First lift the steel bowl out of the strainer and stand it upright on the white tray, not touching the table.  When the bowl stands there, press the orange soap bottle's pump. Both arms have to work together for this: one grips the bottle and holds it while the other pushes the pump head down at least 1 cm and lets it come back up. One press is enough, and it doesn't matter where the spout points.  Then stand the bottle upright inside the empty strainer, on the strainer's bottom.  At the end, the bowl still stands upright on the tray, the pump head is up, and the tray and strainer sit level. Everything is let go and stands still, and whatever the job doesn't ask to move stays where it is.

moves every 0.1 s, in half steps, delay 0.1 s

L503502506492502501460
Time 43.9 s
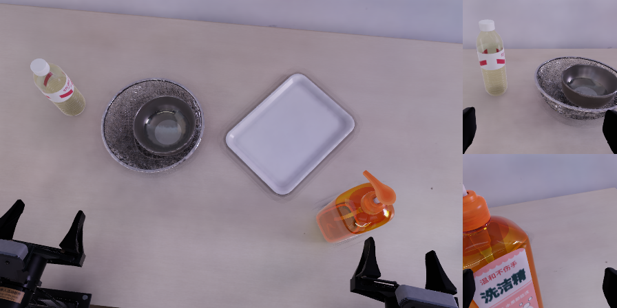C572 R570671260517528594597513479101 L424670277517526595598499482102

L507502509484502500460
L513502523470504501460
L518502532462504500469
L523504544458504499482
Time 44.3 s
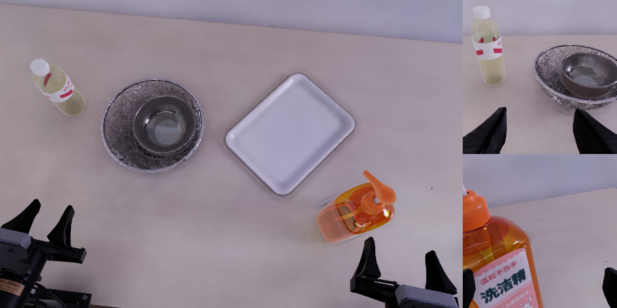C572 R570671260517528594597513479101 L425671278518538591598499481048

L526504551458504499495
L529508563458504499500
L532512569458504499500
L537518574458504499500
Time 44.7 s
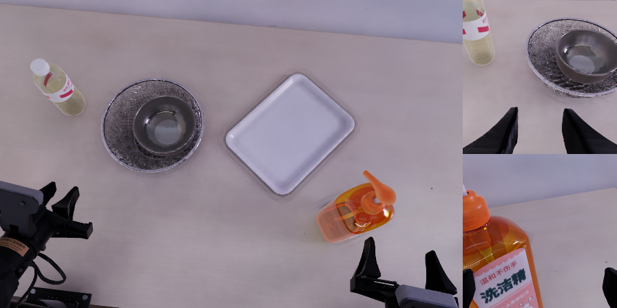C572 R570671260517528594597513479101 L429672287519560578598495479036

L539524574460504501500
L531522559468502500500
L531522559470502499500
L531526563468502500500
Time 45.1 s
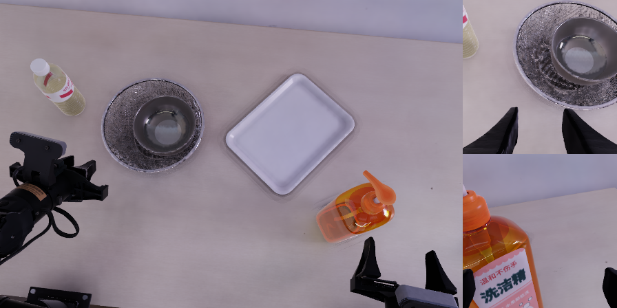C572 R570671260517528594597513479101 L434675299520575563597492478036

L536524570468502500500
L538524572472502499500
L538524572473502497500
L536524566475502497500
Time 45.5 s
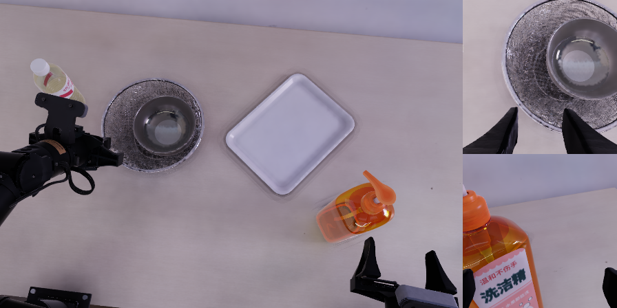C572 R570671260517528594597513479101 L439678311520584550597490478036

L527518545482502498500
L524518535484502498500
L522518532486500498500
L522518532488500497500
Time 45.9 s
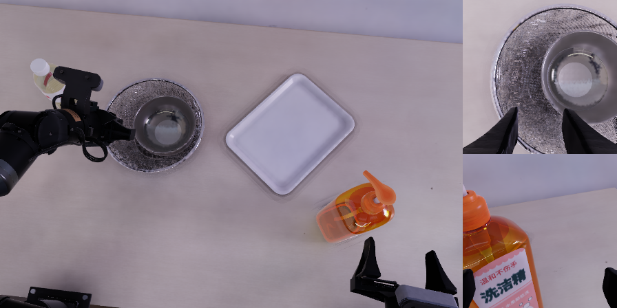C572 R570671260517528594597513479101 L443680320521588542597487478036

L519516526490500497500
L518514520490500497500
L516512516492500497500
L514510515492500497500
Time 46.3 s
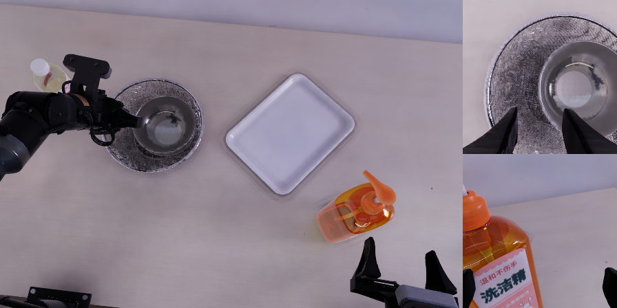C572 R570671260517528594597513479101 L445682325521590539597487478036

L514510513492500497500
L514510513492500497500
L514512513494500497500
L511510507494498497500
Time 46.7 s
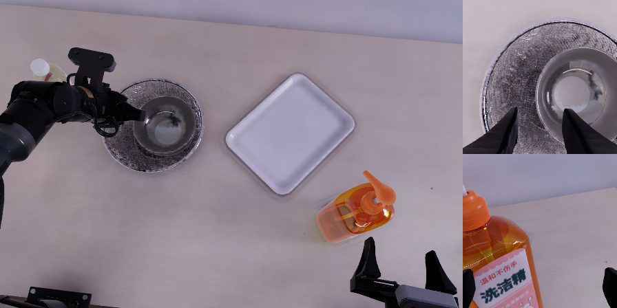C572 R570671260517528594597513479101 L446682328522590537596486478036

L508508501
L506508497
L506508497
L506508497
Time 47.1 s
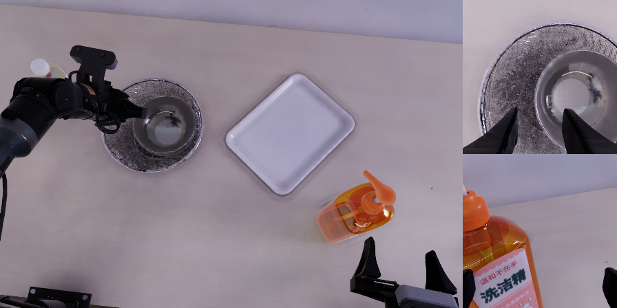C572 R570671260517528594597513479101 L447683329522591536596485478036

L506508497
L506506497
L504502500
hold
hold
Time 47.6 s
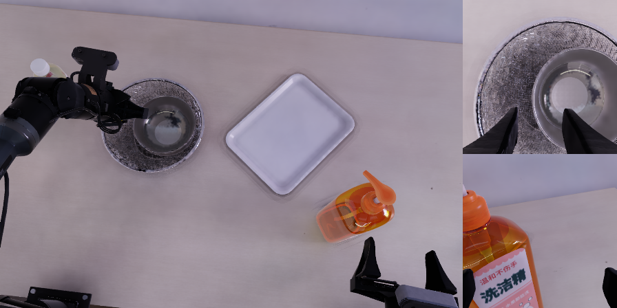C572 R570671260517528594597513479101 L447684328523591534596484479036

hold
hold
L501518506
L503536512
L506558517
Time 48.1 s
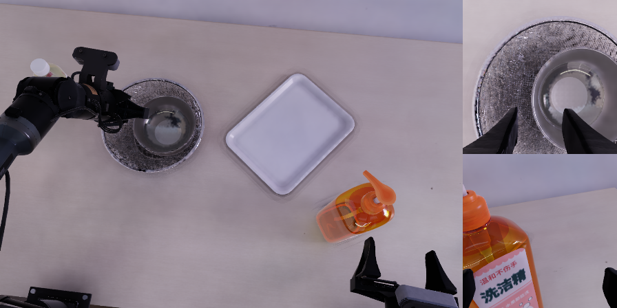C572 R570671260517528594597513479101 L448685328523591534596483480036

L506566519
L506564515
L503542512
L503532508
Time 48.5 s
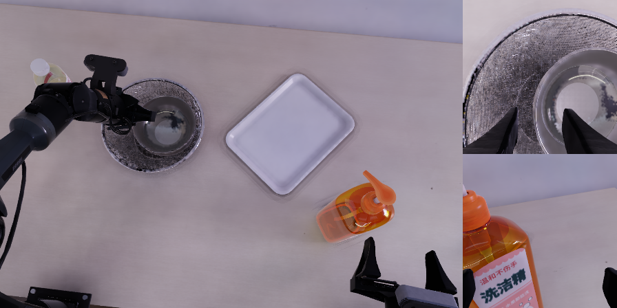C572 R570671260517528594597513479101 L449695331523592533597483480036

L503530508
L503532506
L502528504
L502524504
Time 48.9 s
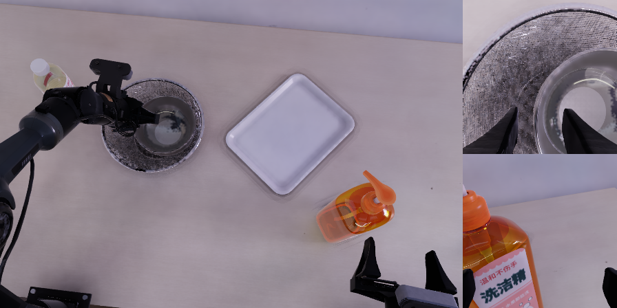C572 R570671260517528594597513479101 L450700332523591533596483480036

L502520504
L500520502
L500520502
L500518502
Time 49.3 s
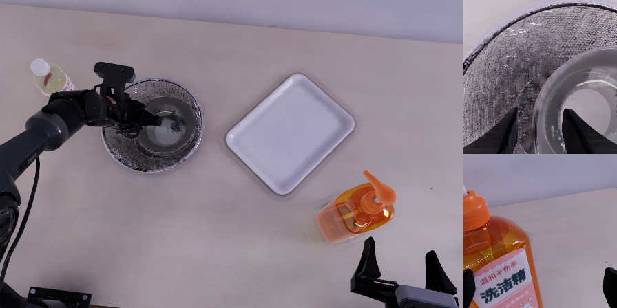C572 R570671260517528594597513479101 L451703332523591533596483480036

L498512502
L498508502
L498504500
L496504500
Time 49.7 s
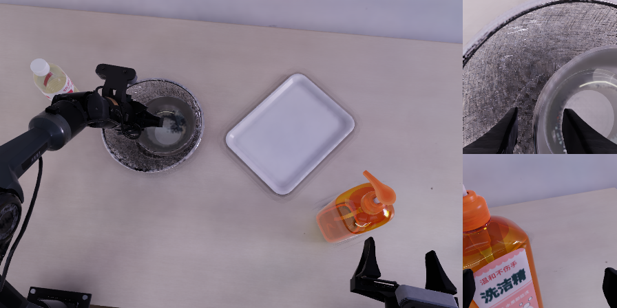C572 R570671260517528594597513479101 L451704332523591533596483480036

L496504500
L496502500
hold
hold
hold
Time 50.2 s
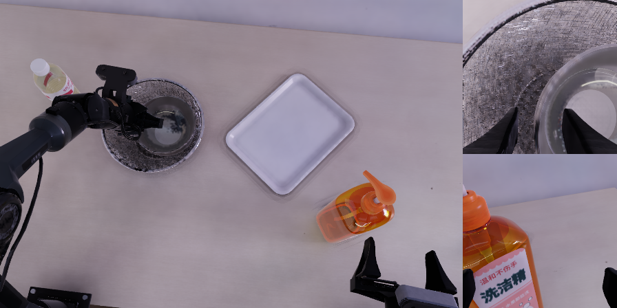C572 R570671260517528594597513479101 L451705332523591534596483479036

hold
hold
L498500500500500500464
L498500500500500500464
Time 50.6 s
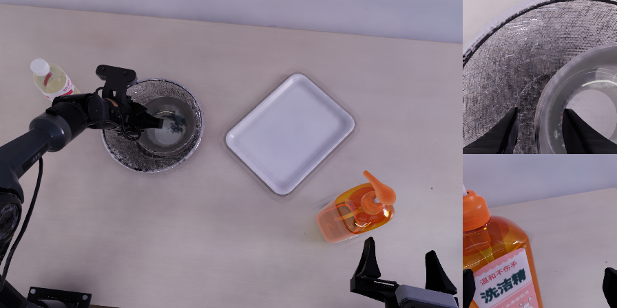C572 R570671260517528594597513479101 L451705332523591534596484479028

L498500500500500500480
L500498500500500500492
L500496502502500500492
L500496502502500500492
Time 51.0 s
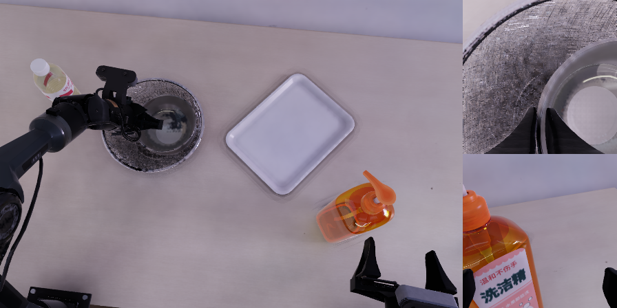C572 R570671260517528594597513479101 L450705332523591534596484479009

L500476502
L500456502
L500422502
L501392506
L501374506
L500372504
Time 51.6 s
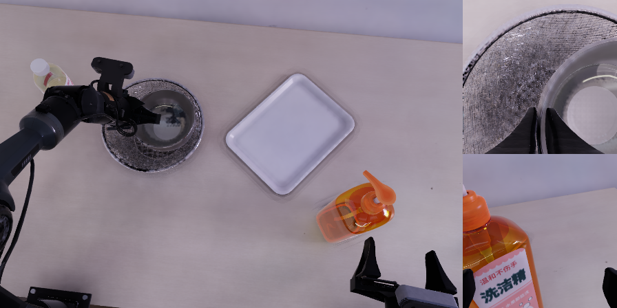C572 R570671260517528594597513479101 L451695332523592533596484478009

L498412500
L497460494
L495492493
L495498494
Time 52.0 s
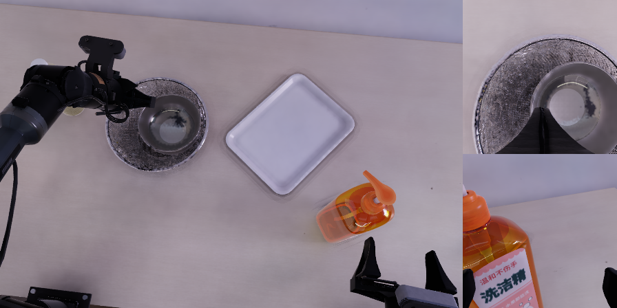C572 R570671260517528594597513479101 L451682333524590536596483479000

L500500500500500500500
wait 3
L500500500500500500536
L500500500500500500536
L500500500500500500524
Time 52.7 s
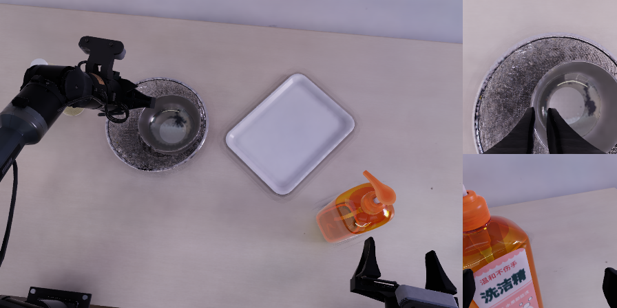C572 R570671260517528594597513479101 L451682333524591535596483479021

L500500500500500500505
hold
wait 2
L500520500
L500542498498500502500
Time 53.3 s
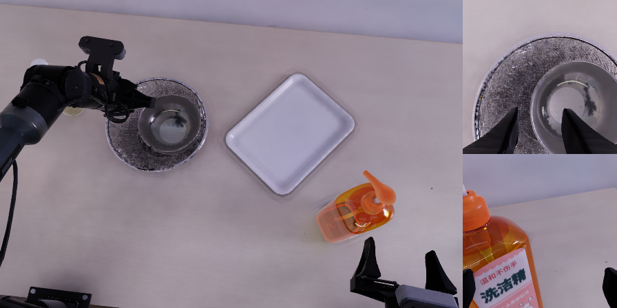C572 R570671260517528594597513479101 L451682333524591535596483479035

L500568500
L504582500
L506580499498502502500
L508554499
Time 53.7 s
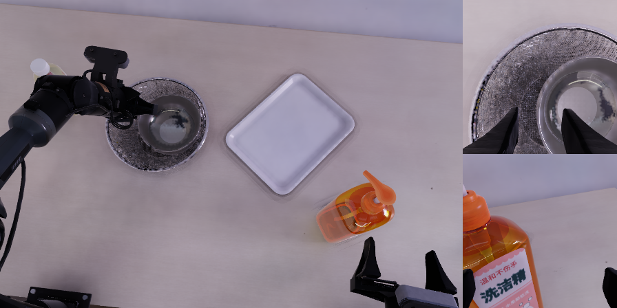C572 R570671260517528594597513479101 L450691333522591535597484480035

L508542499
L510538501
L510540501
L510540499
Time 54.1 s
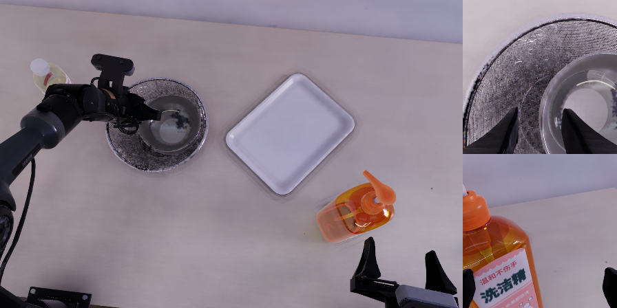C572 R570671260517528594597513479101 L451697333522591535597485479035

L508534497
L508530497
L508528497
L508528497
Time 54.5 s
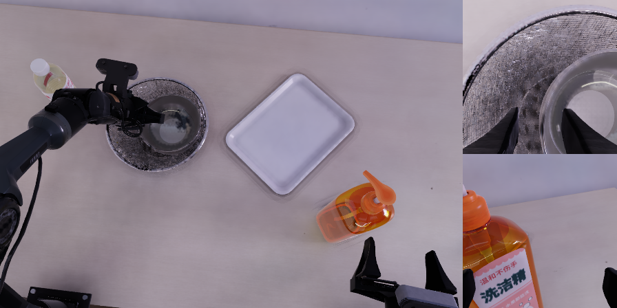C572 R570671260517528594597513479101 L452701333522591535597485479035

L508528497
L506524497
L506518495
L504512496
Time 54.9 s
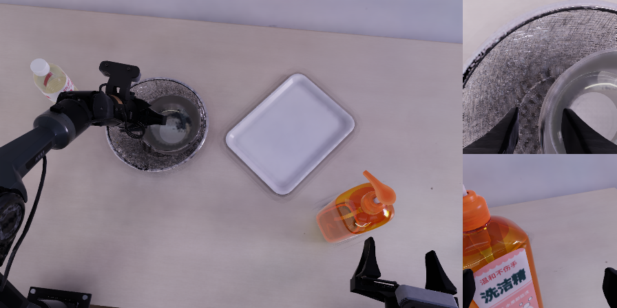C572 R570671260517528594597513479101 L452704334522591535597484479035

L504510496
L504510496
L504510496
L504510496
L502506496
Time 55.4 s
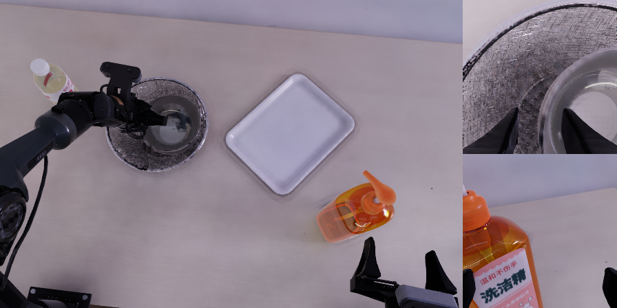C572 R570671260517528594597513479101 L453705333522591535596484479035

hold
hold
hold
hold
L500500500500500500465
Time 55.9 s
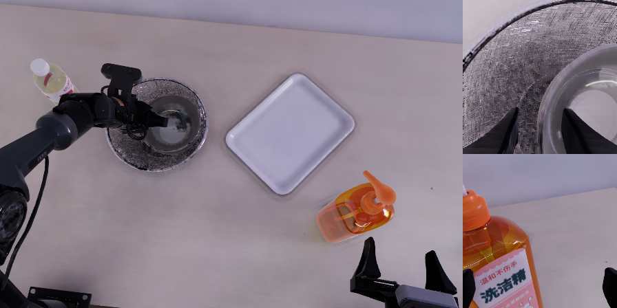C572 R570671260517528594597513479101 L453705333522591534596484479035

L502500500500500500465
L502500500500500500480
L500500500500500500492
L500500500500500500492
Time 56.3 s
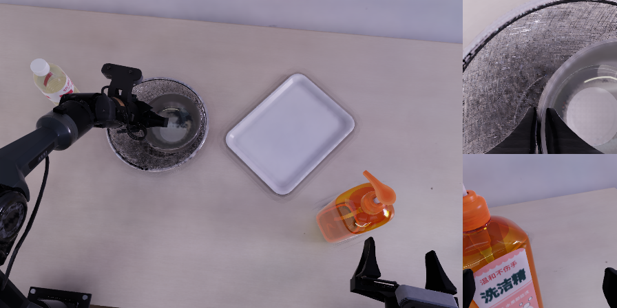C572 R570671260517528594597513479101 L453705333522591534596484479009

L500500500500500500492
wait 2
L500486500
L500470500
L500444500
L500420502
L501398508
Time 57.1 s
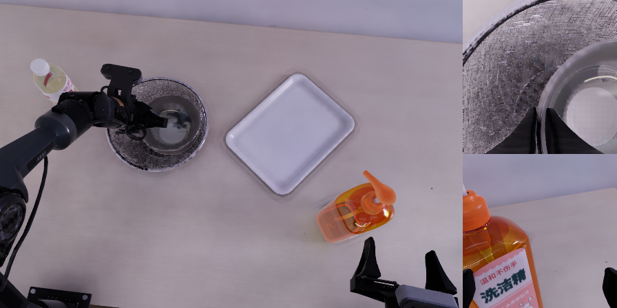C572 R570671260517528594597513479101 L453703332522592532597484479009

L503392510
L501392508
L501394506
L499422506
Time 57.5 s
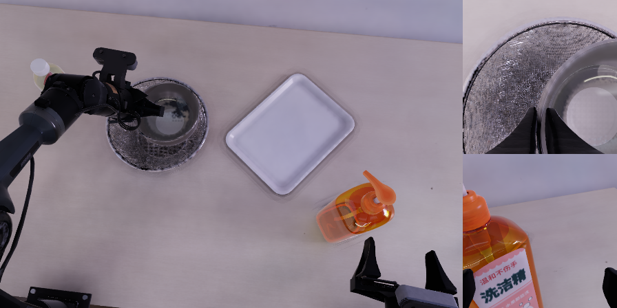C572 R570671260517528594597513479101 L453690332522592532596484479009

L498448504
L498468504
L498474504
L499472506
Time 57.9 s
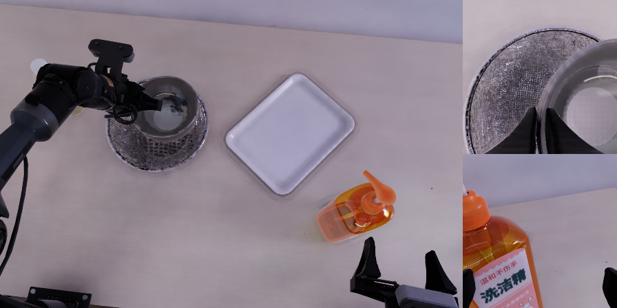C572 R570671260517528594597513479101 L453685332522592532596484479009

L501472506
L501476506
L501484506
L500492502
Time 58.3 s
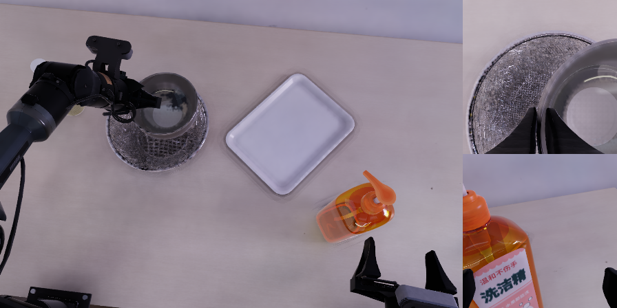C572 R570671260517528594597513479101 L453682333522591534596484479009

hold
hold
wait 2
L522494501498506498492
L545488503498510496492
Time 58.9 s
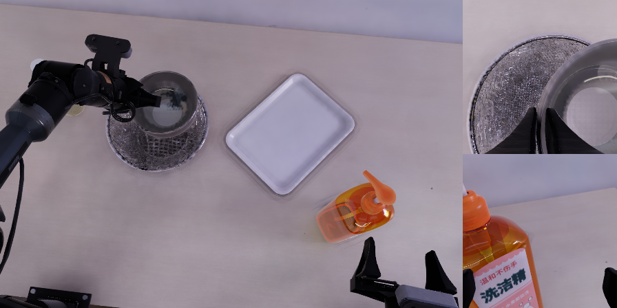C572 R570671260517528594597513479101 L453682333522591534596484479009

L571488502496514496492
L584498498494516497492
L586504494492516497492
L584510494490516497492
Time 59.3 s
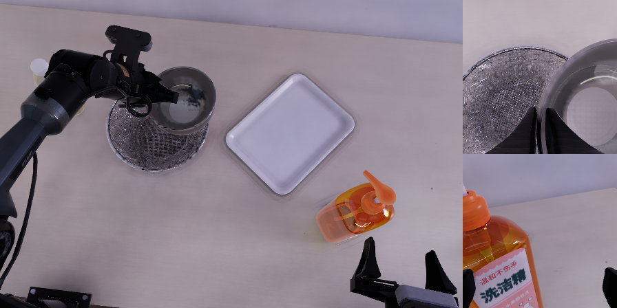C572 R570671260517528594597513479101 L462678334526591533594483472009

L584516494490516499492
L584518494492516499492
L586524492492516501492
L586528492494516501492
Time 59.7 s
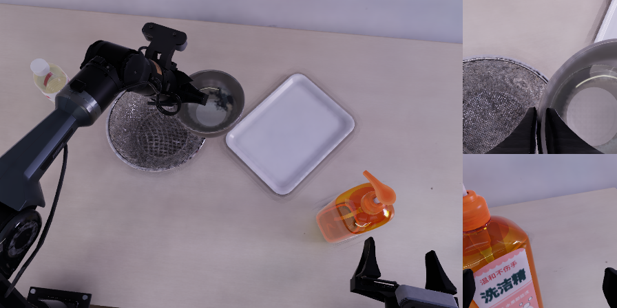C572 R570671260517528594597513479101 L476678334530591528591482463009

L580530493494516503492
L578534495496514502492
L578538495496514504492
L576538495498514504492
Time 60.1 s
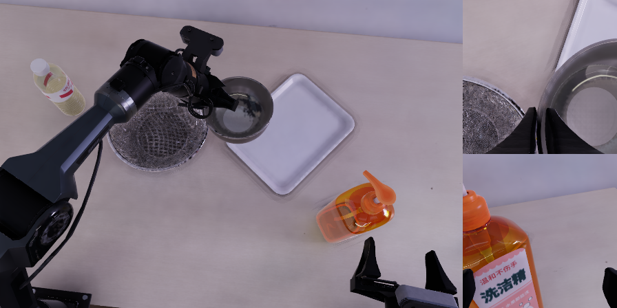C572 R570671260517528594597513479101 L492681333532592523587481454009

L578542495500514504492
L578544495500512504492
L574544496502510502492
L568556494502510502492
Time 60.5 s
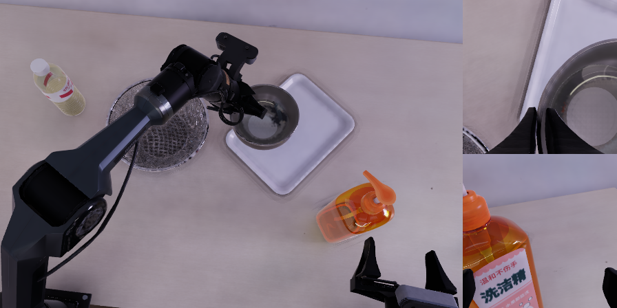C572 R570671260517528594597513479101 L506686332533592521583483447009

L560564495502508502492
L554564500504508500492
L539548506504504498492
L525542507
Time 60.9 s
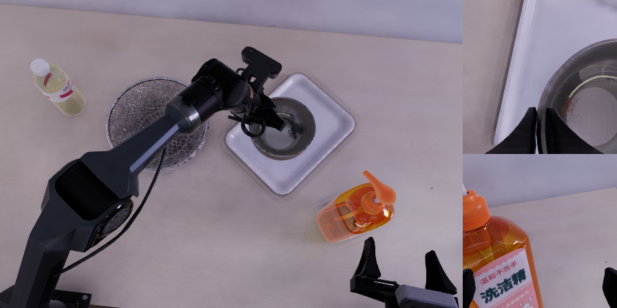C572 R570671260517528594597513479101 L515695330532593520580484443009

L515540508
L513540509
L511542505502502500492
L508542501
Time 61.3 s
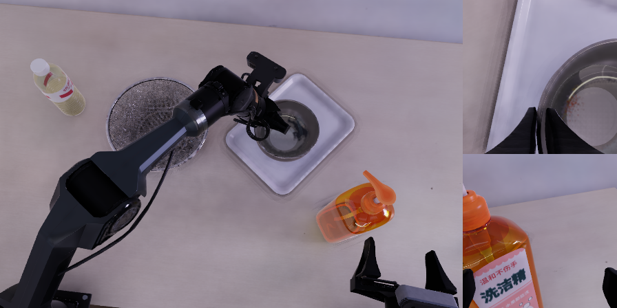C572 R570671260517528594597513479101 L517700331534592521580484442009

L506538499
L506534499
L506532499
L506532499
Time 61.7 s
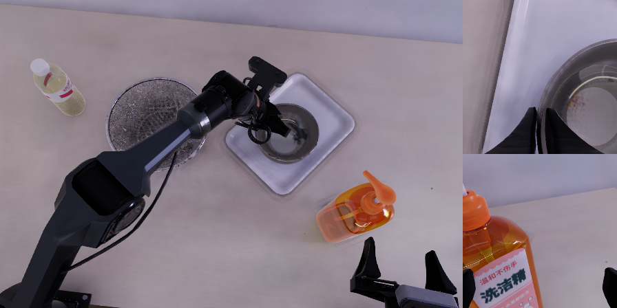C572 R570671260517528594597513479101 L518704331533592521580484442009

L504530500
L502524500
L502520500
L502516502
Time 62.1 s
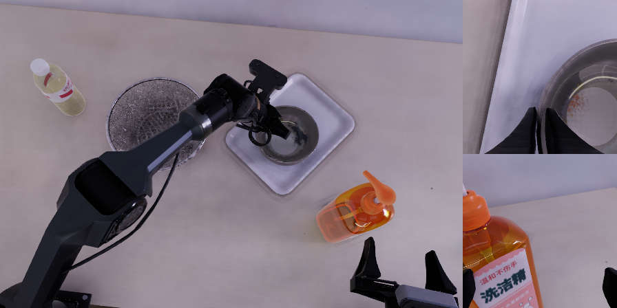C572 R570671260517528594597513479101 L518706331533592521580484442009

L502514502
L502514502
L502514502
L502512502
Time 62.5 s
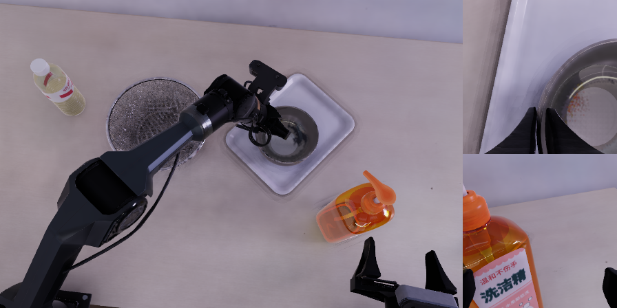C572 R570671260517528594597513479101 L518707331533592521580484442009

L502508500
L500504498
hold
hold
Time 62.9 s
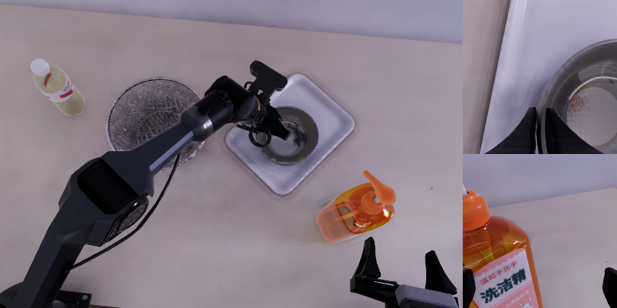C572 R570671260517528594597513479101 L519708331534592522580485441009

hold
hold
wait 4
R500500500500500500460 L500502498500500500540
R500500500500500500460 L500502498500500500540
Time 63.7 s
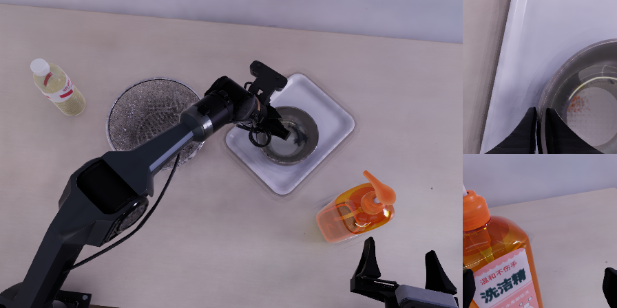C572 R570671260517528594597513479094 L519708331534592522580485441014

R500500500500500500460 L500500500500500500540
R500500500500500500460 L500496502502500498540
R500500500500500500460 L500496502502500498540
R500500500500500500463 L500496504502500500532
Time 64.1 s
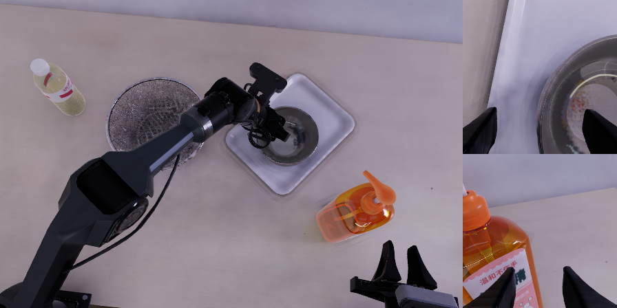C572 R570671260517528594597513479029 L519708331533592521580484441077

R500500500500500500479 L500498504502500500515
hold
hold
hold
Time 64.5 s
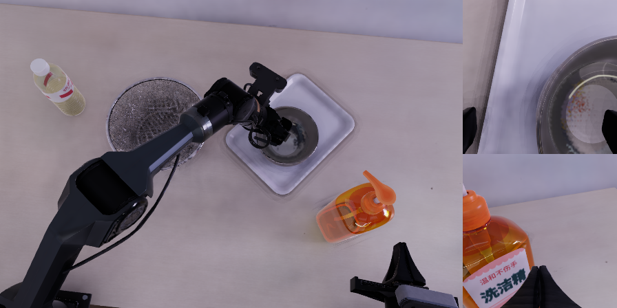C572 R570671260517528594597513479000 L519708331534592521580484442101

hold
R496492500496498500500 L496472498
R494484501494496499500 L491448495
R490472503490494499500 L492428479502506496500
R488468503488492499500 L491424461501512494500
R486466504488490497500 L494434448501516494500
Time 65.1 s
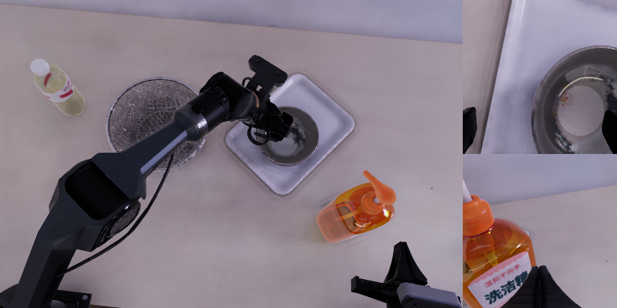C572 R569668260515532594597512480000 L518699330536590523578484440101

R487466506486490498500 L506456431507522489500
R487464506483490496500 L517472420515528486500
R491470505488492497500 L519486435515524486500
R489468505485490496500 L523490433520524486500
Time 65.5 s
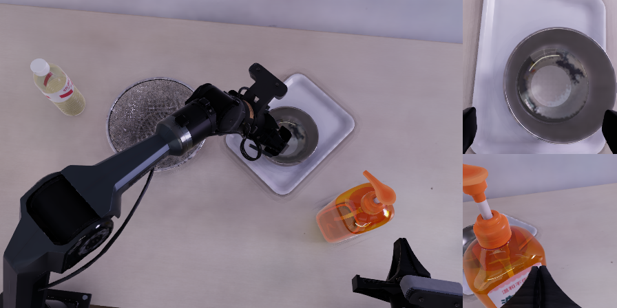C572 R567662261510538592598511485000 L519691319544587523569483430101

R487464506483490496500 L520490429526524485500
R492472503488492497500 L516494446521518490500
R491470505487492495500 L520492443523518489500
R489468505483490496500 L521490435529520487500
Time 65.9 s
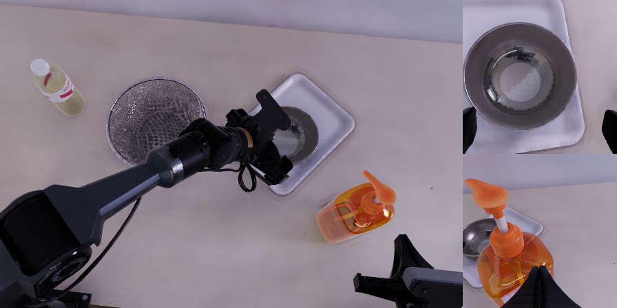C572 R565657262506545589599508489000 L522689309554580527558488420101

R493474505488492497500 L514494450521516490500
R491472505487492495500 L520492445523516489500
R491470507485492496500 L523488437527516487500
R493474505487494495500 L520490445523514487500
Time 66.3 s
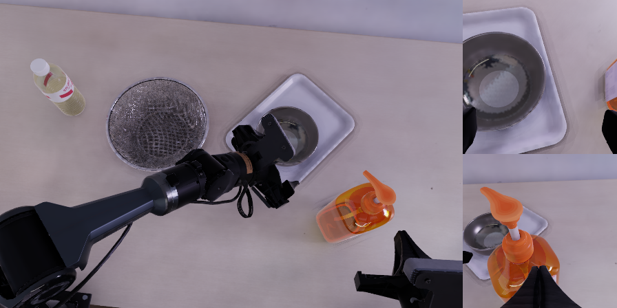C572 R563653263503550586600507493000 L524687301561573531550495414101

R493474505487494495500 L523488441522514485500
R491472505487492495500 L525484437524514483500
R491472507487490495500 L527484435524514483500
R491472507487492493500 L528480430520510482500
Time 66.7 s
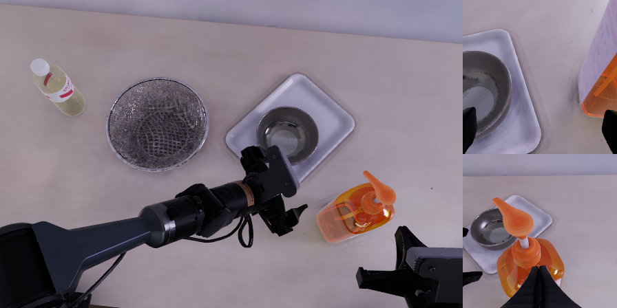C572 R562648264500557582600506496000 L529685289571562535542504409101

R491474507487492493500 L528478428516506478500
R493476507487492495500 L526478433511502477500
R496480504491496495500 L520484445508500481500
R496482504491496495500 L515486456504496483500
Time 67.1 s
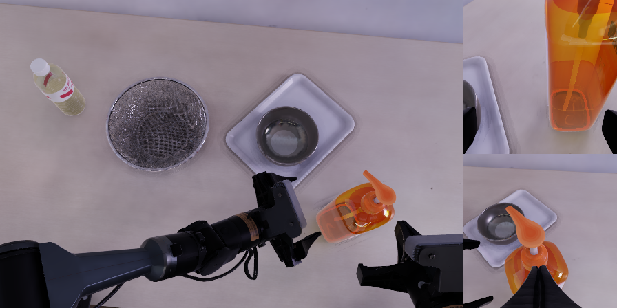C572 R560643265497562579600503501000 L534681277579549536537508408101

R496484504492496497500 L510490465500494486500
R499486506494498497500 L507494469499492488500
R498488504494498497500 L505500473497492490500
R498488504 L504504479497494492500
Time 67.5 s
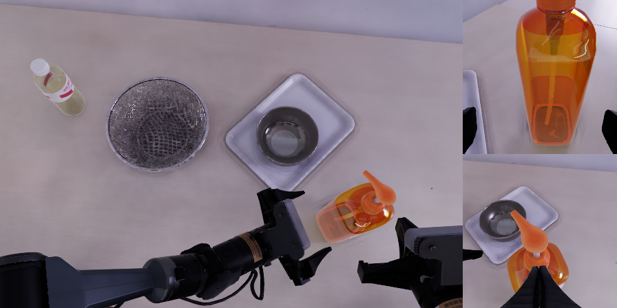C572 R559641266496565576600502504000 L537678271582541539540505409101

R498490504 L502506484497496494500
R500492504496500498500 L502510484498496496500
R500492502 L502514484496496496500
R500492502496498498500 L500516484496494496500
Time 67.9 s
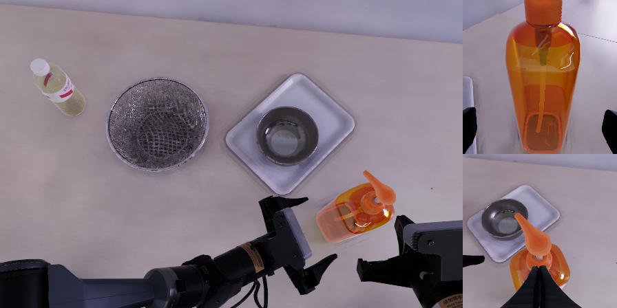C572 R558640266496566575600502504000 L538675268584537540542503409101

R500492502 L499518488496496498500
R500494502 L497520492
L498520496
L496522498
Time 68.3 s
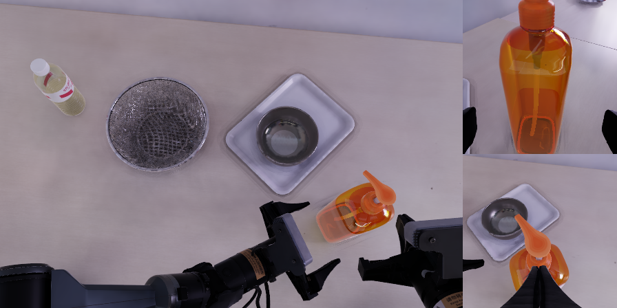C572 R558639266496567574600501505000 L539675266584535541543501410101

L496522498
L496522498
L496522498
L498518498
L498512500
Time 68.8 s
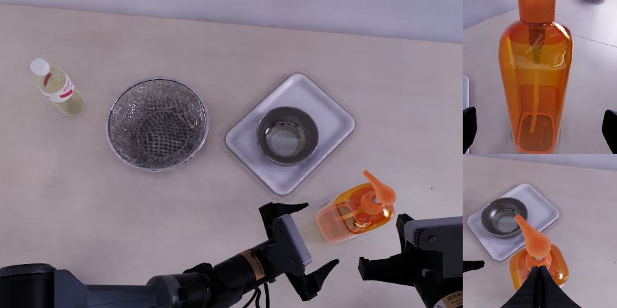C572 R559639266496567574600501505000 L539676266584536541544501410101

L500504500
hold
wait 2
R500504516494500499500 L515504508
R498506532490500499500 L530506517
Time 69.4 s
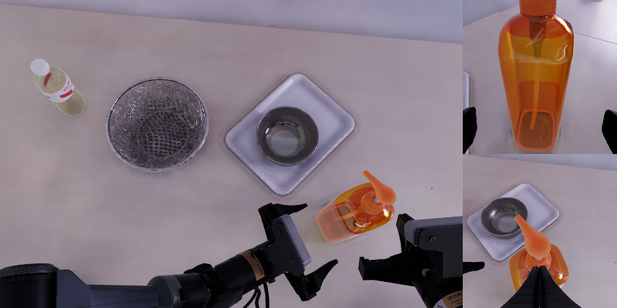C572 R559639267496567574600501505000 L539678266583537541544501410101

R497508541486500498500 L550508529500498500500
R498508538488500499500 L558508534
R498506532490500499500 L554510532
R498502518 L533508522
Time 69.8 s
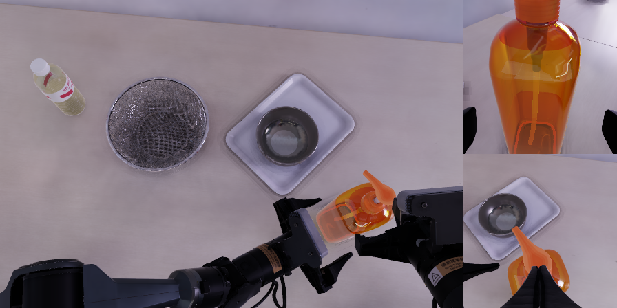C572 R558640273496573568600500505000 L546679269583536542545500411101

R498502514 L526508519
R497502512496500500500 L526506517
R498502514 L526504517
R498502514496500500500 L524504513500500502500
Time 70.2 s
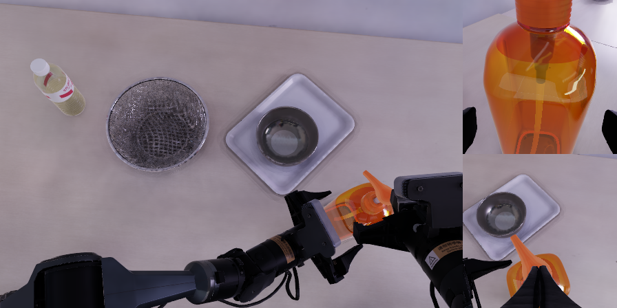C572 R558640276496575566600500505000 L551681272583536542545500411101

R497502510 L519502512
R497500508496500500500 L517502512
R499500508 L517502512
R497500508 L517502512
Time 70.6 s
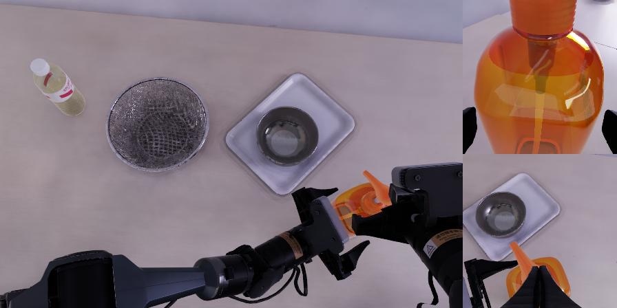C572 R558641278497576565600500505000 L554682274583536543546501411101

R499502506498500500500 L513502511
R498500504 L509502507
L505500506
L503498506
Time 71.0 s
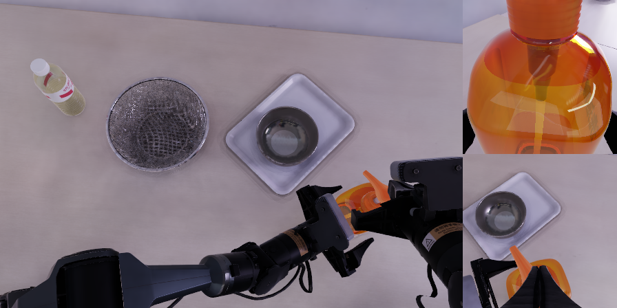C572 R558641279496577564600500505000 L556682275583536543546501411101

L502498504
L502498504
L500498504
hold
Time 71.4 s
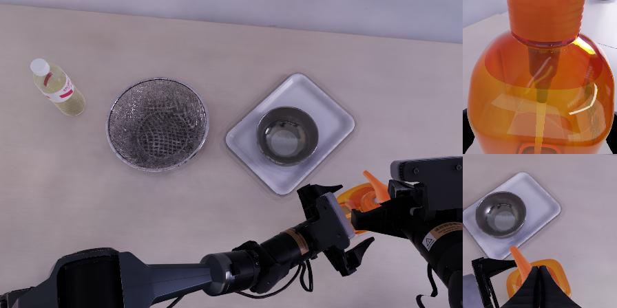C572 R558641279496577564600500505000 L556682275583537543546501411101

hold
hold
hold
hold
L502498498500500500460
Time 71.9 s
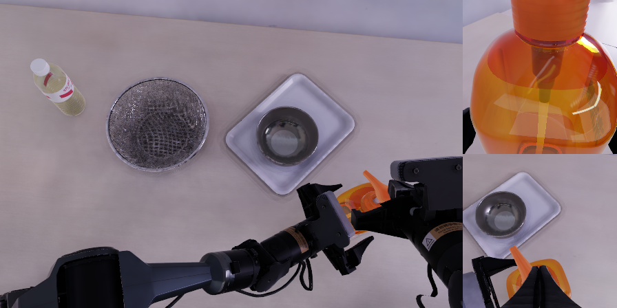C572 R558641279496577564600500505000 L556682276583537543546501411101

L504498496500500500460
L504498496500500500460
L502498496500500500460
L502498496500500500460
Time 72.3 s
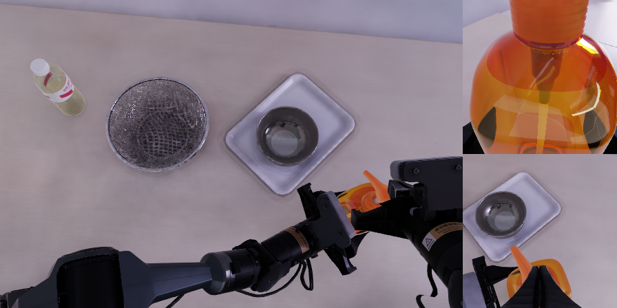C572 R558641279496577564600501505000 L556682276582537543546501411070

L502498496500500500460
R500516500 L502498496500500500460
R500532500 L502500496
R502552496 L502500496
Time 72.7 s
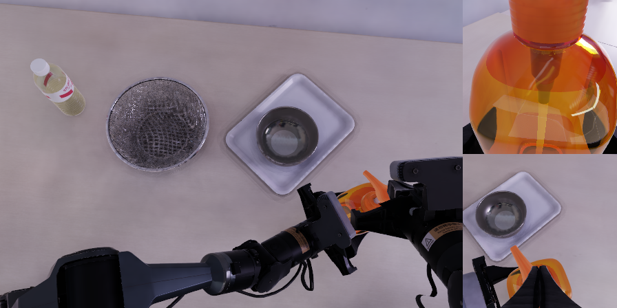C572 R558642279496578563600501505000 L556682276582537543546501411070

R502558496 L502498496
R501552494
R501542492
R503546488 L502500496
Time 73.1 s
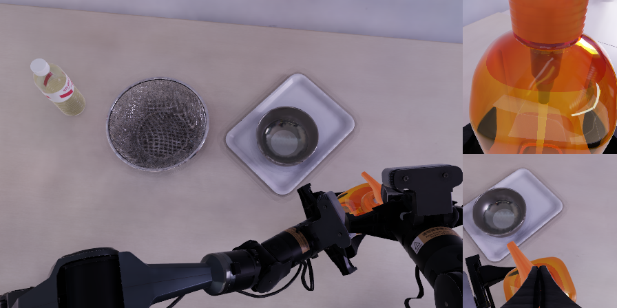C572 R558648279496576565600501505000 L556682276582537543546501411070

R502550484492498497500
R504554481490498497500
R504554479490500497500
R503554477488500497500
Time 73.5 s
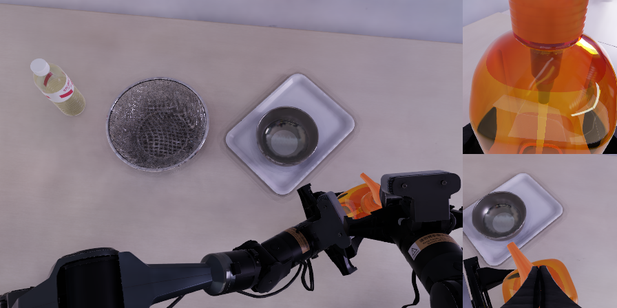C572 R558649279496573568600501505000 L556682276582537543546501411070

R503556477488500497500
R503560475486500498500
R503564473484500498500
R503564473480500498500
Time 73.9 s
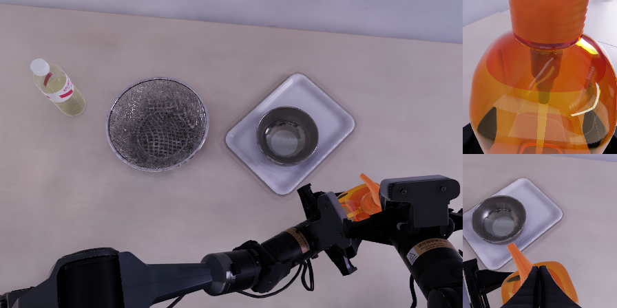C572 R558650279496570571600501505000 L556682276582537543546501411070

R503564473478500499500
R503562475477500497500
R503562475478500499500
R503562475478500499500
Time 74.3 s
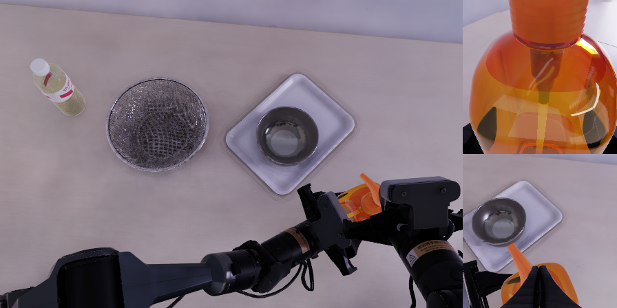C572 R558650279496569572600501505000 L556682276582537543546501411070

R503562475478500499500
R503562473477498497500
R503562473477498497500
R501542478477498497500
R502520484478500499500
R503492488478500499500
R503468494480500498500
R504466496484500498500
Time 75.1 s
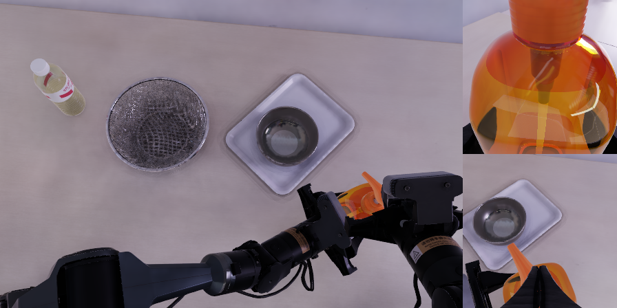C572 R558647279496571570600501505000 L556682276582537543546501411070

R528468485492510499500
R552460476506520499500 L497500506
R546470479508518499500 L497500508
R549474468512522499500 L497476508
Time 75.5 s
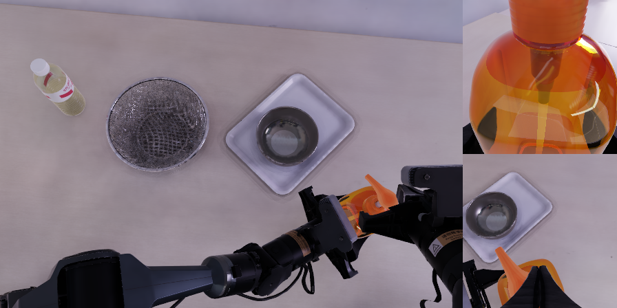C572 R562642277501576565600501498000 L557682274583537542545501411069

R556476459516528498500 L495450509
R543484467512522499500 L491424511
R522496479506510499500 L488398516
R507504491 L488380521503498492490
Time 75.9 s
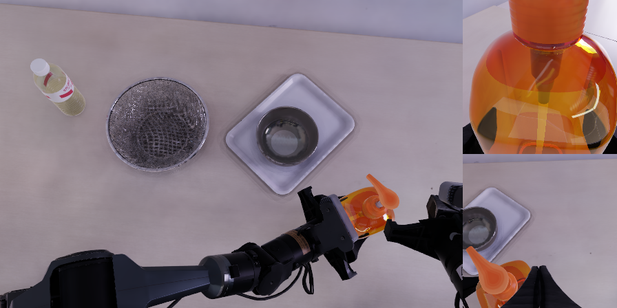C572 R570637272510571570599501485000 L555682273581543540544501410069

R501506494 L493380527506494485490
R499504494 L492378535508492483490
R502504496 L488384538508492483490
R502504496 L486392536506494485490
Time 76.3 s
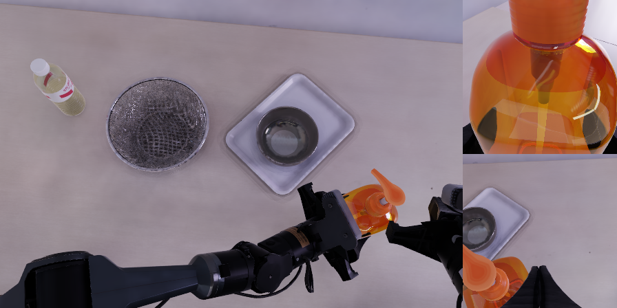C572 R570637272510571570599501485000 L554674273581544539543501410069

L486400532506494485490
L489406527506494485490
L491410525506496485490
L491414525507496487490
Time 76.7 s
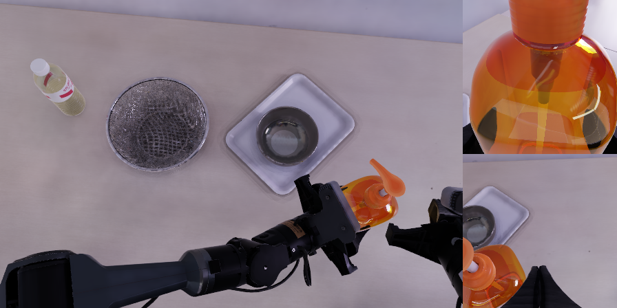C572 R571638271510571570599501485000 L552668275581543540544502410069

L491416525505496487490
L493416523507496487490
L493416523504496485490
L494420521504496485490
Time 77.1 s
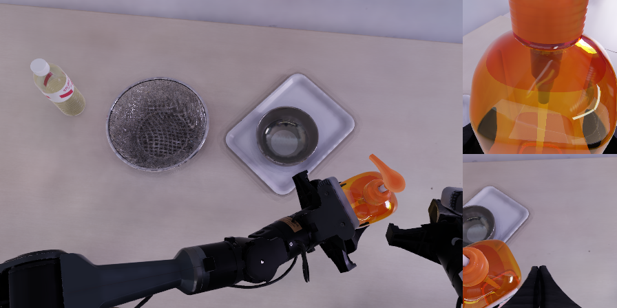C572 R571638271510571570599501485000 L551666276580544541544502410069

L496426519504496485490
L498430518504496485490
L500430516504498485490
L498432516504498485490
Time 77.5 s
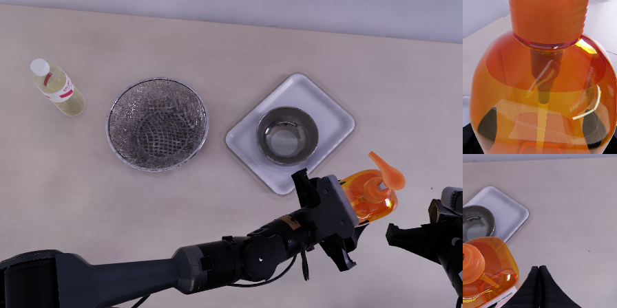C572 R571638271510571570599501485000 L551664277580543541544502410069

L498432516504496485490
L500440514505496487490
L501460510505498491490
L499484506
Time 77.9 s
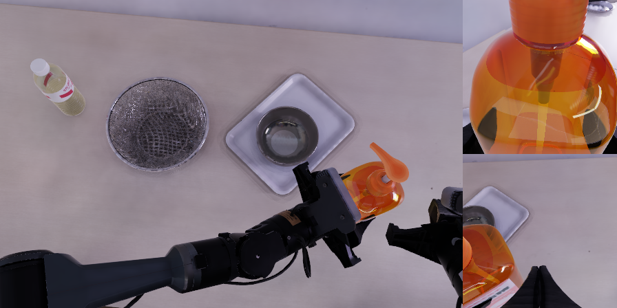C572 R571638271510571570599501485000 L551657278582538542545500411069

L497502506
L498506504
L498506502
L498506502
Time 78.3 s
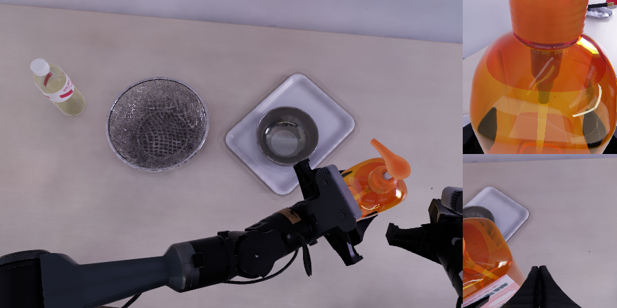C572 R571638271510571570599501485000 L551655279583537542545500411069

L498506500
L500506500
L500504500
hold
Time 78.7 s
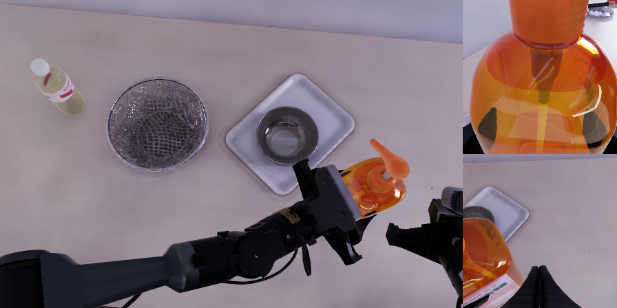C572 R571638271510571570599501485000 L551655279583537543546501411069

hold
L477504511498496502490
L456506523494492503490
L436502536494488503490
L425492545496486498490
L421486545496486498490
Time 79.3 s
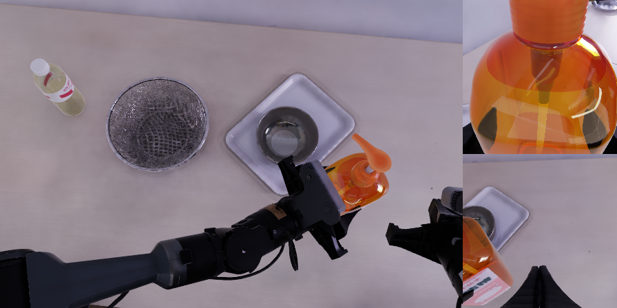C572 R571638271510571570599501485000 L543657282580540545549500413069

L447488530498490498490
L451486528500492498490
L443488529500490498490
L430486536502488498490
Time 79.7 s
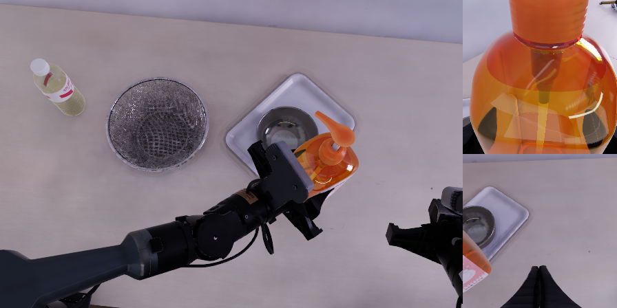C572 R571638271510571570599501485000 L533656289576540551556499417069

L449488528502490498490
L449488532502490500490
L442486535504488500490
L430486540506486499490
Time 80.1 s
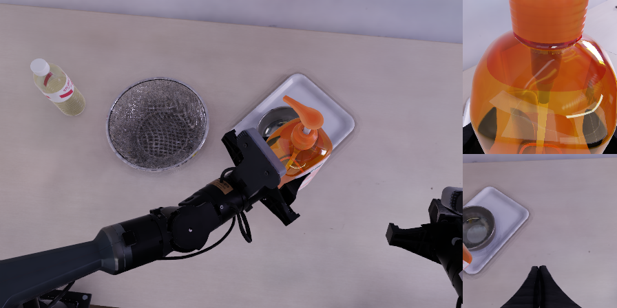C572 R571638271510571570599501485000 L523654294573539556561500421069

L449488530504490500490
L447488532504488500490
L440486535506484499490
L428486540508482499490
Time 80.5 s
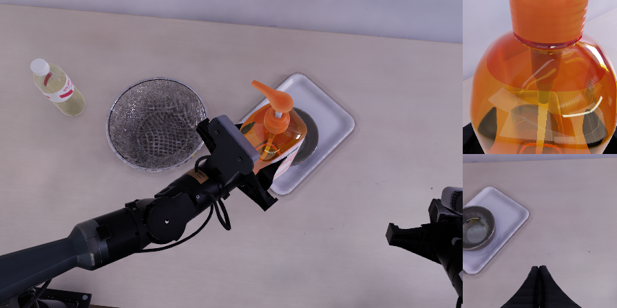C572 R571638271510571570599501485000 L514652300569538561566501425069

L445490532508486499490
L444490535508484499490
L436490538508482499490
L424490543508480499490
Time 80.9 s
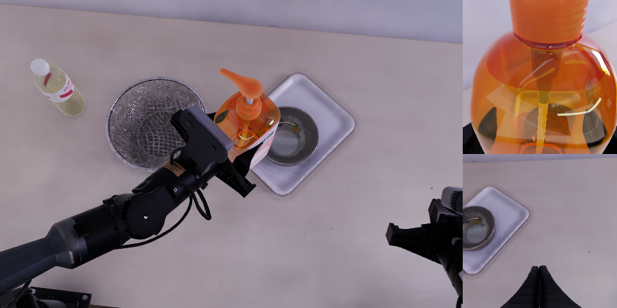C572 R571638271510571570599501485000 L505651305565536567571504430069

L444490535508484499490
L442492535508482499490
L436494538508480499490
L422498543506478499490
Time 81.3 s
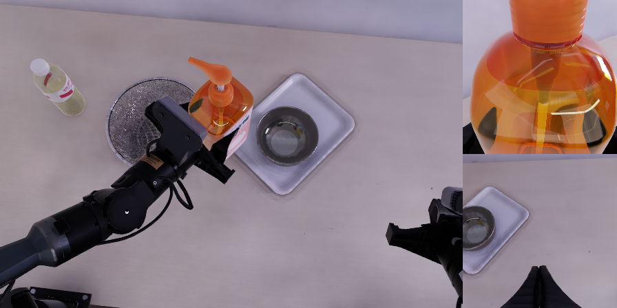C572 R571638271510571570599501485000 L494651310558534574578506437069

L442496535506482499490
L442500535506480499490
L436506536506478499490
L424514541504474498490
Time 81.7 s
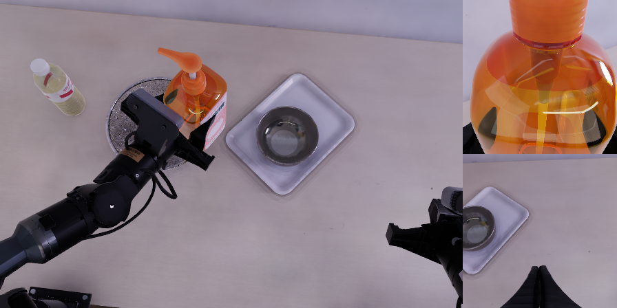C572 R571638271510571570599501485000 L484652316550533580583506445069

L441508533504480500490
L443514533502480498490
L439522533500478496490
L432534536498476496490
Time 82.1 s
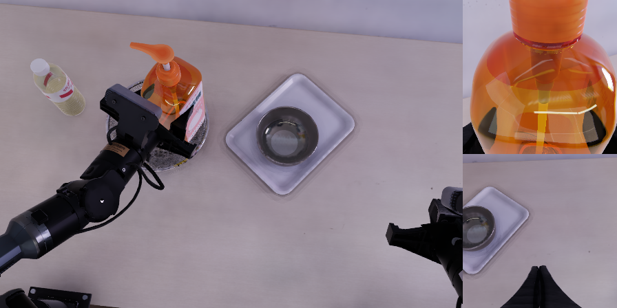C572 R571638271510571570599501485000 L474655321542534584589505454069

L447526530500480498490
L459542525498484500490
L461560525498484498490
L460570523496484498490
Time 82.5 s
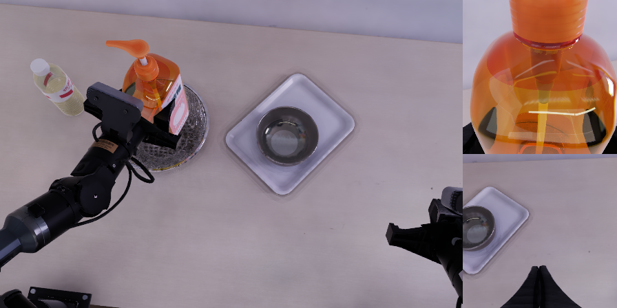C572 R571638271510571570599501485000 L466660324534535587593503463069

L468556518496486498490
L480546514500490498490
L487538512504494500490
L491536511506496499490
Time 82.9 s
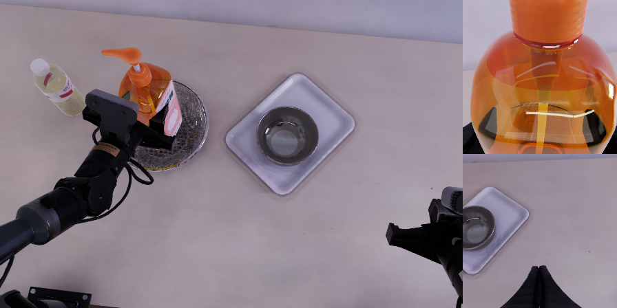C572 R571638271510571570599501485000 L462670326529539587595500468069

L491534509
L491528507
L493522507504496500490
L493520507504496500490
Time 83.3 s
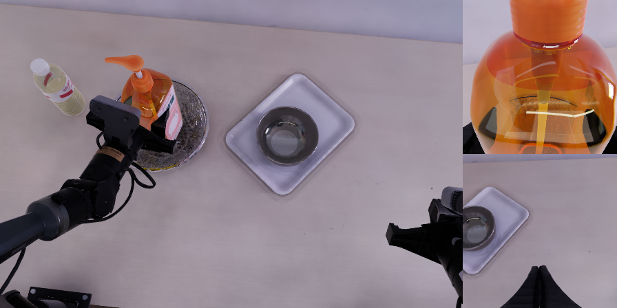C572 R571638271510571570599501485000 L461676326529539587595500468069

L493518507504496500490
L493518507504496502490
L493518507504496502490
L493514505504496502490
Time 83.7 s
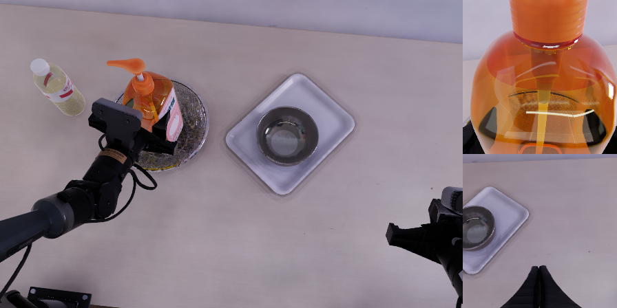C572 R571638271510571570599501485000 L461678326529539587595500469069

L493508505
L492506503
L492506503
L492506503
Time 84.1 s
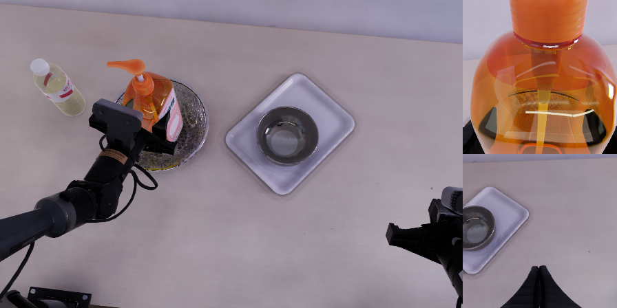C572 R571638271510571570599501485000 L461679327528539588595500469069

L492506503
L494504503
L496504502
L498504500
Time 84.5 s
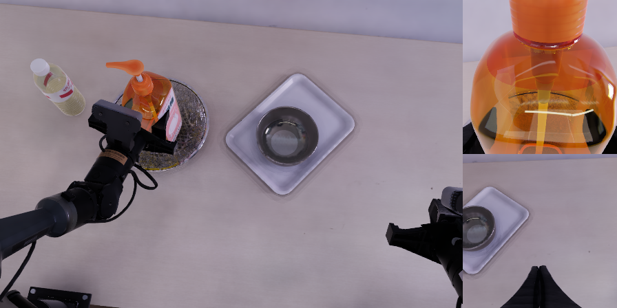C572 R571638271510571570599501485000 L461679327528537589595501470069

L498504500
hold
hold
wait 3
L498502500500500500533
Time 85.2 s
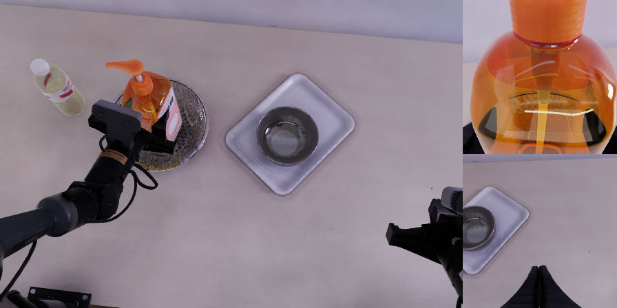C572 R571638271510571570599501485000 L461679327527537589595501470069

L498502500500500500533
L500504498498500500526
L503516492492502501506
L503518492492502501500
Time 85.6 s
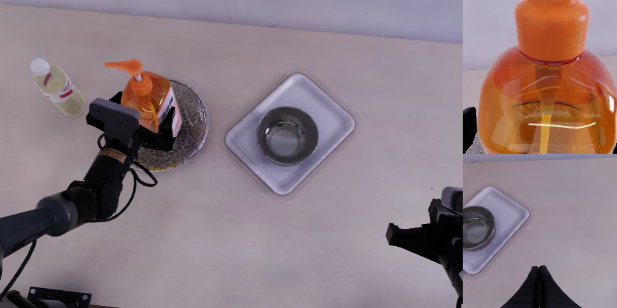C572 R571638271510571570599501485000 L460677328527533590596501471101

L501516492492502501500
L501514492492502501500
L501512494
L502506496
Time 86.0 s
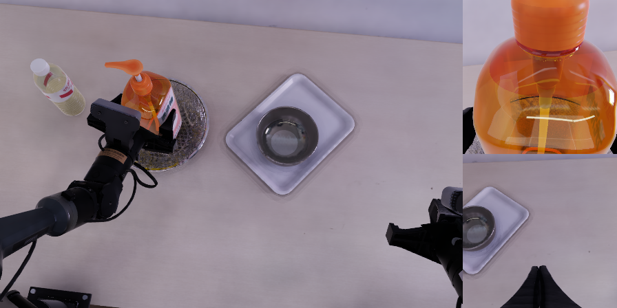C572 R571638271510571570599501485000 L460679328527536589596501471101

L496490482
L490476467
L479458442
L475448422
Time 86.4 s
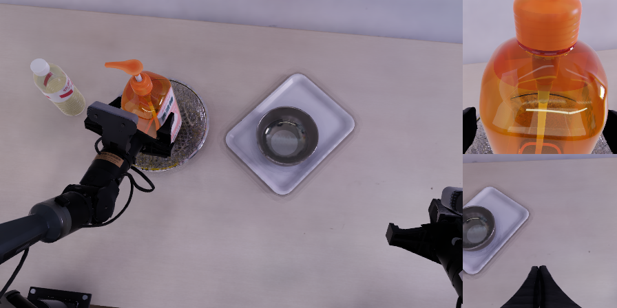C572 R571638271510571570599501485000 L460676324528536589595500470101

L472444413
L472444411
L479466440
L489490471
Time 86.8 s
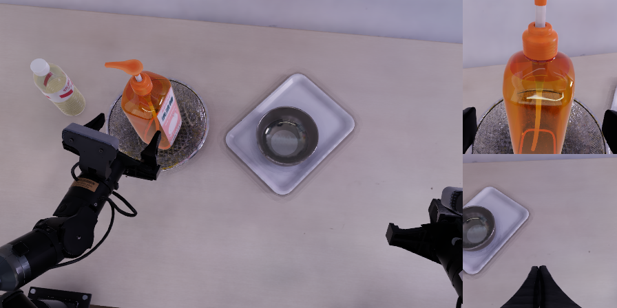C572 R571638271510571570599501485000 L456665311528535590595501470101

L497504490
L501506494
L500504496
L500504496
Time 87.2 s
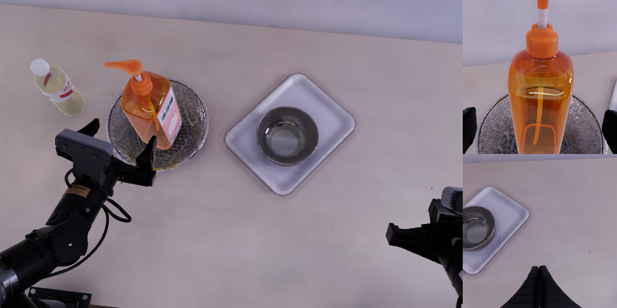C572 R571638271510571570599501485000 L455664309527536589596501470101

L500504498
hold
hold
hold
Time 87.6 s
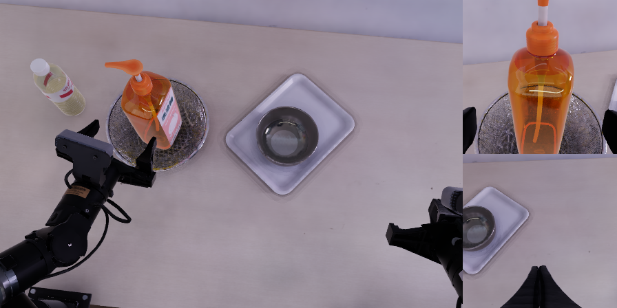C572 R571638271510571570599501485000 L455664309527536589596501471101

hold
hold
hold
hold
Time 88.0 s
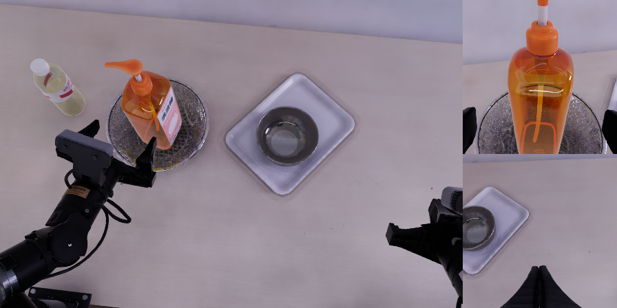C572 R571638271510571570599501485000 L455664309527536589596501470101

hold
hold
hold
hold
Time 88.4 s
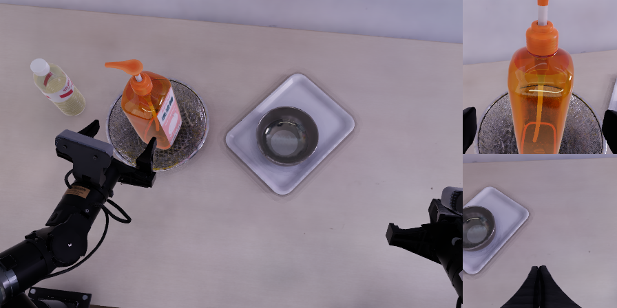C572 R571638271510571570599501485000 L455664309527536589596501470101

hold
hold
hold
hold
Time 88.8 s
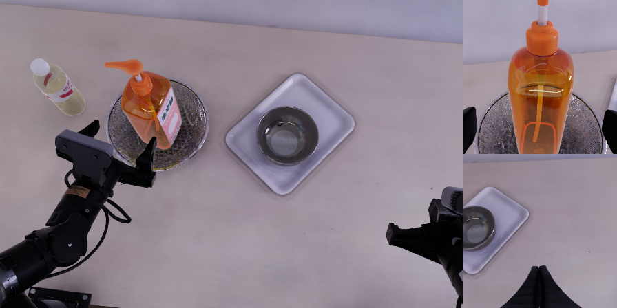C572 R571638271510571570599501485000 L455664309527536589596501470101

done
